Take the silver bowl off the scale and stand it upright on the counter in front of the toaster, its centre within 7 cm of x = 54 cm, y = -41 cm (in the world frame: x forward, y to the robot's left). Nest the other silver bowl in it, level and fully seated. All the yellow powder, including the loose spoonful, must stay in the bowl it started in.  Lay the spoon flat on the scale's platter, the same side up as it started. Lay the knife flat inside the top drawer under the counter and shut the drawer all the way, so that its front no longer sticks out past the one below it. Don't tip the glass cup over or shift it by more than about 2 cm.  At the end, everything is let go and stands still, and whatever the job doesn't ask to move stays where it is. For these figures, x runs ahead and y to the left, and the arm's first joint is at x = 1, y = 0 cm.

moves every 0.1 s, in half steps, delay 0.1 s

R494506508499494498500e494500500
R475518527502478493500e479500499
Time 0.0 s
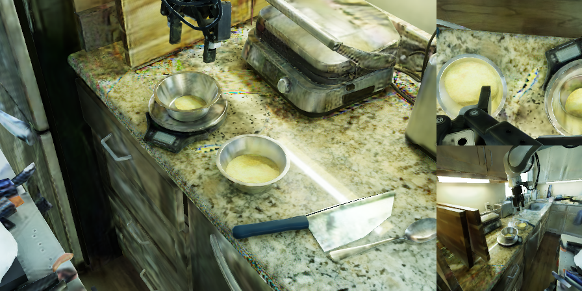C543 R485626441490597479434510574087e399522387

R448538553501454485500e457498497
R417562569501430479500e431500495
R391576567499412471500e404502489
R381582547496404468500e385506483
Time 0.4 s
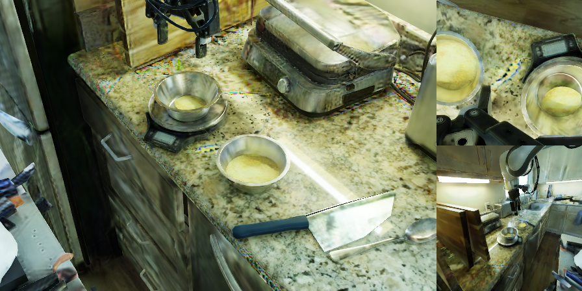C543 R478632452500598479419512558087e397522388

R388578518493406466500e375510478
R410566489492418469500e381512476
R446544471492440475500e400512478
R483518466494464481500e426510480
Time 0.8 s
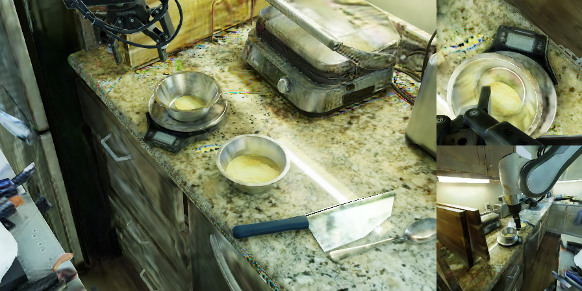C543 R459645461521596482405524517087e386522388

R507498468498482486500
R516490478499492492500
R515488482500494494500
R512490486500496494500
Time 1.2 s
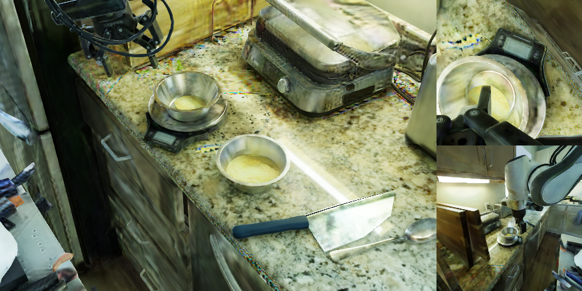C543 R457647458527595483404528507087e380523387

R511492488500496494500
R509492489500496494500
R505494490
R502496493
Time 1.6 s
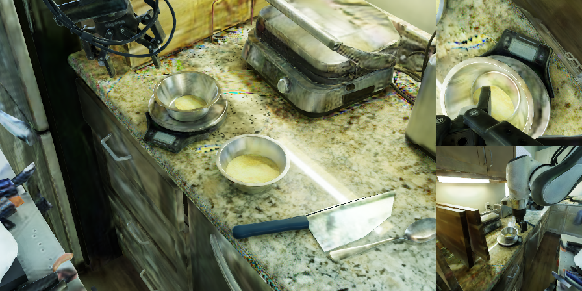C543 R458646457529594483405530506087e379523386

hold
hold
hold
R499502504
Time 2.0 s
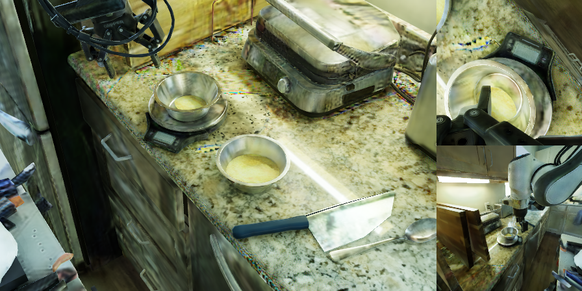C543 R458646456531594483405532505087e377524386

R499502504
R499502504
R499502504
R499502504
R499502504
R499502504
R499502504
R499502504
R499502504
R499502504
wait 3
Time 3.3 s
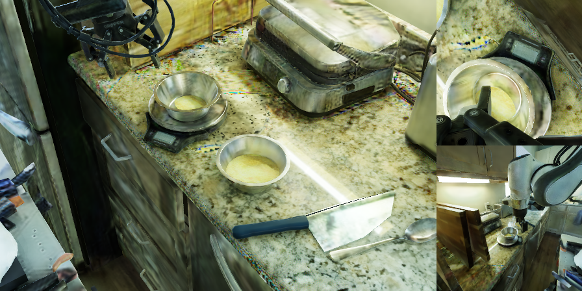C543 R458646457530594483405531505087e377524386

hold
hold
R479516507496492499460
R458532518491482499460
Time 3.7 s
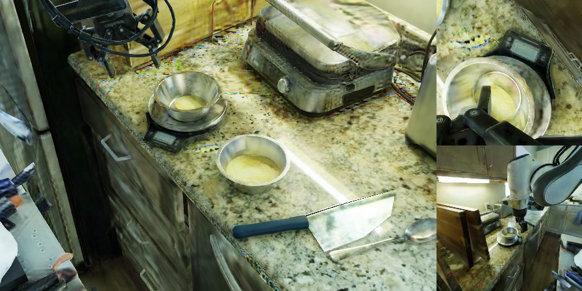C543 R458646457530594483405531505086e378524387

R421560534483468499460
R391582546479456499460
R376604553474448498460
R373618554475446500468
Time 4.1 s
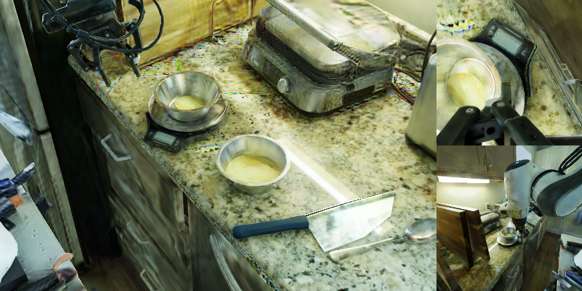C543 R448653462535592480407532485052e381523391

R392624548484454497477
R412626548495462497487
R437624539505472496500
R449626536514478498500
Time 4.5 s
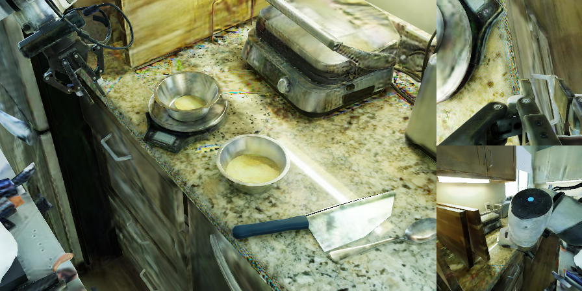C543 R433669468547587483418536456025e394524401

R457634531518482496500
R464640524517484494500
R468634519514486491500
R470626516513486489500
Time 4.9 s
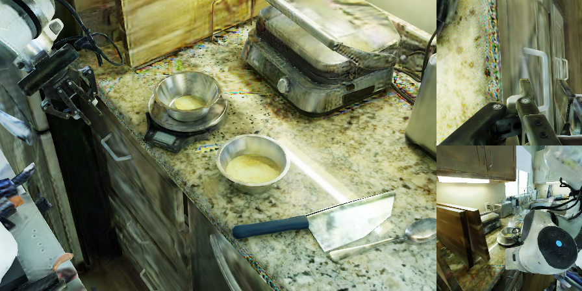C543 R428687472552586498426544449025e417531414

R479588513510492492500
R486552509504498494500
R497522505
R506502504502502493500
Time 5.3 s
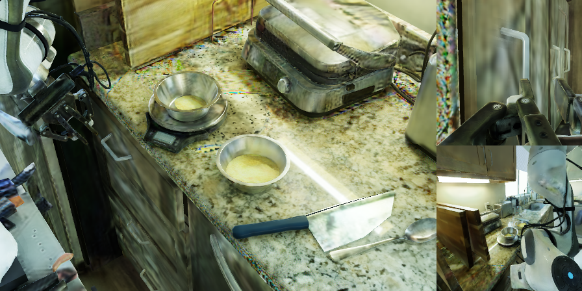C543 R424700473552585504429546447025e429542426

R509496501502500493500
R507494496502500493500
R504496494503500495500
R504494494
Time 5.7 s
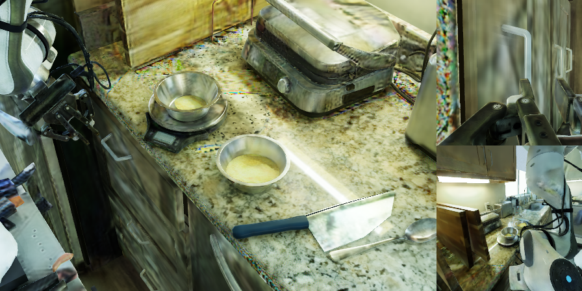C543 R425701474553584504429547448025e429543427

R504494494
R504494494
R504492494
R503492495
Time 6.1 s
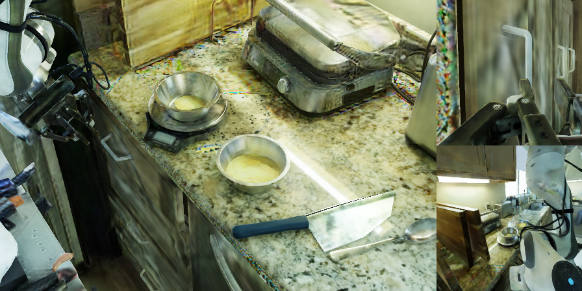C543 R425701474554584504430548448025e428543427

R501494496
R499496496
hold
hold
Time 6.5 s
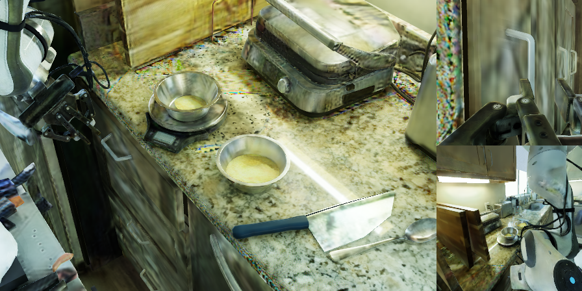C543 R426700474555583505430549448025e427542427

R494502502
R495502504
R495502504
R497502503
hold
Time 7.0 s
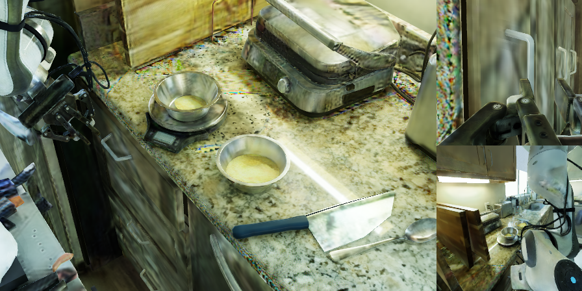C543 R425700473555583505430549448025e427542427

hold
hold
R515522506
R526538508
R535552510
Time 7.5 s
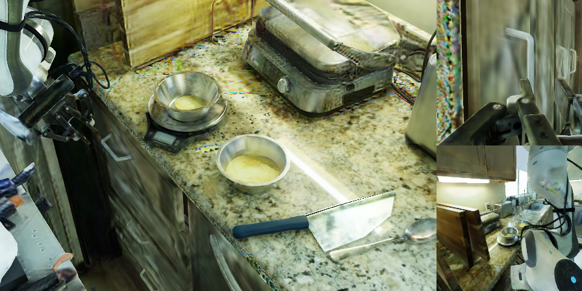C543 R426700474555583506430549448025e428543427

R534562508
R521556506
R515554506
R512548505
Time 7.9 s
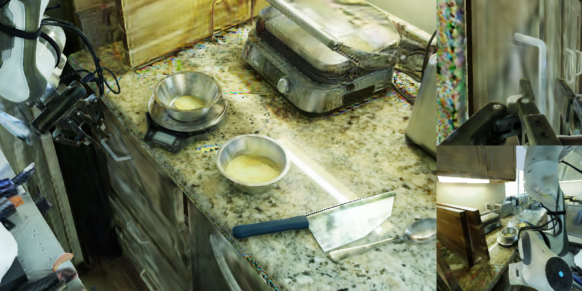C543 R431705475555583506430550448025e431546428

R514544504
R513542502
R513540502
R513540500
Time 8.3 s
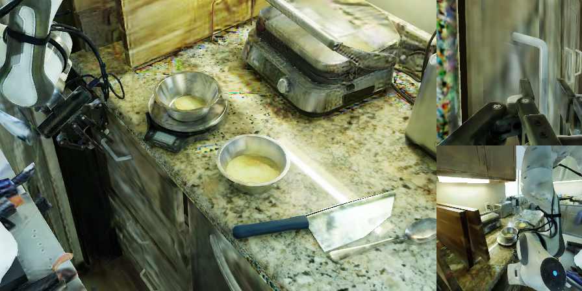C543 R432708475554584506430549448025e434549430

R515540499
R513536500
R510532499
R506526500
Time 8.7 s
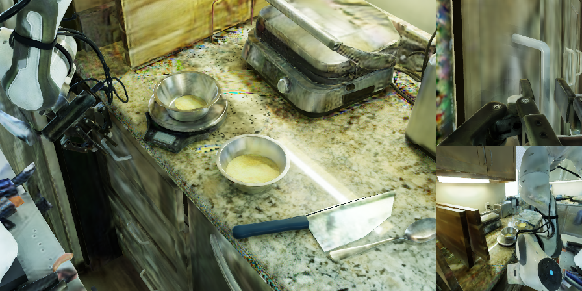C543 R433710475554584506430549448025e435551431

R506522498
R506520498
R506520498
R503520497
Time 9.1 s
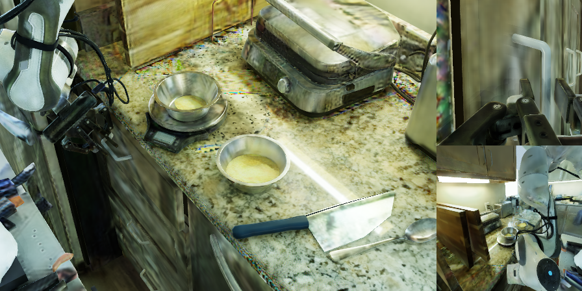C543 R434711476554584506430549448025e436552431

R501516497
R500510500
hold
hold
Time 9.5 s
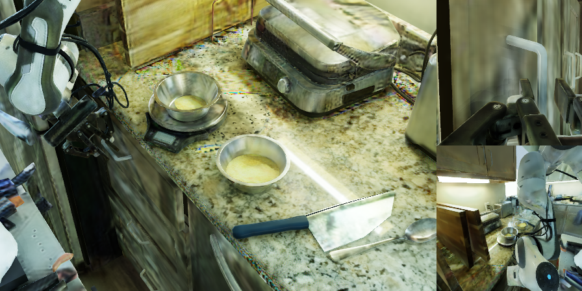C543 R434714475555584505430549448025e437554433

R502494499
R502494499
R501494497
R501494497
R501494497
R501494497
R501494497
R501494497
R501494497
R501494497
R499494498
R499496498
hold
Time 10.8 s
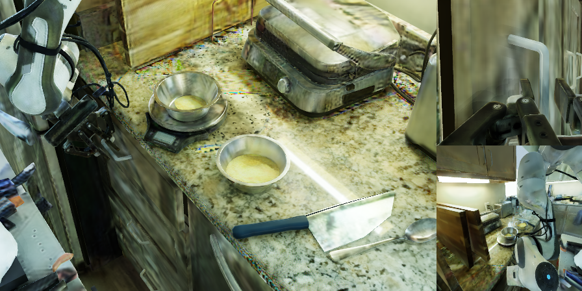C543 R434714475555584505430549448025e437554433

hold
hold
R498502501500500500474
R498502501500500500474
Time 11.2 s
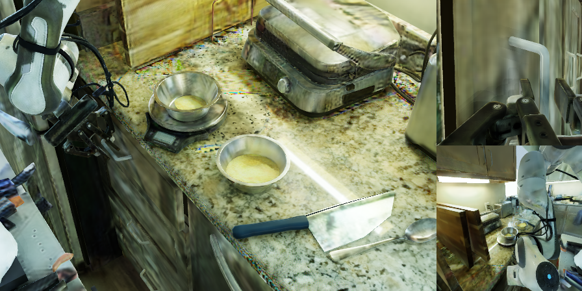C543 R435713475555583505430549448024e437554433

R498502501500500500476
R498502501500500500486
R499500503500500500491
R499500503500500500491
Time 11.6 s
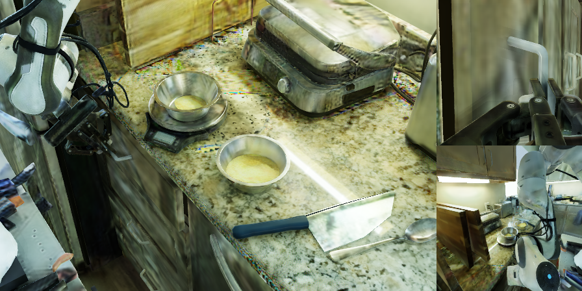C543 R434714475555583505430549448008e437554433

R499500503500500500491
hold
R474500485498500501491
R451500466497500503491
R443500460
R421500446496500506491
R407500436496502506491
R415500439496502506491
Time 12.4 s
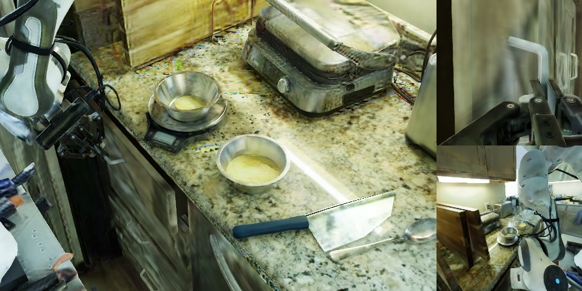C543 R430714471555584505430549448009e436553434

R410500437494502506491
R415500439494502508491
R424500447496502508491
R432500453496502506491
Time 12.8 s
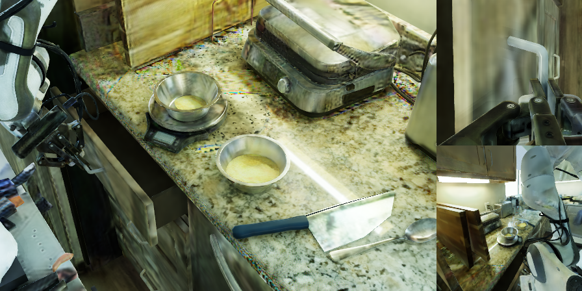C543 R419714464553585503429546447008e433553435

R440500459
R448500464
R460500473
R465500476
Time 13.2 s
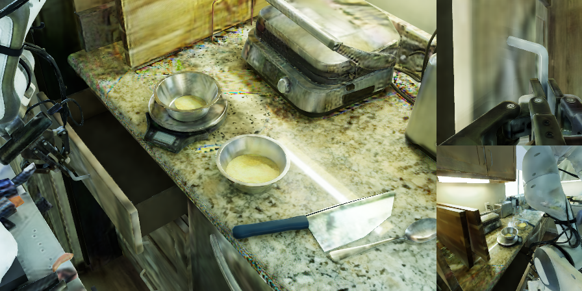C543 R413714459552585503429545446008e430553436

R468500479
R465500478
R462500474
R457500470
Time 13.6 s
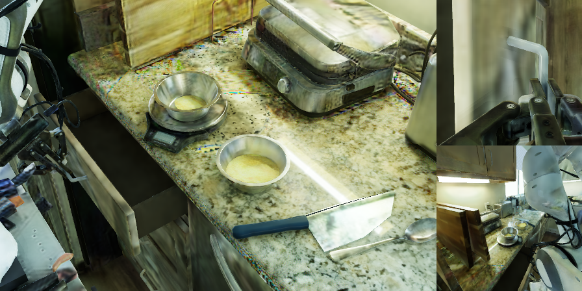C543 R412714458552585503429545446008e430553437

R452500467
R451500466
R451500466
R451500466497502505491
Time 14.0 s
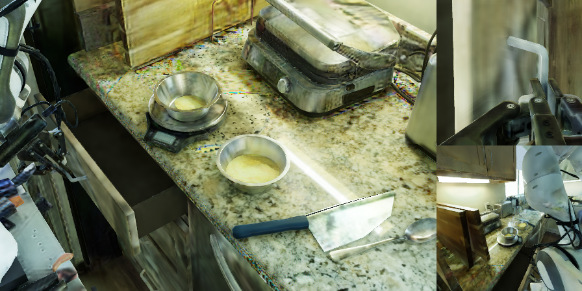C543 R412714458553584503429547447008e429553437

R451500466497502505491
R451500466496502506491
R451500466496502508491
R451500466496502508491
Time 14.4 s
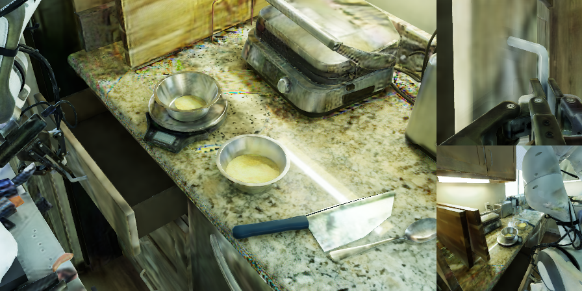C543 R412714458554584503430547447008e429553438

R451500466496502508491
R451500466496502508491
R460500473496502508491
R468500479496502508491
R475500483496502508491
R479500486496502508491
R484500490496502508491
R489500493496502508491
R494500496496502508491
R500500500496502508491
R500500500496502508491
R500500500496502508514
R500500500496500506513
R500500500496500506513
R502500499497500503506
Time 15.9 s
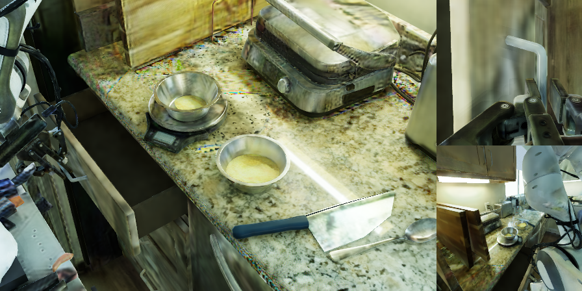C543 R411714458552585503429546447019e430553437

hold
hold
hold
R497498503
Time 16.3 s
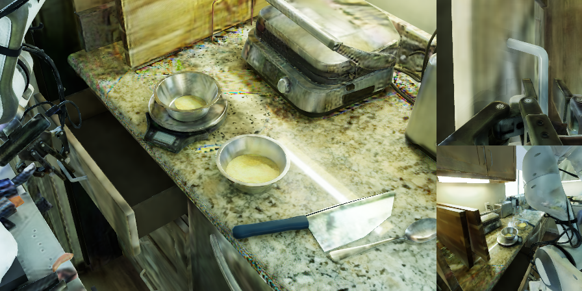C543 R412714458551586502428544447021e430553436

hold
hold
hold
hold
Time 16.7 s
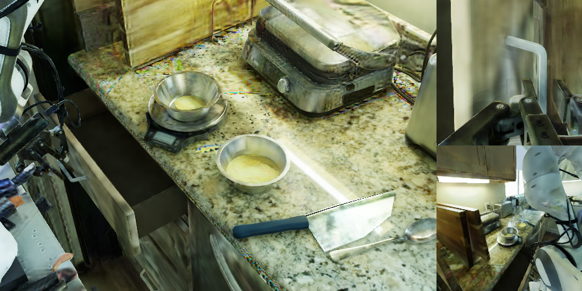C543 R411713458551586502428544446021e430552436

hold
R498472501496502501500
R496446499491502505500
R497408503488504508500
R503382503487504511500
R523368501489512512500
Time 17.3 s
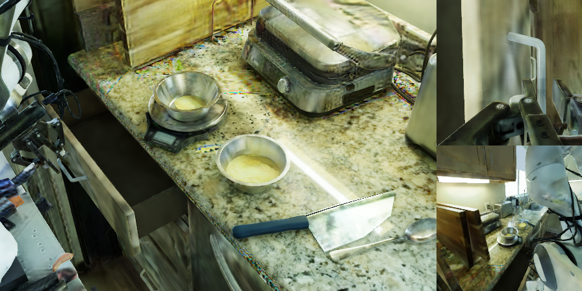C543 R409707459548588495425538446021e428547431

R540366500493520511500
R554374497497524509500
R559382495496526508500
R565394492497526505500
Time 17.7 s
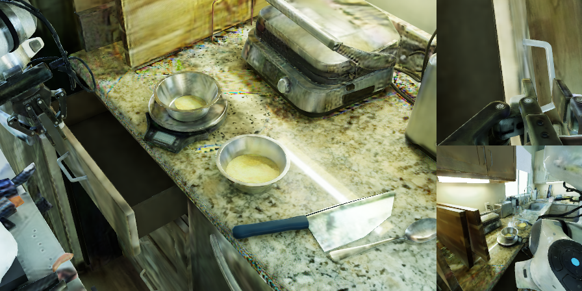C543 R411689462537591484415526454021e416532415

R568402488497524503500
R579410483500524500520
R587414478503524497520
R613420459504528494518
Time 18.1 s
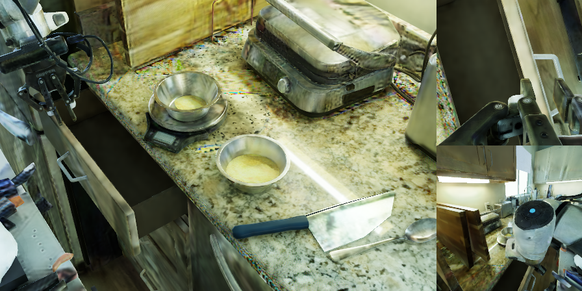C543 R420676461528593476407519467028e394524402

R628422441504534494509
R639428423503538497500
R643434416502540499500
R643442409501542502500
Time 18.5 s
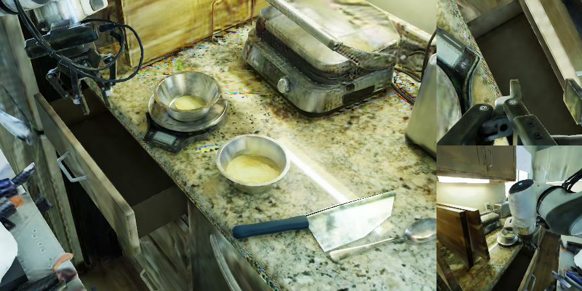C543 R440664454525593474403522485042e382523394

R642448407501542502500
R641454404499544504500
R641458404500544506500
R638466400500546506500
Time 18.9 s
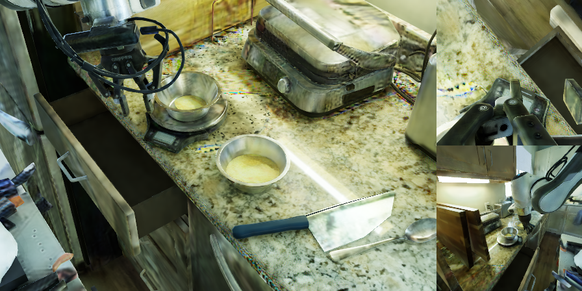C543 R462656441519594473403522508042e382523392

R635476397500546506500
R617490407504554507500
R599504417509560508500
R588512423513568508500
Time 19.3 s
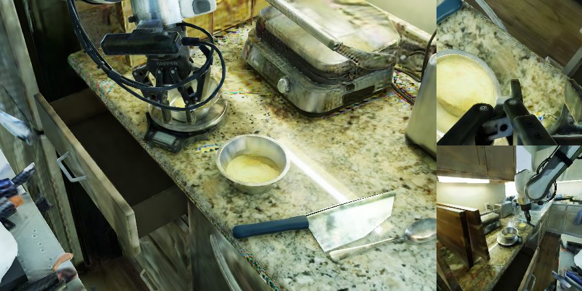C543 R482650427513595473408522533042e387523393

R581518427515574508500
R578522428517576507500
R577524426520576508500
R576530423520578508500
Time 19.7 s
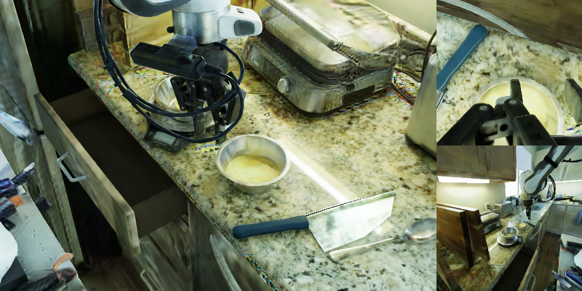C543 R495649415506598480424518563042e396522392

R577534420520578508500
R575538421519578506500
R575540421519576506500
R564540433517566507500
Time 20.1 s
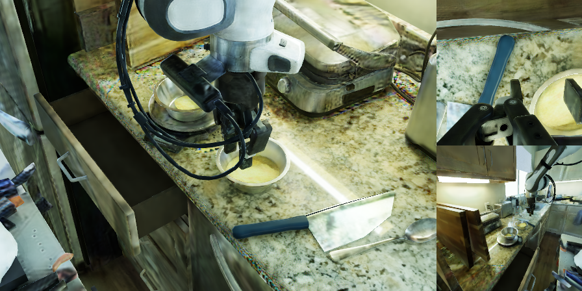C543 R506649403500599490452509587042e405523389

R555540444515556508500
R536538467509538508500
R520534485504524507500
R507532496501514508500
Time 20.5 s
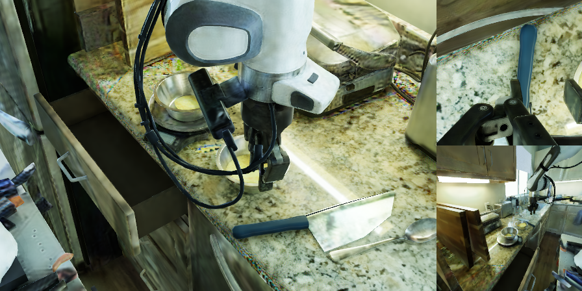C543 R514651394499600498474502597042e412524387

R500528500500510506500
R497528499500508506500
R497528499500508506500
R497526499500506506500
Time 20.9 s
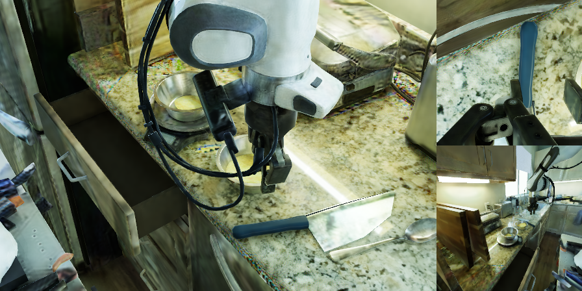C543 R514652394498600499477501597042e414524386

R501520497499504504500
R503510497
R503502497
R503496495
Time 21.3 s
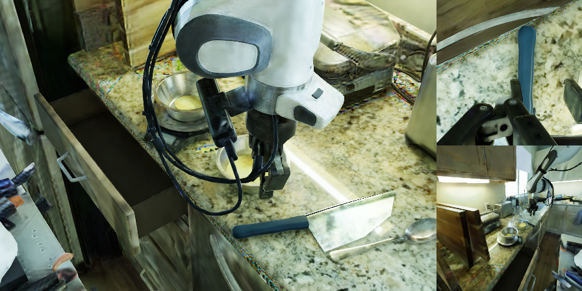C543 R514655395495600499480500598042e417525386

R500494494
R498496494
R496496495
R494498496
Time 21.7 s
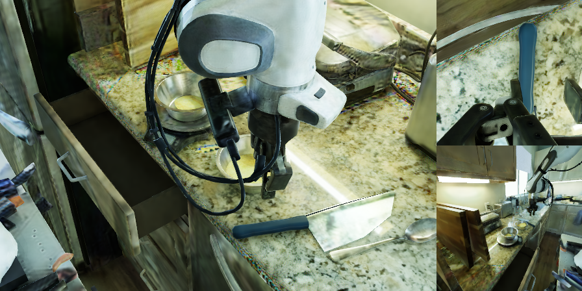C543 R515655394496600499480500598042e418525386

R495498497
R495498497
R495498497
R496498499
R496498499
R494498500
R494498500
R494498500
R494498500
R496498499
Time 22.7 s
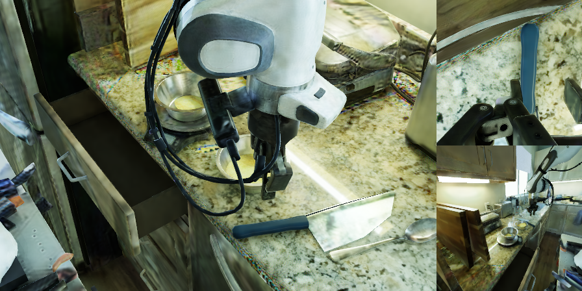C543 R515655394496600498479501598042e417525386

hold
hold
hold
hold
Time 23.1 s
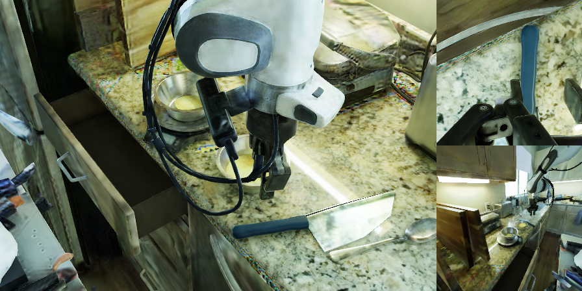C543 R514654394496600498479501598042e417525386

hold
R499530503
R497560503
R497588503500502500500
R504580505
R508586506
R513582506502504499500
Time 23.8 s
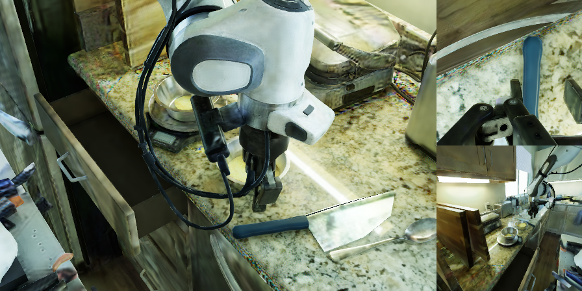C543 R511663393495600498480501598042e420526385

R513578506
R513572506
R513554506
R515546506
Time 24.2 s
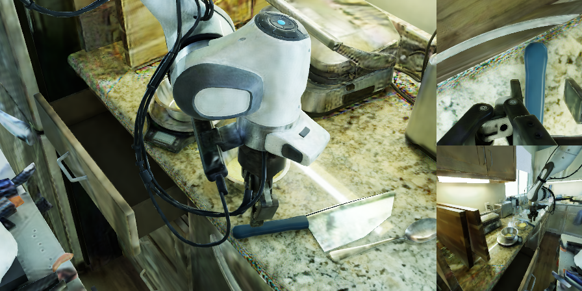C543 R511671394495600498481501598042e426528384

R515540506
R514538504
R512538505
R513538506
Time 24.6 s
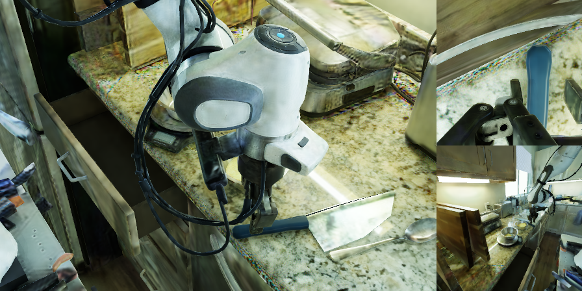C543 R511676393495600498481501598042e430530384

R511538507
R511538507
R511534507
R513528506
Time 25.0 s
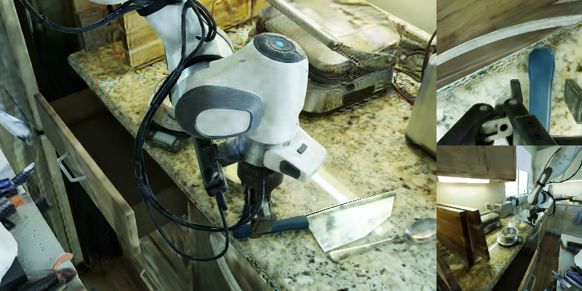C543 R511679393495600498481501598042e432531383

R513522506
R513518506
R513516506
R513516506
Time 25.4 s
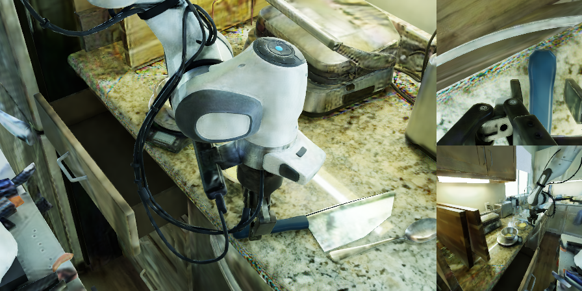C543 R511680393495600498481501598042e433531383

R512516505
R509512503
R509506501
R508502499
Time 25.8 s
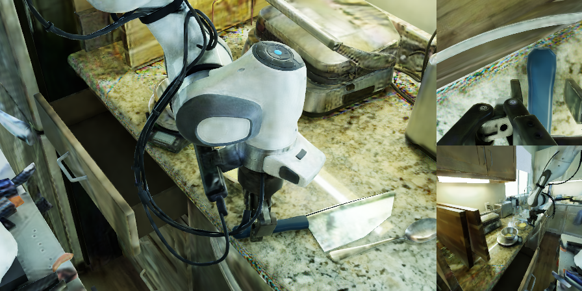C543 R512682394495600498482501598042e435532383

R506498500
hold
hold
R496498499
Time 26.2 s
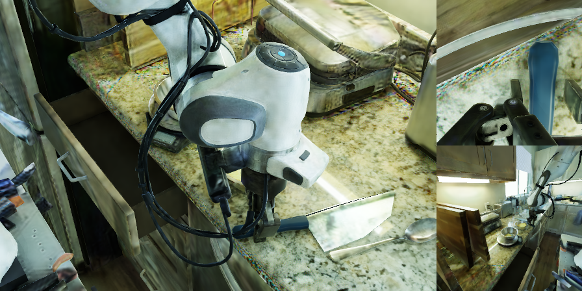C543 R513682394496600499482501598042e436533383

R496498499
R496498499
R496498499
R496498499
R496498499
R496498499
R496498499
R496498499
R496498499
R496498499
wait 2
R498498501500500500460
R498498501500500500460
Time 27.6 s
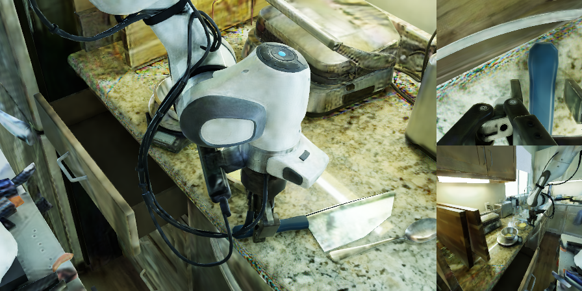C543 R513682394495600499482501598040e436533383

R498498501500500500460
R498498501500500500469
R498498501500500500474
R498498501500500500474
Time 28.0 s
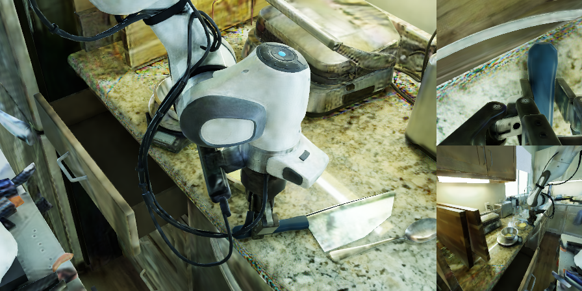C543 R513682394495600499482501598026e435532383

R498498501500500500474
hold
R494470500498500507490
R492442501496500514490
R488402502495500525490
R491370505495500529490
R485346505497502535490
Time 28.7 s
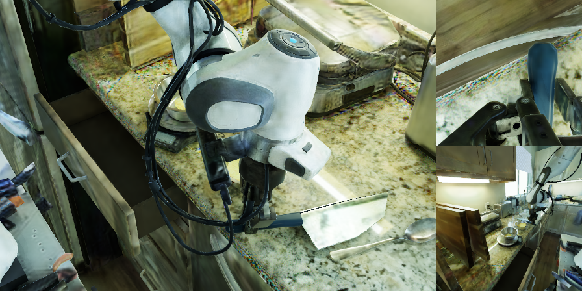C543 R509675393486599495481502598026e432530384

R477334507498502539490
R467328502497500543490
R460330500498500545490
R456336489500496544490
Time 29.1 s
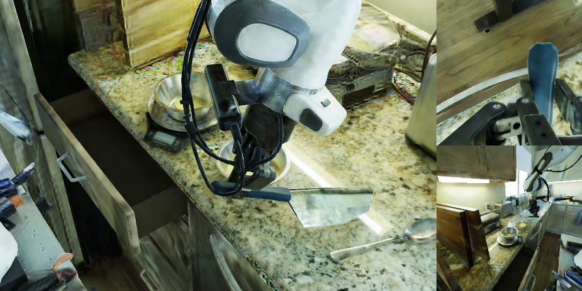C543 R503654392467594491482504598026e424527385

R455342479500494544490
R453352459500490540490
R453360440501486535490
R445366428499482536490
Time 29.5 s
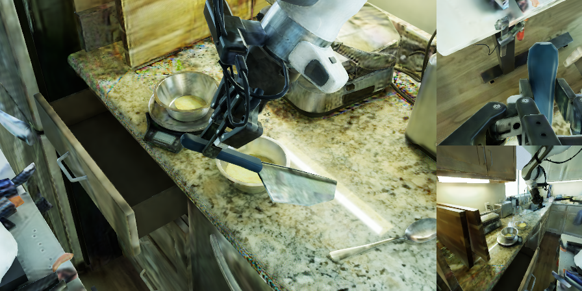C543 R491626388444581485480504598026e420526386

R436368426499480536490
R416384460498478532490
R398398496497476528490
R386428545497474522490
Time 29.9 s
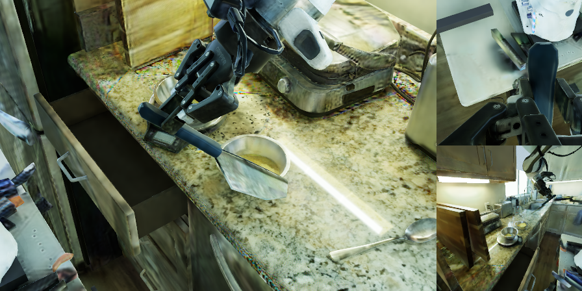C543 R478606379430568477472504596025e415524386

R379454581494472515490
R375486606495472510490
R373506621496476508490
R374526623496480506490
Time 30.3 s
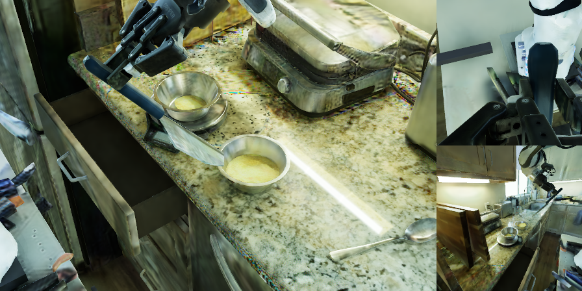C543 R460597390427559465460505591025e404522389

R378538622496484506490
R382550621497486503490
R385560619496486501490
R391572618497488499490
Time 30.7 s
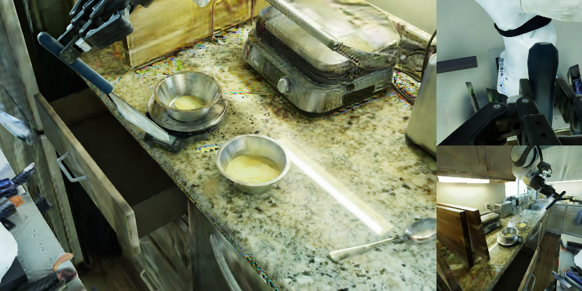C543 R443600406429554456451507587025e394522392

R396582618497488497490
R401590616499488498490
R406592617499490498490
R423582605500492500490
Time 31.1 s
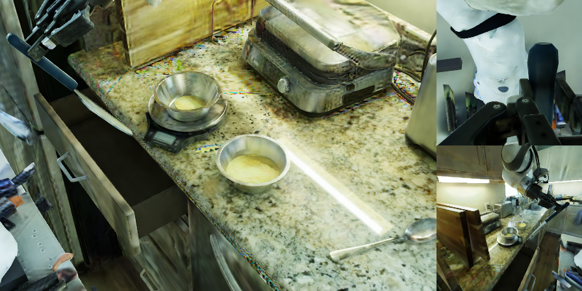C543 R423612424434552446443513582025e391523394

R436570594501494504490
R466546570504500505490
R488528552506504506490
R502516539508506506490
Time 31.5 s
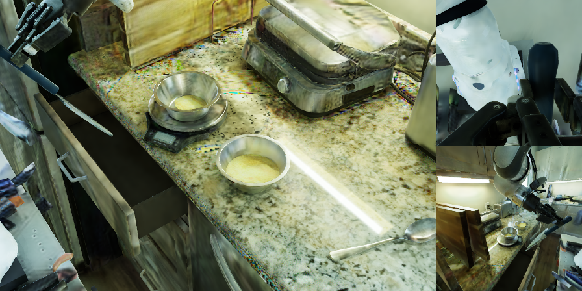C543 R412621432438551440439516577025e393523397

R507508535510506505490
R507506534509506503490
R507504534509506503490
R507502529508504504490
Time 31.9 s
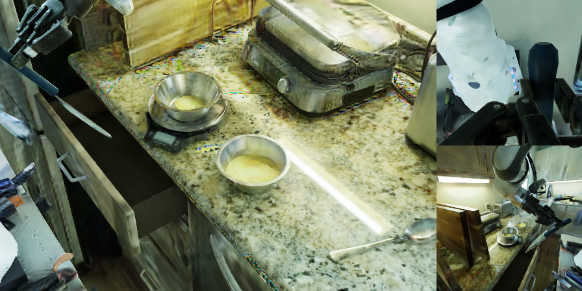C543 R412622434437551441440515578025e395523397

R507500523505504503490
R505500515
R502500508
hold
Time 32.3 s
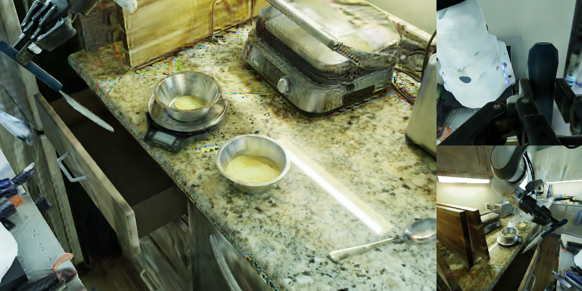C543 R413622437435552444441512580025e397523398

hold
R499498496
R499498496
R499498496
R499498496
R499498496
R499498496
R499498496
R499498496
R499498496
R499498496
R499498496
R499500496
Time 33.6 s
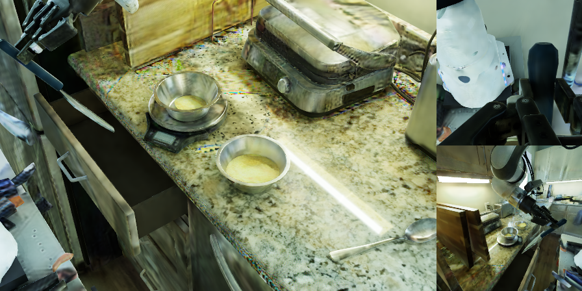C543 R413622438435551444441512580025e398523398

R499500496
R499500496
R499500496
R499500496
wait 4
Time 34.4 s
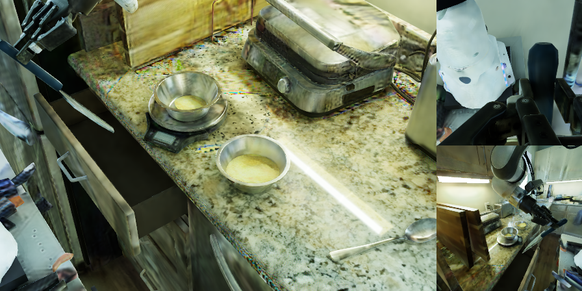C543 R413622437435551444441513580025e398523398

hold
R501528504502498499490
R501556510505498496490
R504602518506498494490
R504636524508498491490
R505654528509496489490
R503660528509496489490
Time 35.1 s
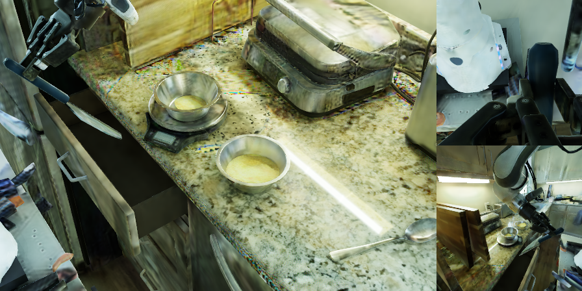C543 R413634439438557446441512580025e400523399

R502656531510496486490
R500652532511496484490
R501644535514494479490
R504638539517494475490
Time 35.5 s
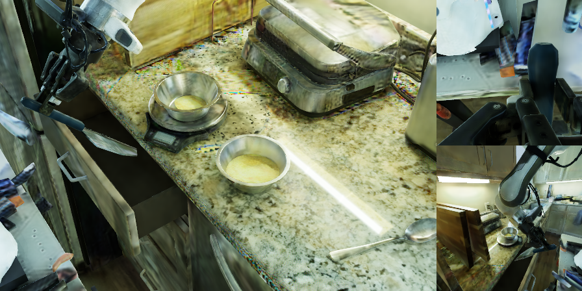C543 R415656442444566450442512581025e410525402

R510628543520492470490
R515620546521492468490
R520608548522492470490
R524600549520494472490
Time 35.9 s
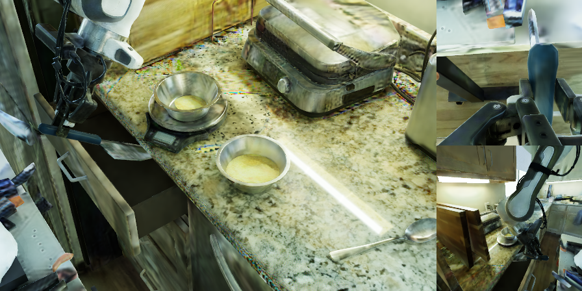C543 R418673447457579456441512580025e417528405

R529590551519494475490
R534584554516496478490
R535578556515496480490
R536574558513498483490
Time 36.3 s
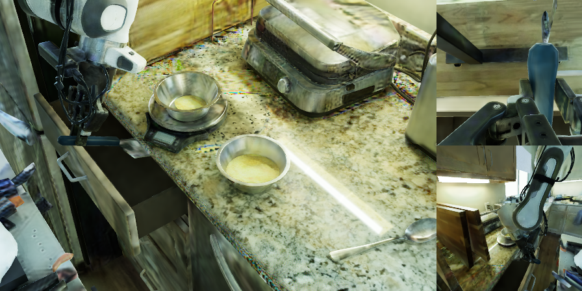C543 R425684453470588463441513580025e422530408

R534568560513498483490
R532564561514498485490
R528558560515496482490
R525556557517496480490
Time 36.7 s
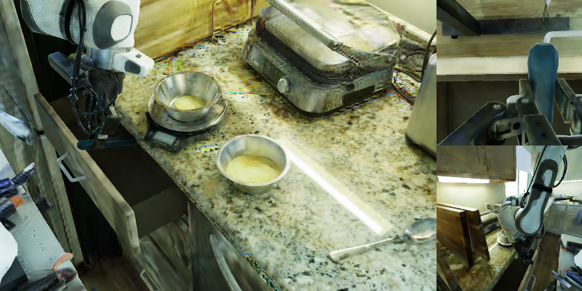C543 R432691459479593469441513580025e427534411

R517556551518496477490
R509554546520496477490
R498556540521494474490
R500554546526494470490
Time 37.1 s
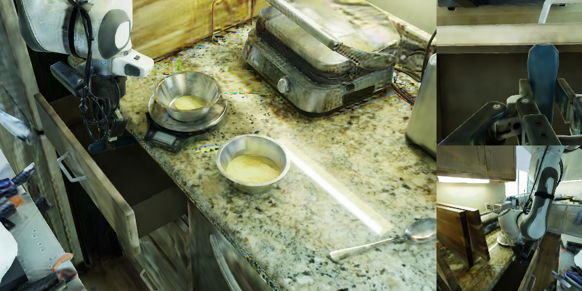C543 R436697463491597476441515580025e429536415

R500552546526494470490
R486554534523496474490
R474560523520496479490
R468566517516496484490
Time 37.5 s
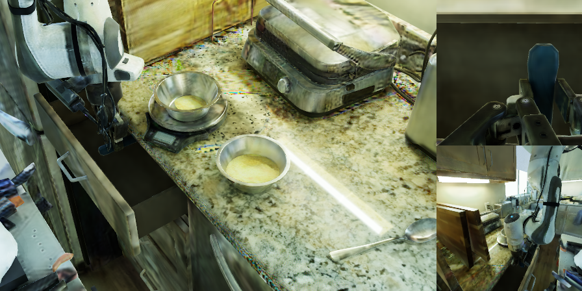C543 R439702469508599488442514580026e426538421

R466574513511496488490
R471580516510498491490
R476582518504498494490
R478584518
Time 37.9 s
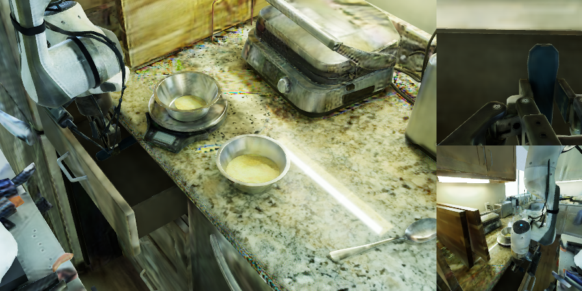C543 R436707471516599496442513581026e422542430

R481584513
R482582510
R483582506497496503490
R480582504496496506490
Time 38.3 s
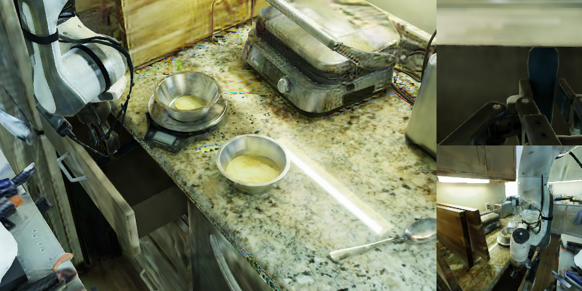C543 R434715474518598497443513581026e421549438

R484568501496496506490
R484554497495496504490
R485540492
R484532490
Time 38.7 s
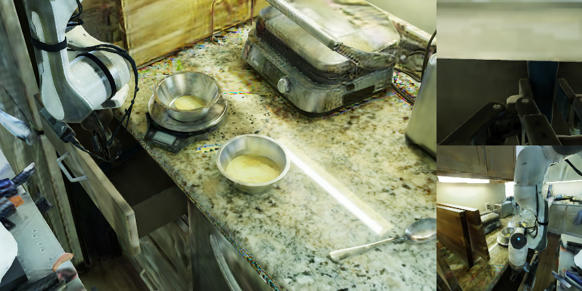C543 R434720475517599496442513581026e422554442

R485528492
R485526492
R485526492
R489520491
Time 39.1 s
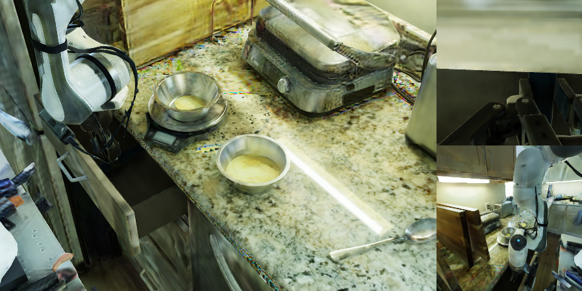C543 R433722475516599496442513580026e422555443

R496512493
R501504497
hold
R503500497500500500514
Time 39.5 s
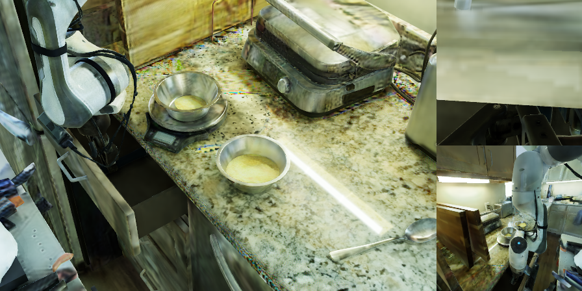C543 R432724474516599495441513580025e421557445

R501498497500500500514
R501498497500500500514
R499498498500500500509
hold
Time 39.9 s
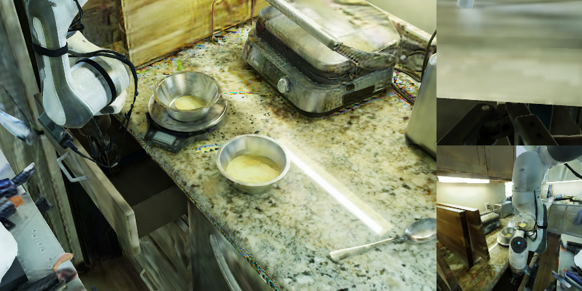C543 R432724474516599495441513580039e421557445

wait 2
R493456498
R489414497
R484372490496498501460
R486340477490494501460
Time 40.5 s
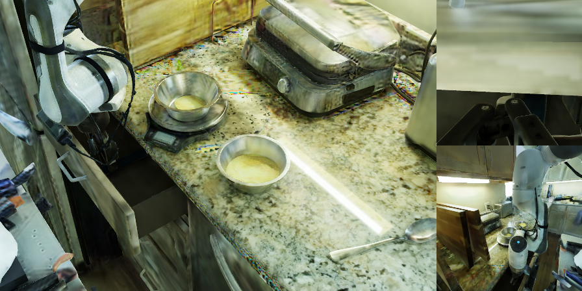C543 R431721476515599496442512580038e421554442

R482328451484488501462
R488366443485488501472
R481374428482486502481
R464410415478482503490
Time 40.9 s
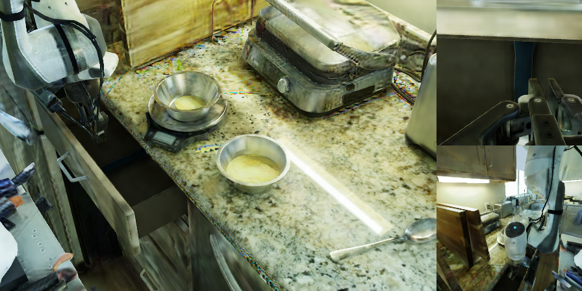C543 R428704477514599493440514579009e420540429

R445434409474478504500
R439452409475476502500
R435478410475476502500
R436494414477478501500
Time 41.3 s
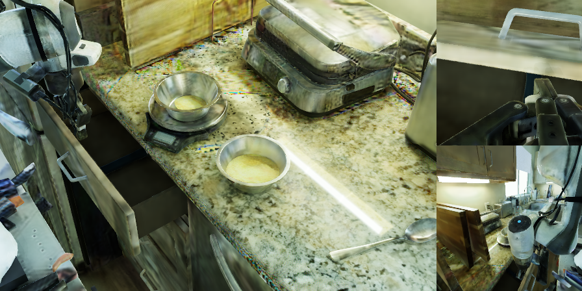C543 R420695467513598483433521571000e413532419

R440504419479480500500
R449528433483482499500
R457548445487484498500
R464562455489488497500
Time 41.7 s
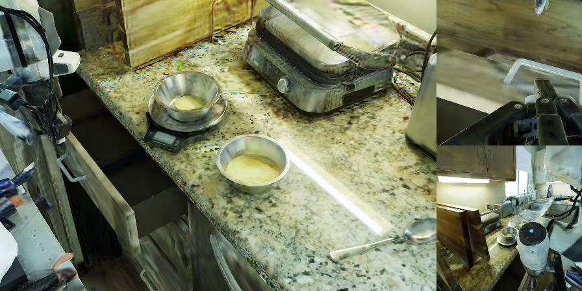C543 R411697457515596477426526562000e411532419

R474554466491494499500
R484556482
R492552496499498498500
R497548503
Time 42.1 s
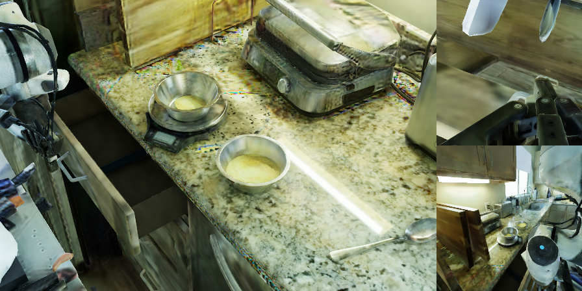C543 R407704452517595474424530558000e413536426

R495544504
R493538504
R496532506
R497528505501500497500
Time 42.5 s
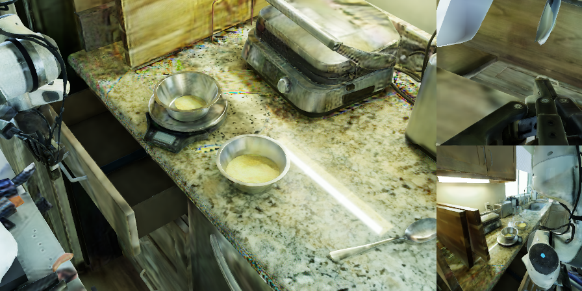C543 R407710452518595474424530558000e414541432

R497526503
R496524501
R494522502
R497516503
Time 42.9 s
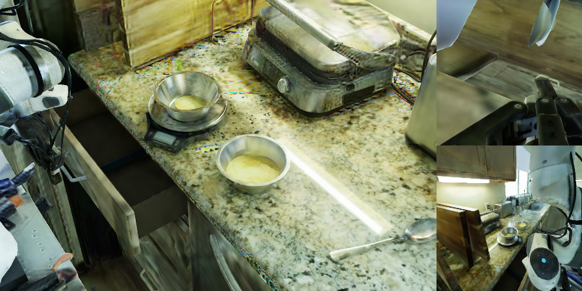C543 R407713452519595475425531558000e414544436

R497510503
R499506503
R499504503
hold
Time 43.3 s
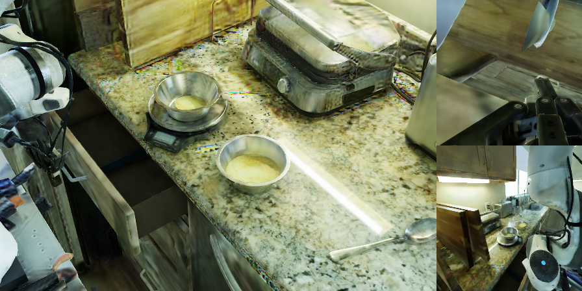C543 R407715452519595475425531558000e414545437

hold
hold
hold
hold
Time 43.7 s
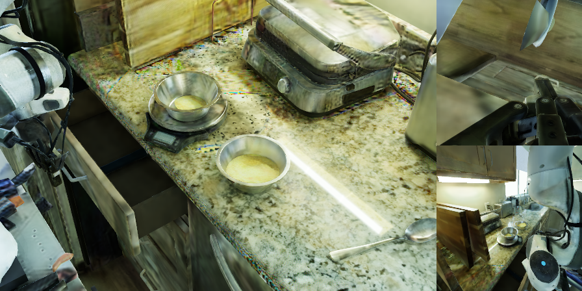C543 R407715452519595475424531558000e414545437

hold
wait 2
R525500519507502489500
R550500536516502478500
R555500541518500477500
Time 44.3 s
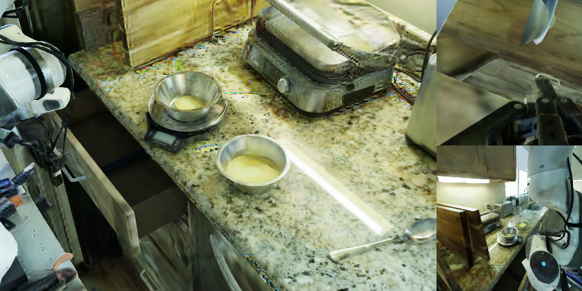C543 R408715453521595476425531559000e413545438

R562500547519500473500
R500500500500500500500
R500500500500500500500
R484498490
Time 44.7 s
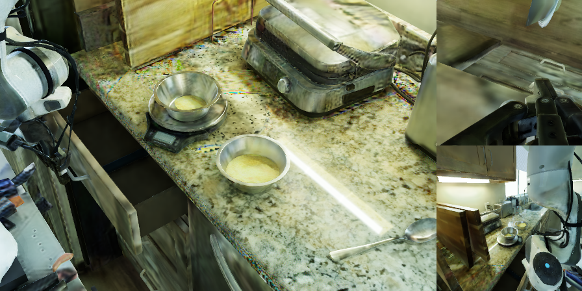C543 R410716454525595480427532560000e412546439

R489498491
R491498490
R492498490
R493496492
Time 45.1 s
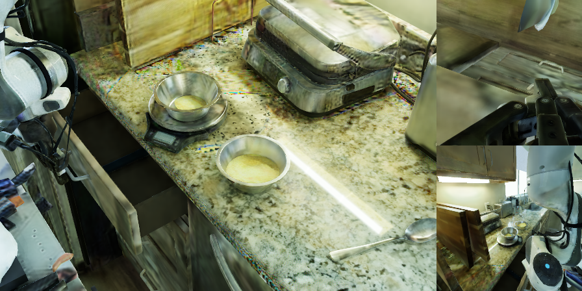C543 R410716454524595479427532560000e411546439

R493496492
R493496492
R504496499499498498500
R515494508501496496500
R535494522506496487500
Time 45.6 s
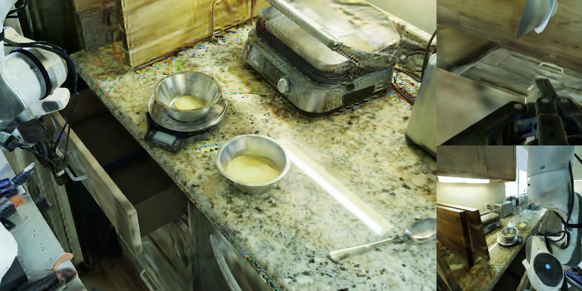C543 R409716454524595479427532560000e411546439

R554494535511496482500
R574496552518498471500
R589496566524500463500
R586496563522500465500
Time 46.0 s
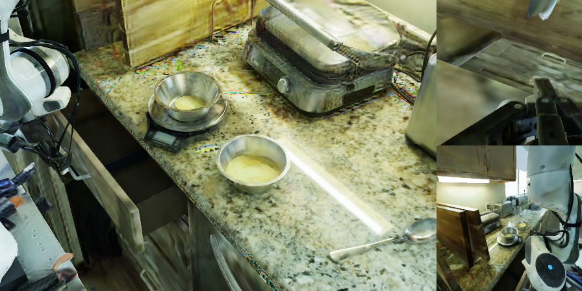C543 R413716456529594483428533561000e410546440

R597496571524500463500
R605494577526500462500
R594494568522500465500
R599494573526500464500
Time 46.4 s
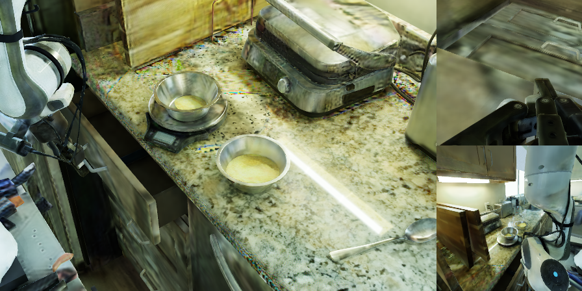C543 R422716463542590492433537564000e407548442

R603494576527500462500
R589494568525500467500
R589494568524500465500
R584492565523500467500
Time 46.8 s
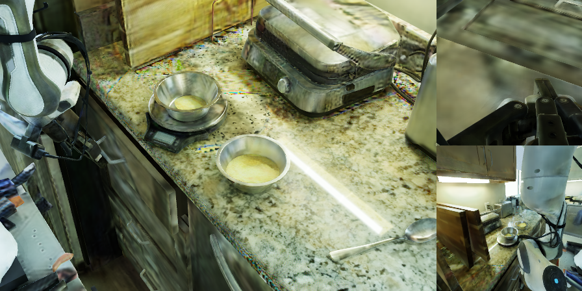C543 R431716470554584501438539568000e406550444

R581492562521500468500
R565492550517500475500
R560492548513498481500
R554492543510498486500
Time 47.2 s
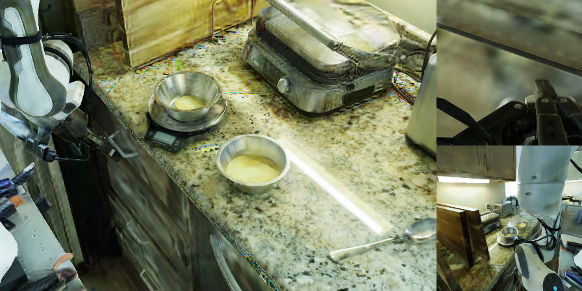C543 R438717475563577506443541571000e405553447

R552492542509498489500
R545492536510498491500
R543492534510498491500
R543492534508498491500
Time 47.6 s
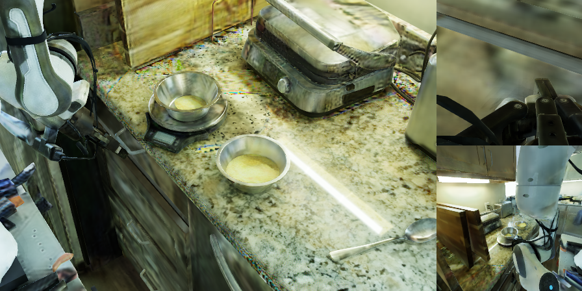C543 R442717477565576508444541572000e406554447

R543492534508498491500
R545492536507498489500
R546492538507498489500
R543492534508498491500
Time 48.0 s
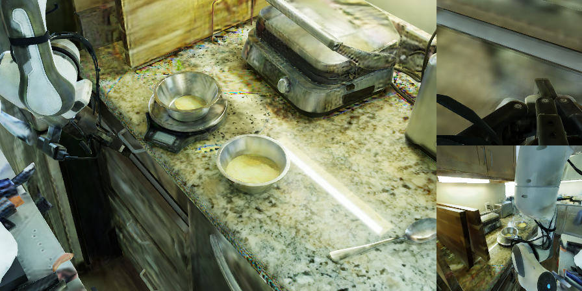C543 R444717479566575508444541572000e406555448

R537492530506498492500
R534492527506498494500
R531492526506498494500
R529492524506498494500
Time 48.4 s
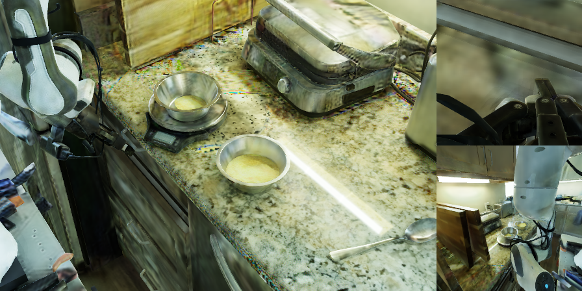C543 R445717480566574509445541572000e406555448

R529492524506498494500
R526492523504498494500
R521492518504500494500
R518490515
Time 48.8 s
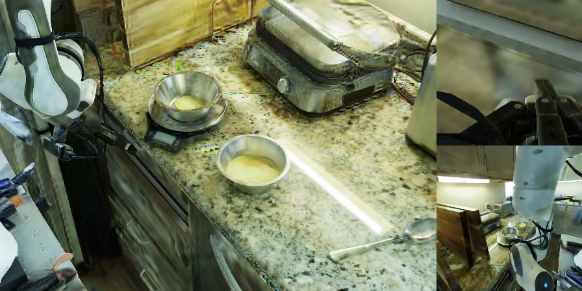C543 R446717481567574510444541572000e407556449

R518490515
R518488515
R518488515
R516488516
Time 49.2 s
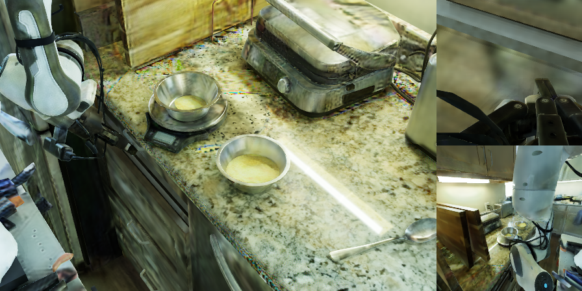C543 R446717481567573510445541573000e407556449

R493484498501500497500
R470478480
R437452455496500506540
R403426429490500514540
R399390415481498525540
R406364413473494532540
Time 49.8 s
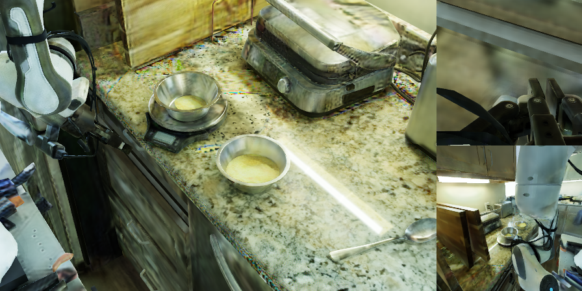C543 R441714479566574509444540573015e406552445

R438356426467486534540
R461360439466480532532
R478368446466476530523
R484380451468474530514
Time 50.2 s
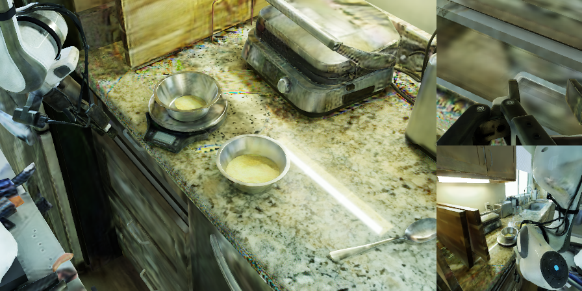C543 R436696474557582501436544563050e405536428

R484388459469472529505
R486394464472470530500
R492396469472470530500
R500396473469468529500
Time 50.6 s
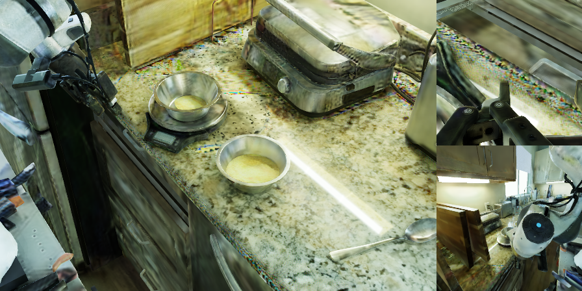C543 R439679472548588493425545548059e404527410

R513396477474468523500
R524398482479466519500
R544394494488464514500
R561392501494462513500
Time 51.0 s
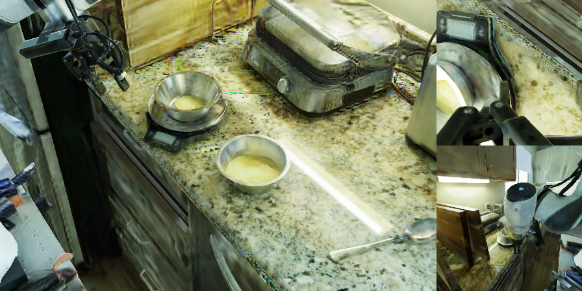C543 R444664471541590487415543531059e401523396

R564404504497466509500
R558418504499470509500
R528450501499480509500
R500478500501486508500
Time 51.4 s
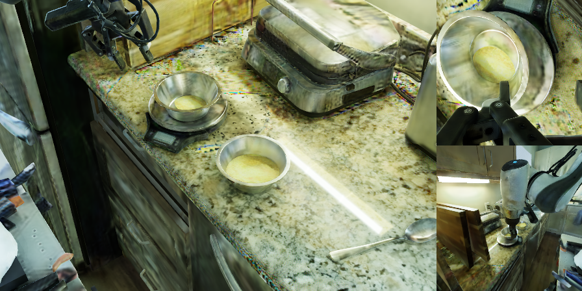C543 R457649473541591492411542517059e399522386

R481498500501492508500
R474506498500494506500
R472508499500496506500
R472508499500496506500
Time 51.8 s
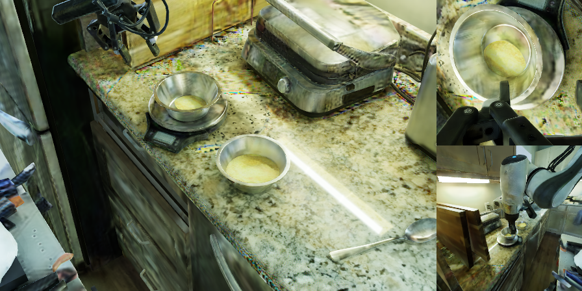C543 R459647473541591493410541514059e399522385

R474506498500496506500
R479506499
R485502499
R491500499
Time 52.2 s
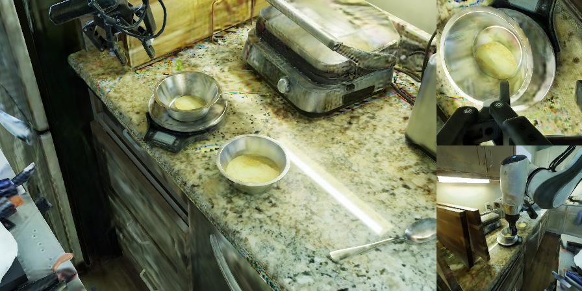C543 R457648472539592492409539513059e399522385

R496498499
hold
hold
hold
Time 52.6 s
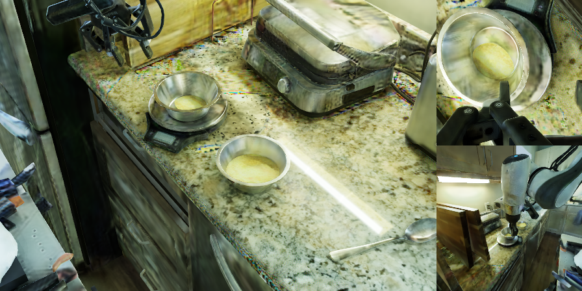C543 R456648472538592493409539512059e398522384

hold
hold
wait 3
R516528499500500500472
R529552499502500499472
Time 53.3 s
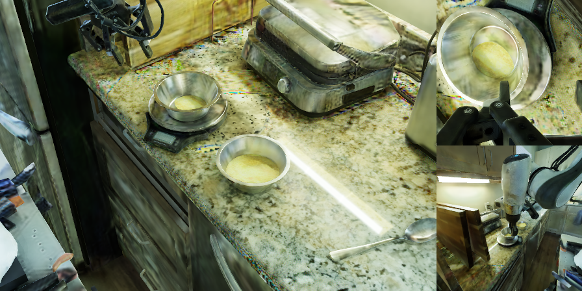C543 R456648472538592494409539513058e399522384

R535562497501500497474
R539570496499502498484
R537566498499504496493
R534560501
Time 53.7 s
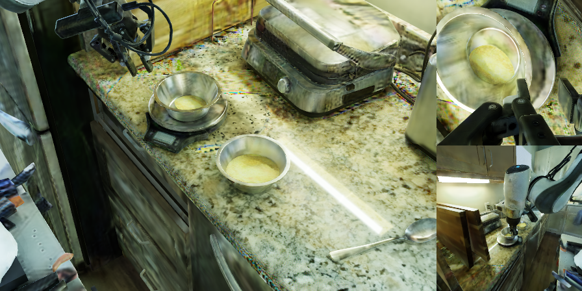C543 R459654471537593495408538512031e401522388

R529548505499504496500
R527540506
R528532508501504496500
R528528510501504496500
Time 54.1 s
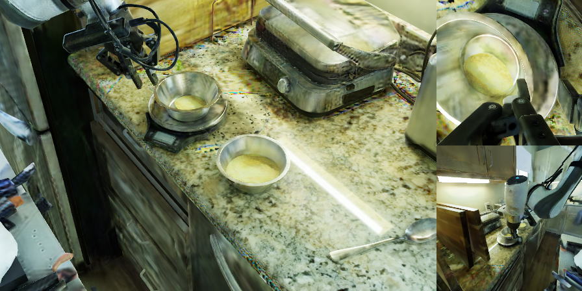C543 R461661470537593495408537512031e403523393

R528528508501504496500
R528528508501504496500
R526528508499504496500
R526526508499504496500
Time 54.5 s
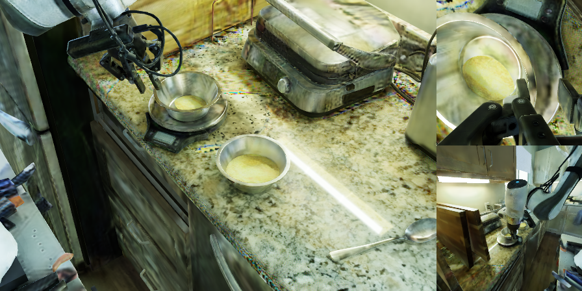C543 R462663470537593495408537512031e405523395

R522520510499504496500
R522514510501504496500
R520510510501504496500
R520508508501504496500
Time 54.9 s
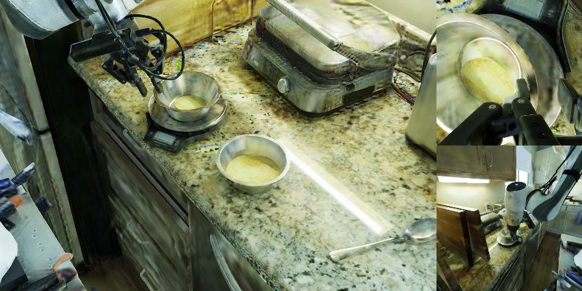C543 R463665470537593495408537512031e406524397

R520508508501504496500
R518508509501504496500
R515510508
R508508506
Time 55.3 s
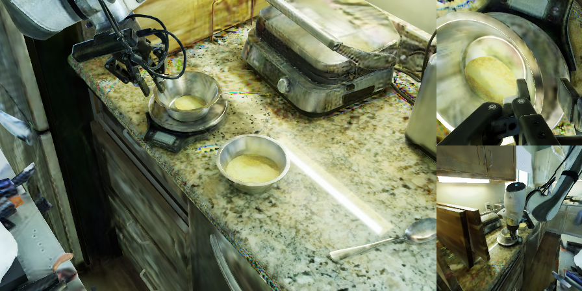C543 R464665471538592495409538513031e406524398

R504506505
hold
hold
R497496499
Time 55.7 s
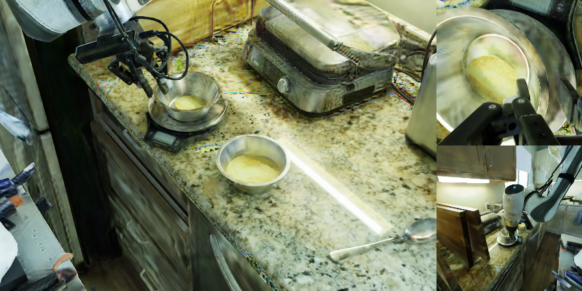C543 R465667471539592494409539514031e407524400

R499496496
R499496496
R499496496
R499496496
R497496497
R497496497
R497496497
R499496496
R499496496
R499496496
R499498496
R498500494
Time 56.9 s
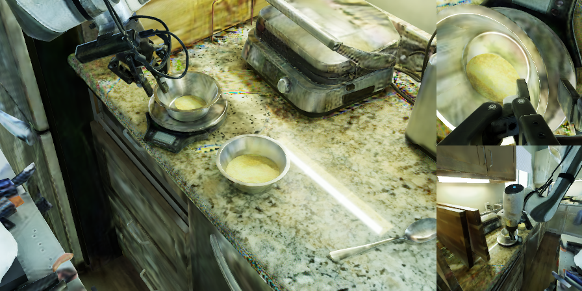C543 R465666472539592495409539514031e407524400

R498500494
R499500496
hold
hold
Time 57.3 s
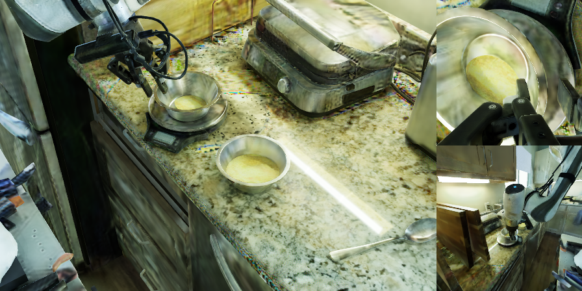C543 R465666471539592495409539514031e407524400

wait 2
R500500500497500499468
R500500500497500499468
R500500500497500499470
R501500502500500500480
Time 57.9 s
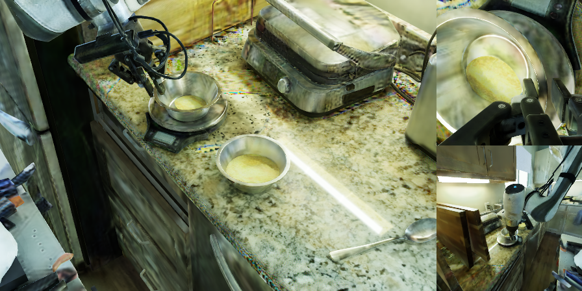C543 R465666471539592494409539514015e407524400

R501500502500500500489
R501502502500500500490
R501502502500500500490
R501502502500500500490
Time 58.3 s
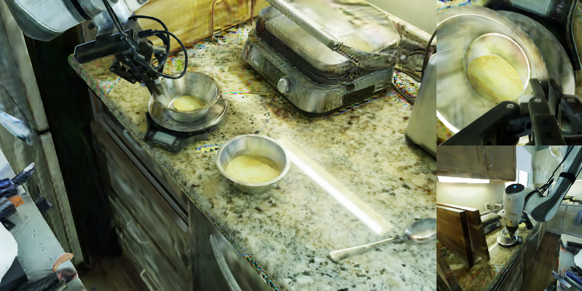C543 R465666471539592494409539514009e407524399

R503474497
R506448494
R524426471500504500490
R541412453500510500490
R570430418501518502490
R589456391503524503490
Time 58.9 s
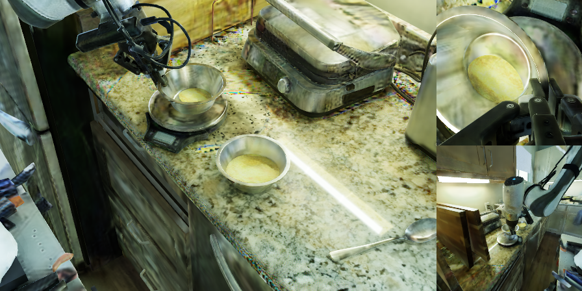C543 R469658468540591492410541516009e404523393

R601480372503528503490
R604496367501530504490
R606500373503528503490
R608500379503528501490
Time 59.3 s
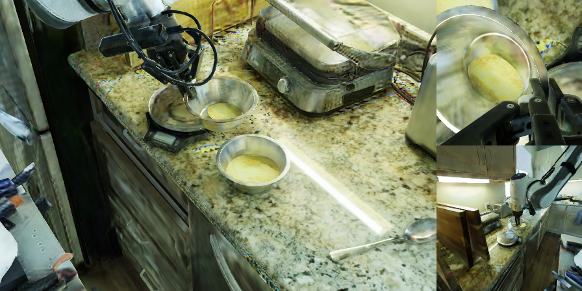C543 R485654449538591485414540531009e403522386

R611498384504526501490
R619498388504526499490
R624500390504526499490
R630504390502528499491
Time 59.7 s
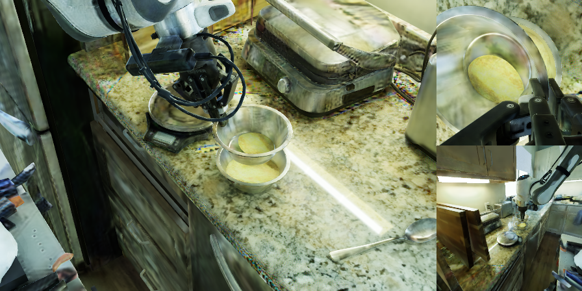C543 R498653431534592480419540543009e405522384

R633508391502528499491
R635512393502528499491
R637514392502528499490
R639514390500528500490
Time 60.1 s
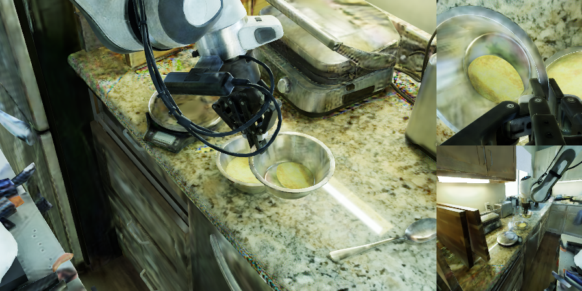C543 R516652410531592475428540557009e411523386

R639522390500526500491
R639530390500526500491
R632546394499516498491
R626560396499508498491
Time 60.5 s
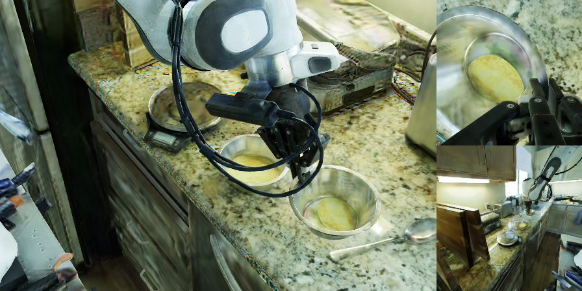C543 R532653393526592471437539568009e422527390

R611566409
R599566422
R573550453
R553532481
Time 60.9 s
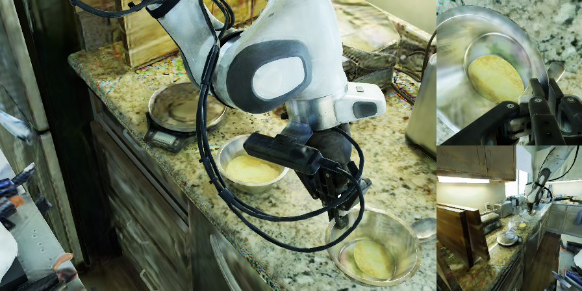C543 R544661378525592470440539570009e434532394

R538518500
R528508508
R525504505
R519504500
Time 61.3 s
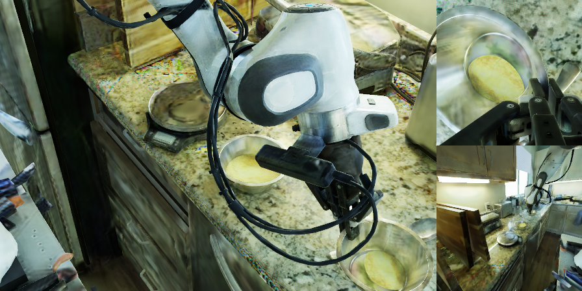C543 R547663377525592470440539569009e438535395

R511506496
R505506496
R502504499
hold
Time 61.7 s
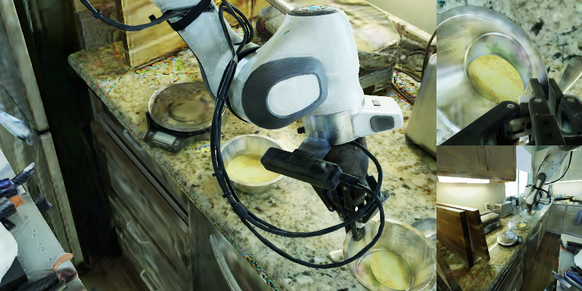C543 R550664377526592470439540569009e439536395

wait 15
R497516499
R497528499
R499540498
R499542498
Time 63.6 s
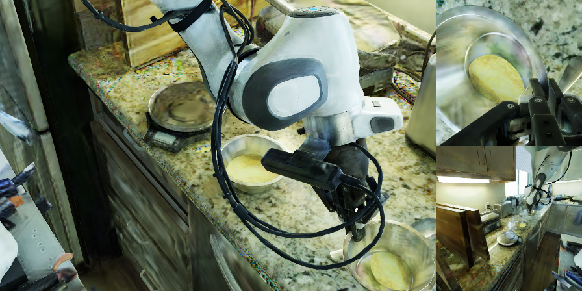C543 R550664377526592470439540569009e440536396

R501544497
R504540499
R504538499
R504532499
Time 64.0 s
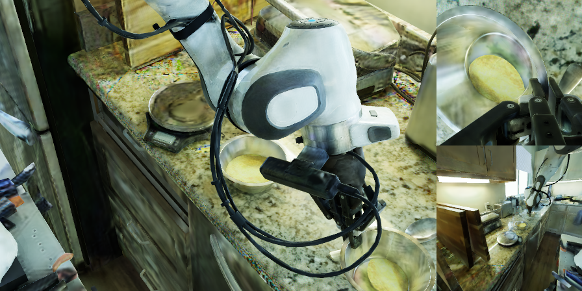C543 R549668377526592470438539568009e442538397

R504530501
R504532501
R504532501
R506528500
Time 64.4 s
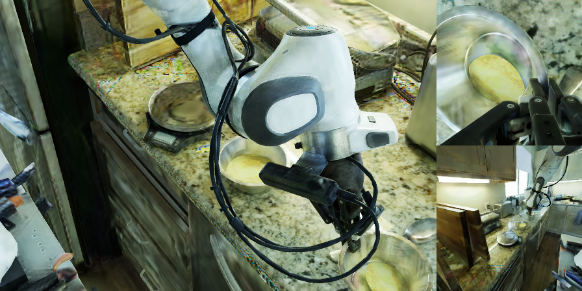C543 R549671377526592470438539568009e443539397

R506524500
R506518500
R506516500
R506514500
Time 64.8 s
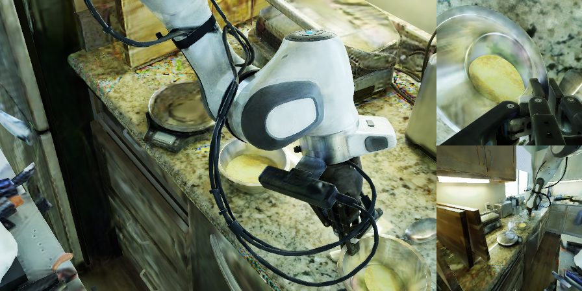C543 R549672377526592470438539568009e444540397

R506514500
R506510500
R506504500
R506500500
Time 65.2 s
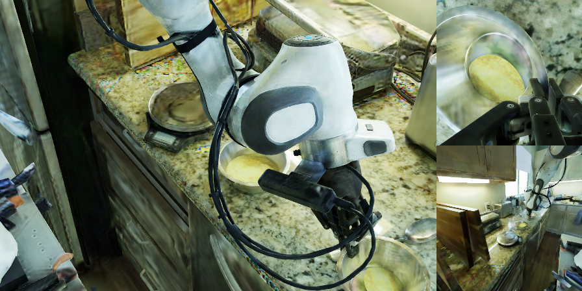C543 R549674377526592471439539569009e445541398

hold
hold
hold
R497500499498500501517
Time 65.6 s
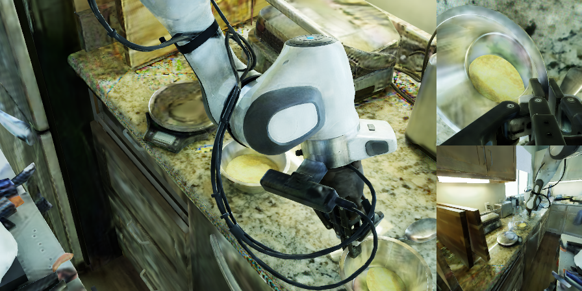C543 R550674377526592471439540569009e446541398

R497498499498500501517
R497498499498500501517
R497500499498500501509
hold
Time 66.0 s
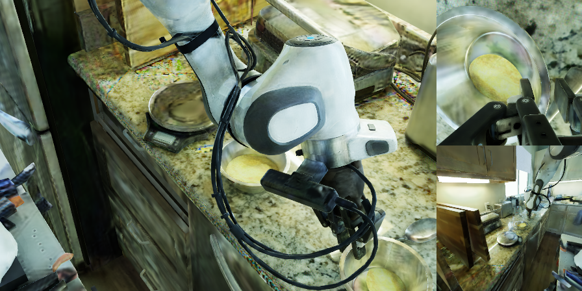C543 R550674377527592471439540569025e446541398

hold
hold
hold
hold
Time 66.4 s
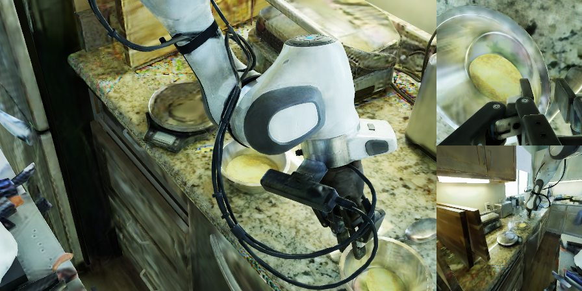C543 R550674377527592470439540569026e446541398

hold
hold
hold
hold
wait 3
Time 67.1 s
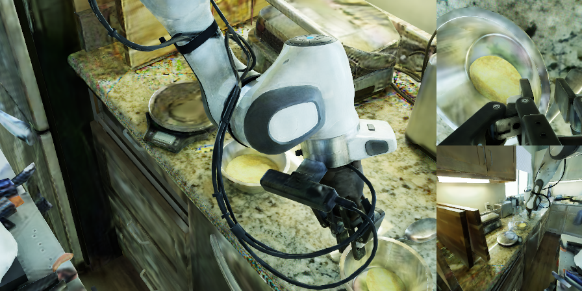C543 R550674377526592470439540569026e445541398

hold
R494478506
R488456514
R497434528503506503500
R505418542506514504500
R539424555512532511500
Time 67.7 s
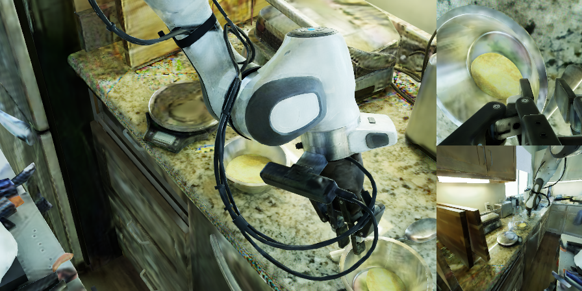C543 R550671378525592468440540569026e444540399

R569438568516546516500
R591458573518552517500
R610478572518554517500
R605502556516546516500
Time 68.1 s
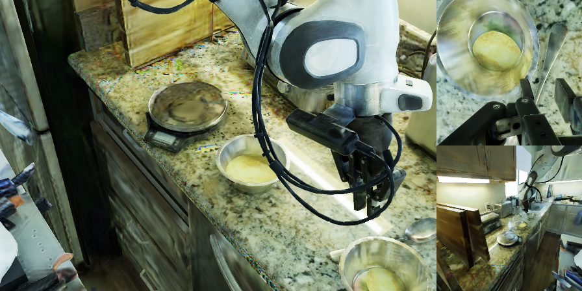C543 R556659387511595470454532583026e445541400

R598516544513540515500
R572524527509526510500
R550522517508514506500
R531518511507506502500
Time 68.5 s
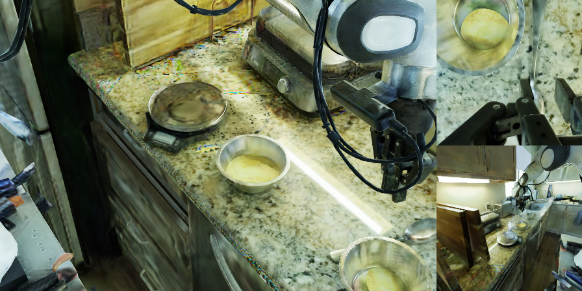C543 R567658393500596472469527591026e455551403

R518510509507504502500
R511506509507502502500
R508504510509502501500
R506504506506502500500
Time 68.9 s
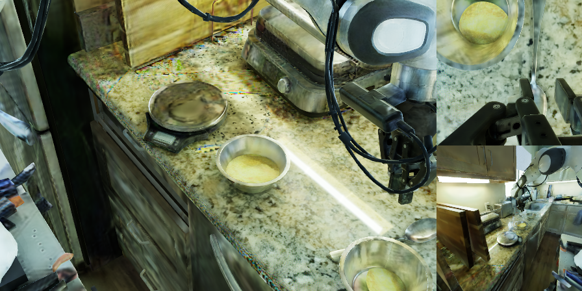C543 R569659393499596472470526592026e457555403

R505506503
R503506501
R501504502
hold
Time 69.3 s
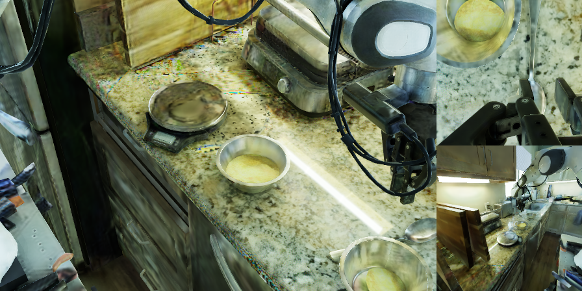C543 R570660394499597475472524593026e458555402

hold
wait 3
R498528492502500499494
R498556486504500499494
R498572482504502499495
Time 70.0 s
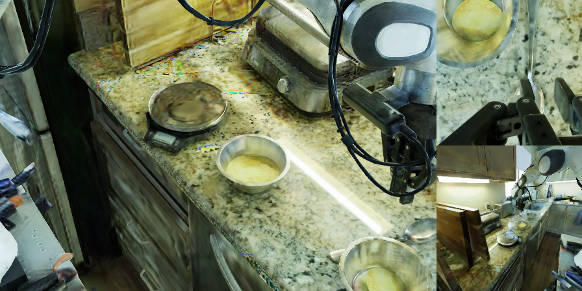C543 R570660394499597475471524593025e458556402

R501582479
R500576481
R501564485
R501548491504498494500
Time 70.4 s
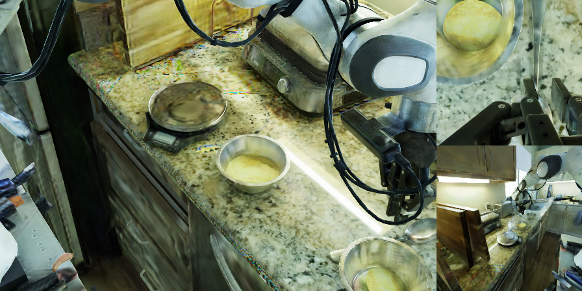C543 R570672391497597475473523593019e462560402

R500536494504498494500
R498528494
R496524495
R497524497
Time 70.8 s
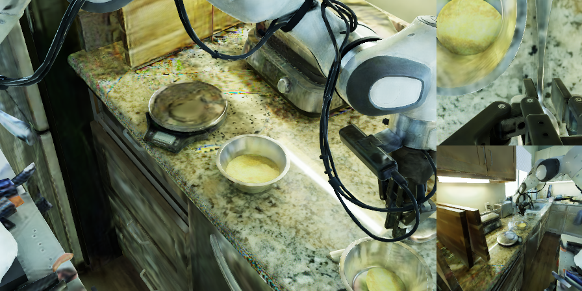C543 R570677389498597476473523594019e463562401

R497524497
R497524497
R496524495
R497518497
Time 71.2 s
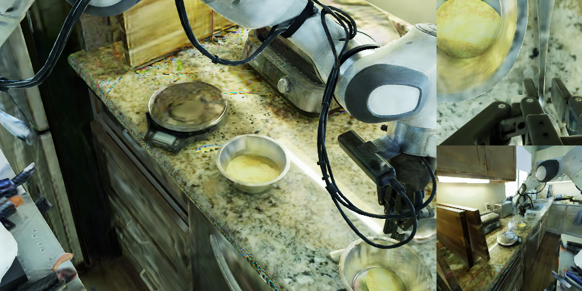C543 R570680389498597476473522594019e464563401

R497512499
R497508499
R498504501
R498504501
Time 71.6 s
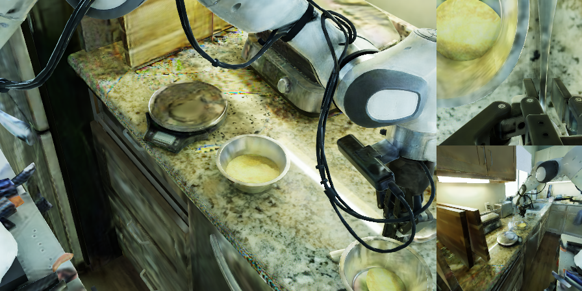C543 R570681389498597476473523594019e464564401

R498504501
R496504499
R496502499
R494498500
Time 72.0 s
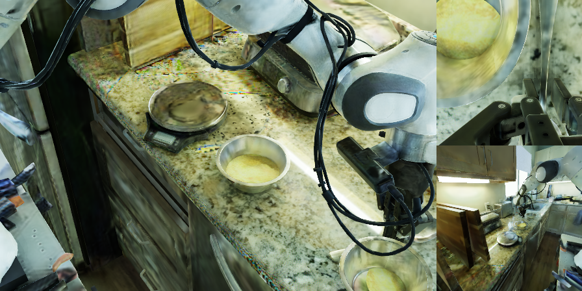C543 R571682389500597477473522594019e464564401

R496494501
R494494502
R494494502
R496494501
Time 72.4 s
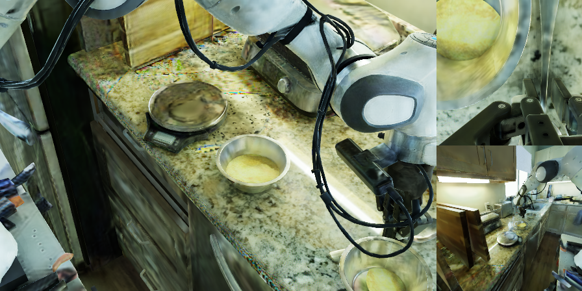C543 R571683388500597477472522594019e464564401

R498494501
R499496498
hold
hold
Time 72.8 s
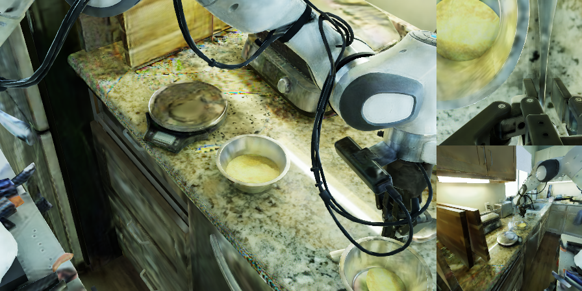C543 R570682389500597477472522594019e464563401

hold
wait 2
R500500500498500501480
R500500500498500501480
R500500500498500501482
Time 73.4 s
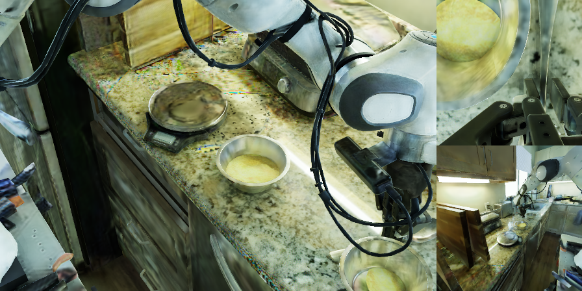C543 R570682389500597477473522594013e464563401

R500500500498500501491
R500500500498500501493
R500500500498500501493
R500500500498500501493
hold
R500472506
R502444512
R492398532
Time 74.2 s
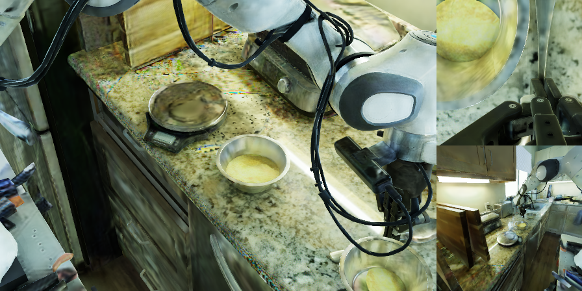C543 R570681389500597477472522594006e463562401

R484358547
R443374577500492500493
R406404598500486500493
R368452612498484501493
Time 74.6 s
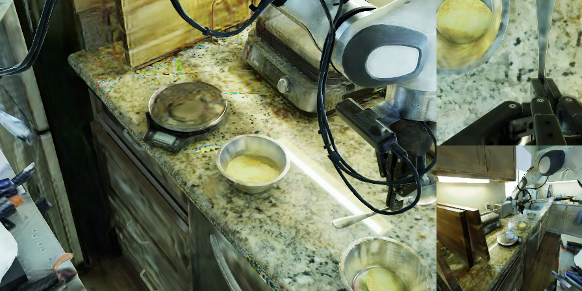C543 R568665397500598478469521593006e457555402

R345484618498482501493
R340498617499482498493
R342498615501480496493
R344494610501482496493
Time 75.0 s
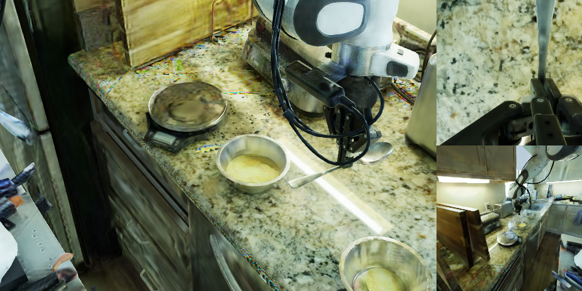C543 R551662414500597477459521589006e446544405

R350488608503482495493
R354486607502482493493
R358486607502482493493
R361490609502482493493
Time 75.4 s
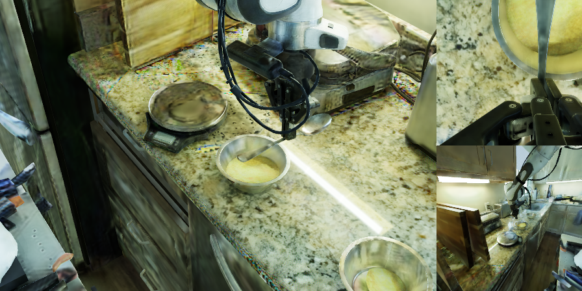C543 R529662433502597477448521583006e434536406

R363494610504482492493
R368500610504482492493
R370504612504482494493
R377510612504484494493
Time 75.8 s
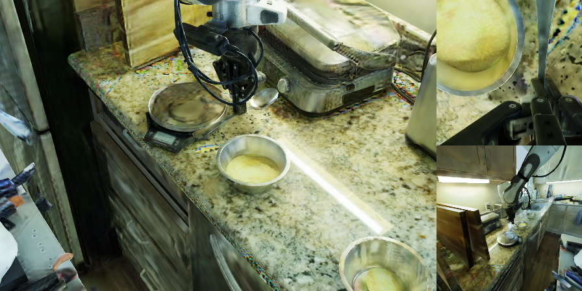C543 R504663454506597477437521575006e424531407

R381514612504484494493
R405514596504488494493
R424512582503490495493
R462506550503496495493
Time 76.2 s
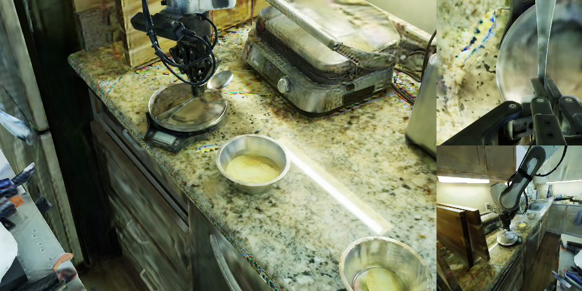C543 R484666470508597479429521567006e419530410

R492502526503502495493
R511502509503504495493
R518502503503506495493
R518502503503506495493
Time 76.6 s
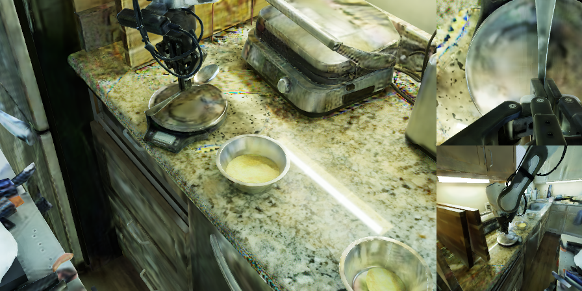C543 R479666475509597479427521565006e418530411

R518502503503506495493
R516502503503506495493
R509502503
R506504504
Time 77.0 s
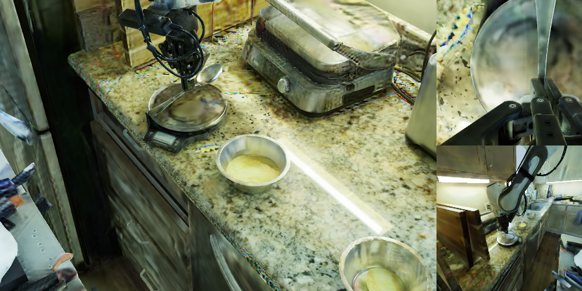C543 R481666474511597479429522567006e418530411

R501504504
R499502503
R499502503
hold
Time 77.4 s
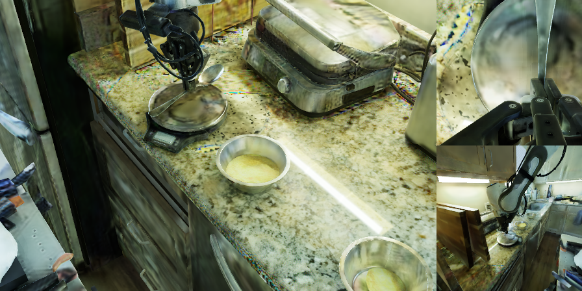C543 R481666475511597480429522567006e419530411

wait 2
R499510504
R501520504
R501526504
R501528502
R501522502
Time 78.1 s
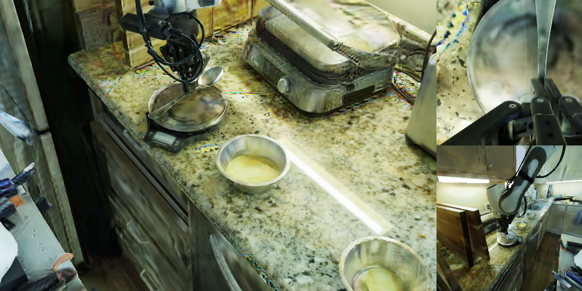C543 R481669475511597480429522567006e419531412

R503520501
R503518501
R504518501
R504516501
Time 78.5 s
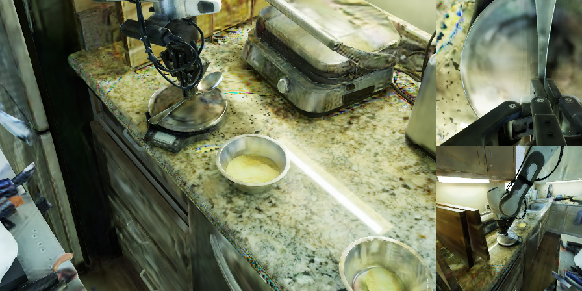C543 R481672475511597480429522567006e421532414

R504512501
R504506501
R504502501
hold
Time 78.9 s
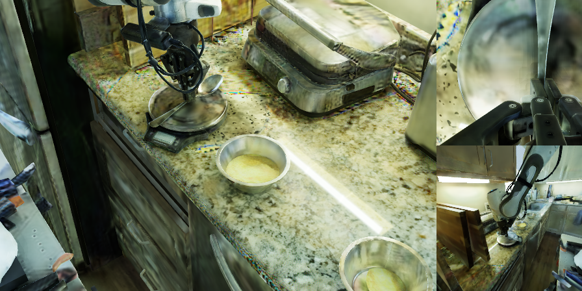C543 R481673475511597480429522567006e421533415

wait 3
R501500502500500500514
R501500502501500502513
R501500502501500502513
R500500500501500502505
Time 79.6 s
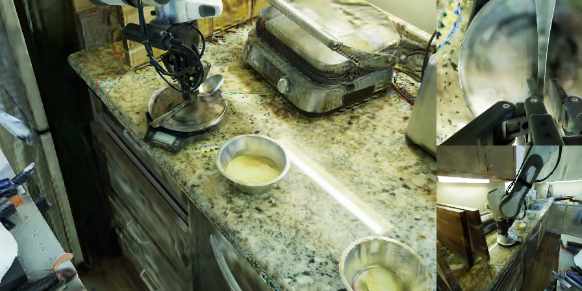C543 R481674475511597480429522567017e422533415

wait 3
R496474506
R492448509
R500424481499494496500
R506408448496488493500
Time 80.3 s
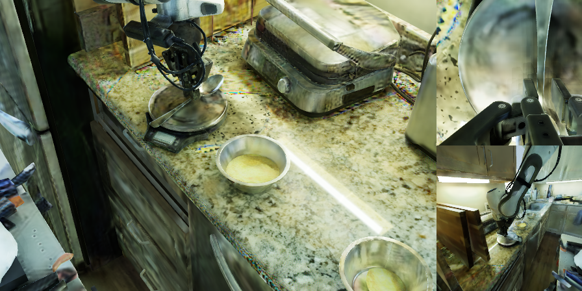C543 R482672477511597480430522568019e421532414

R518412395493482485500
R529426350489476480500
R534442321489474478500
R532454315491474480500
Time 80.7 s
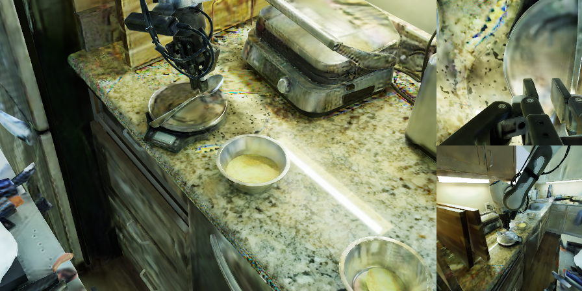C543 R488662466520595478427529562019e416528406

R522462341496476482500
R512468370497478484500
R498474417499484490500
R487480454500488494500
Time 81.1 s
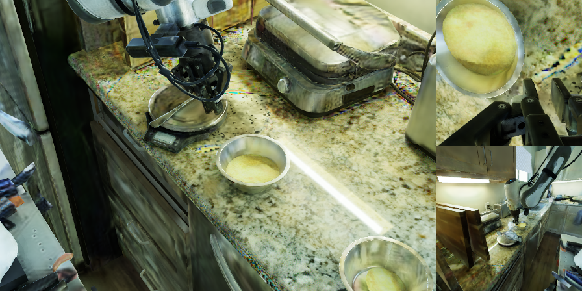C543 R495658444530592476425538554019e410524395

R485484480501490497500
R488488489501492497500
R490490489501494497500
R490490489499494498500
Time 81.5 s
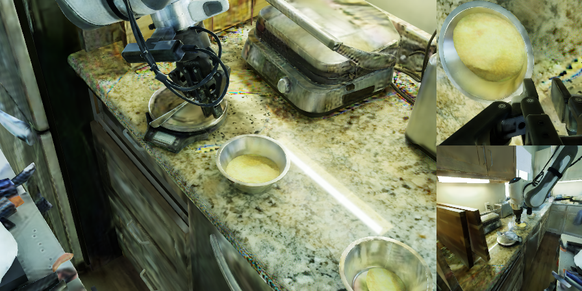C543 R494657441532592477424539552019e408523392

R492490488
R495490491
R498494494
hold
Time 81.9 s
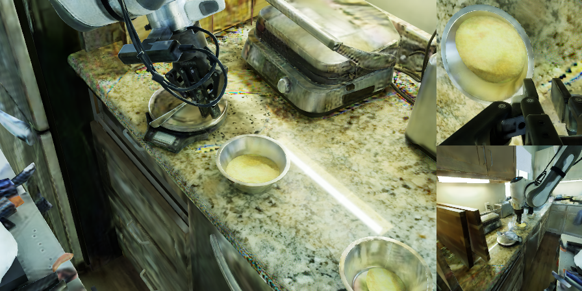C543 R493656440533592477423540551019e406523390

hold
R501502502
R501502504
R503502503
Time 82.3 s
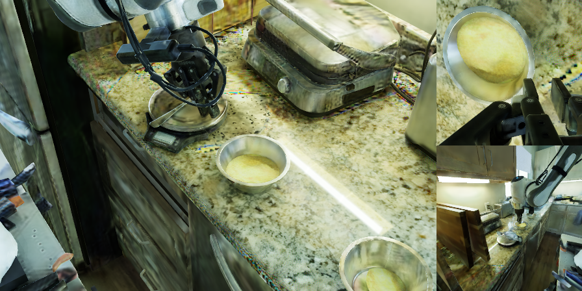C543 R493655440533592478423540550019e405523390

R503502501
R503502501
R503502501
R503502501
R503502501
R503502501
R503502501
R503502501
R503502501
R503502501
R503502503
R511530496
R518554490
R523568486
R525570486
R524562490
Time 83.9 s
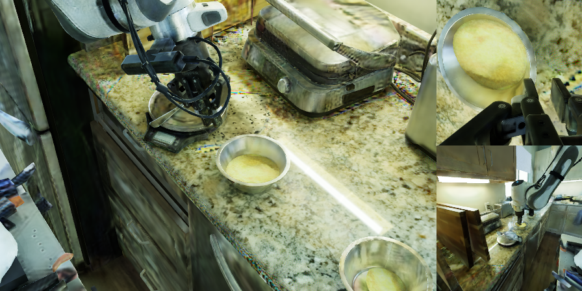C543 R495661438533592477423540549019e409524393

R522550495
R516538499
R515530499
R513522500
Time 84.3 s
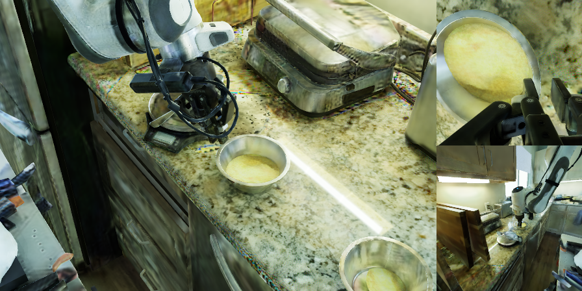C543 R497669436532592477422539549019e416526397

R512520498
R510518497
R510518497
R510520497
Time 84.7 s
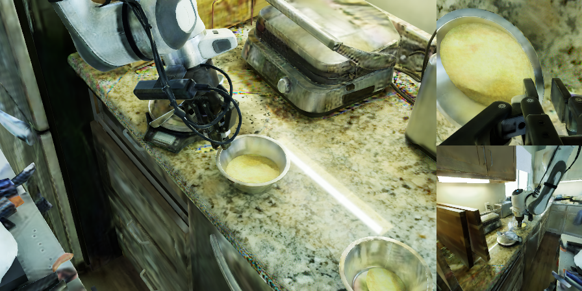C543 R498672436532592477422540549019e419527399

R508514499
R506508500
R504504501
hold
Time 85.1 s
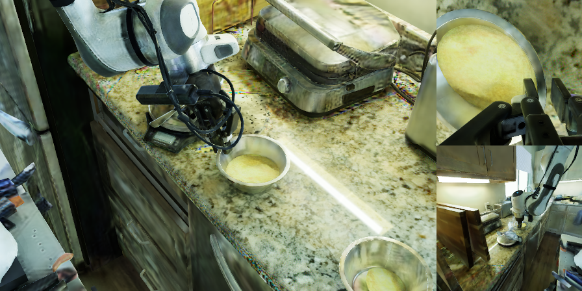C543 R499674435532592477422539549019e421528400

hold
hold
hold
R498500501502502499480
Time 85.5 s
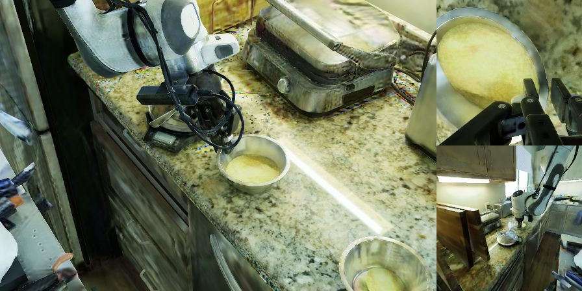C543 R499674436533592477423540550019e421528400

R498500501502500499480
R496500501502500499483
R496500499500500500490
R496500499500500500490
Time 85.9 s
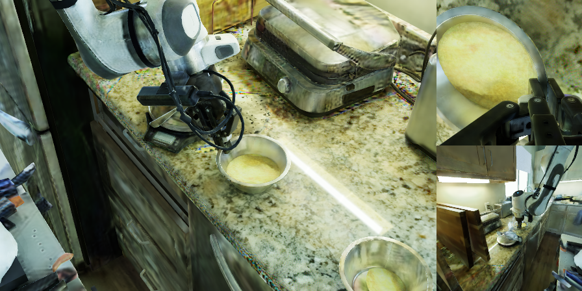C543 R500674436533592478424540550009e421528400

R496500499500500500490
R496500499
R496500499
R496500499
R496500499
R496500499
R496500499
R496500499
R496500499
R496500499
R496500499
R502474493
R508446485
R527416466
R546388449
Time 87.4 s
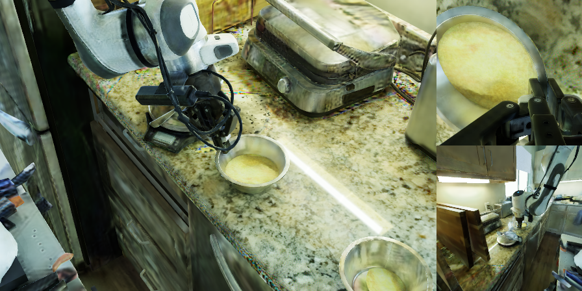C543 R500673435533592478424539552009e420527399

R573392415497504499490
R591406391497508499490
R603434372496512501490
R614458366496514501490
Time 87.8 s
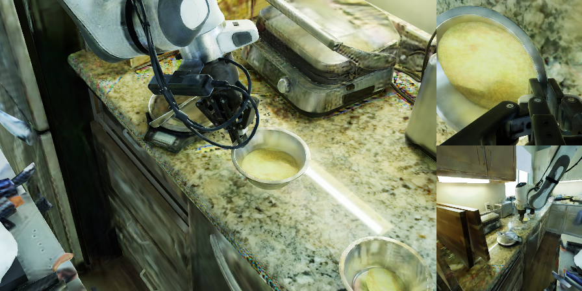C543 R508661425533592478427539555009e415525392

R621472368494514502490
R627480374496512501490
R633486379496512501490
R638492381496510501490
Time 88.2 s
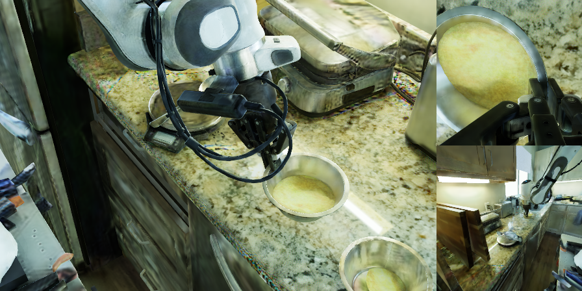C543 R522657404530592474432540562009e418525389

R642494380496510501490
R644496381498510501490
R632496394498508501490
R621496408498506501490
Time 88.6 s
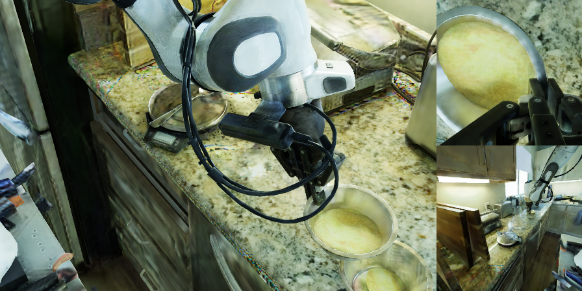C543 R537656386527592471438540568009e426528390

R590498441
R564498471
R542498493
R530494501
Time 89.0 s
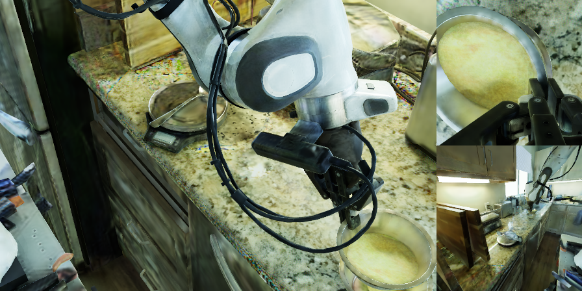C543 R547657377526592470441540570009e434532390

R526492502
R523492499
R513496496
R504500494
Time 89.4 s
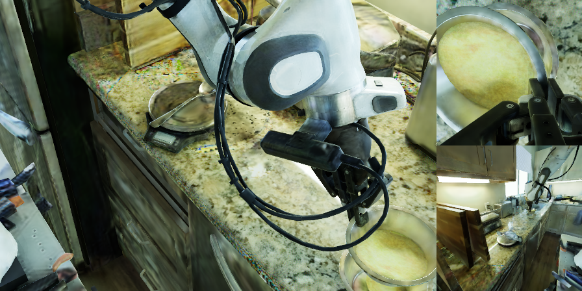C543 R550656377527592471440540569009e435533390

R499502496
hold
hold
hold
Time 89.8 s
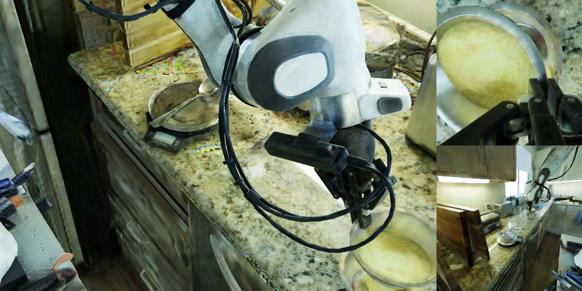C543 R551656377527592470439540568009e436533390

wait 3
R497522499503502503490
R497540499504502505490
R497554499506500504490
R501552497504498505490
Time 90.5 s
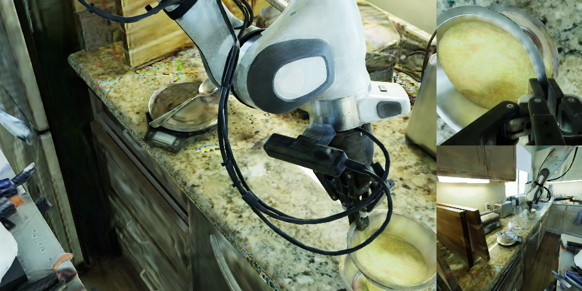C543 R550658377525593471439538569009e437534390

R508548499
R513538500
R513532502
R513524502
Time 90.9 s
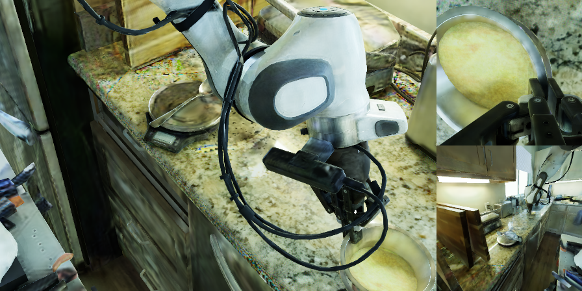C543 R549665376522593472438536570009e440536391

R511520503
R511520503
R511520501
R511522501
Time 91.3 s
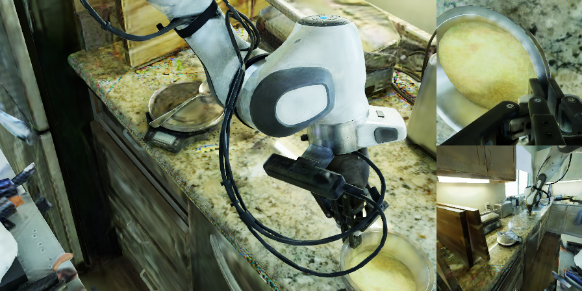C543 R549668377522594472437535569009e442537391

R511520501
R511514501
R509510501
R509506501
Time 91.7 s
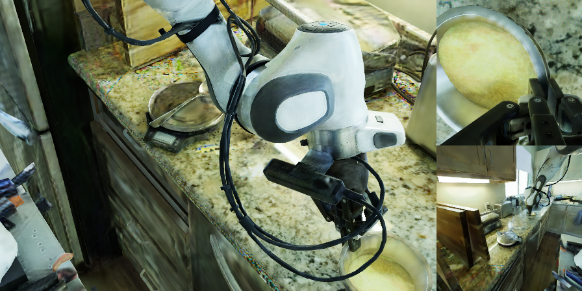C543 R549670377522594472437535569009e443538392

R509504501
R506504500
R504504499
hold
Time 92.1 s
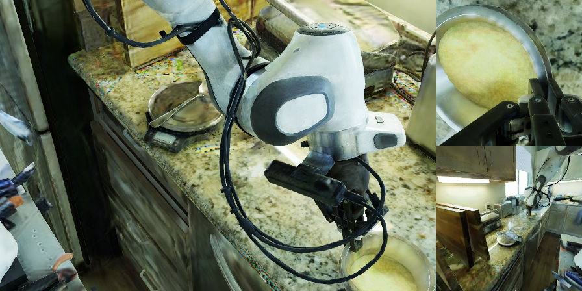C543 R550670377523593473437536569009e444539392

hold
R499500498500502500514
R499500498500502500512
R499500498500500500512
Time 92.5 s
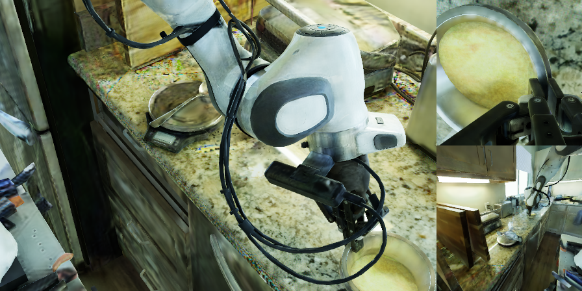C543 R550670377523593473438536570009e444539392

R499500498500500500505
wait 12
R490474508
R484448516
R476418525500500500538
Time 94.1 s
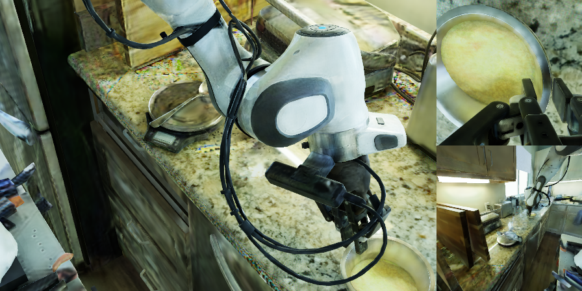C543 R551670377524593473438536570022e443538391

R468394531500500500538
R457378537501500502536
R447372538501500502527
R450406529501500504518
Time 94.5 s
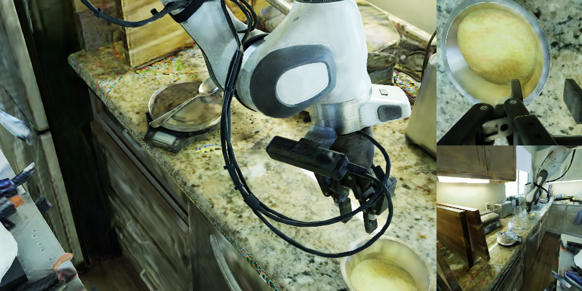C543 R550658380525593473438537570045e437534390

R456442521501500504509
R464474512
R471494507
R477498506
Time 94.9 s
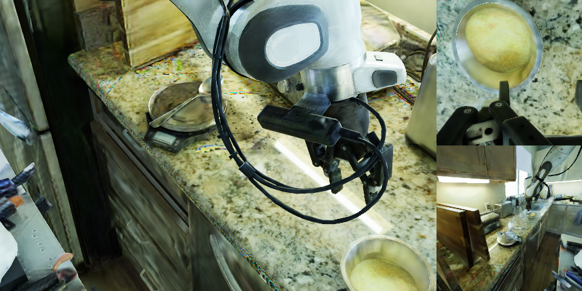C543 R547649382525593473439537570060e430530389

R481496506
R485492507
R487490506
R491492505
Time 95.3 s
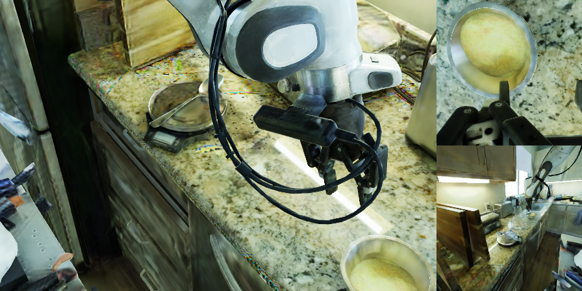C543 R546649383524593473438536570060e429529389

R494494502
hold
hold
R503504497
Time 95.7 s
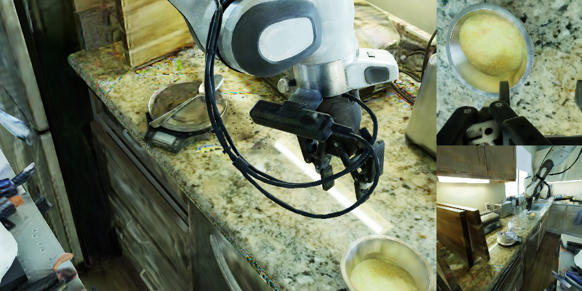C543 R544648383524593473438536570060e428529389

R504504499
R504502501
R504502501
R504502501
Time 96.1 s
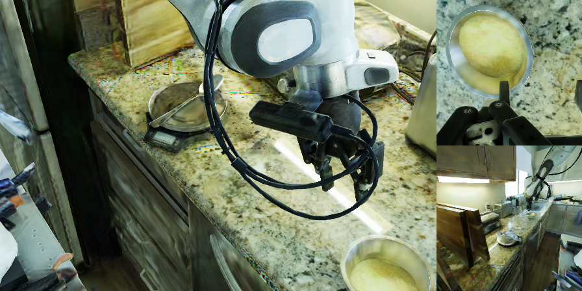C543 R544648383523593473438536570060e428529389

R504502501
R504502501
R504502501
R504502501
R504502499
R504502499
R504502499
R504502501
R504502501
R504502501
R504502501
R504500501
R506500500
R504500501
hold
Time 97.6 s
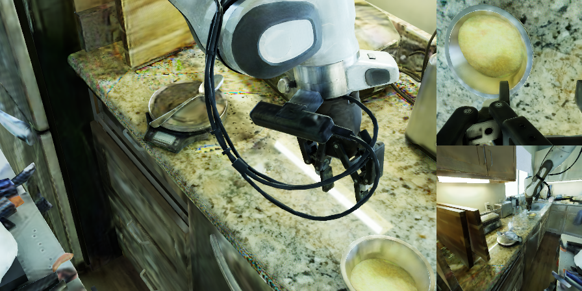C543 R544648383523593473438535570060e428529389

hold
hold
hold
hold
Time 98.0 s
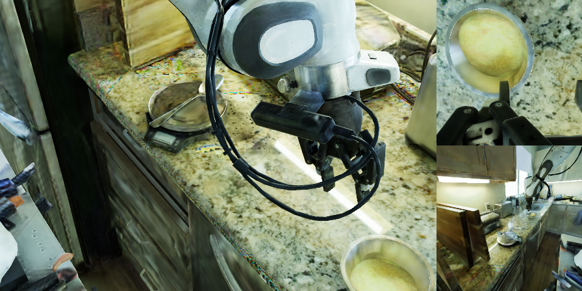C543 R545648383523593473438536570060e428529389

done
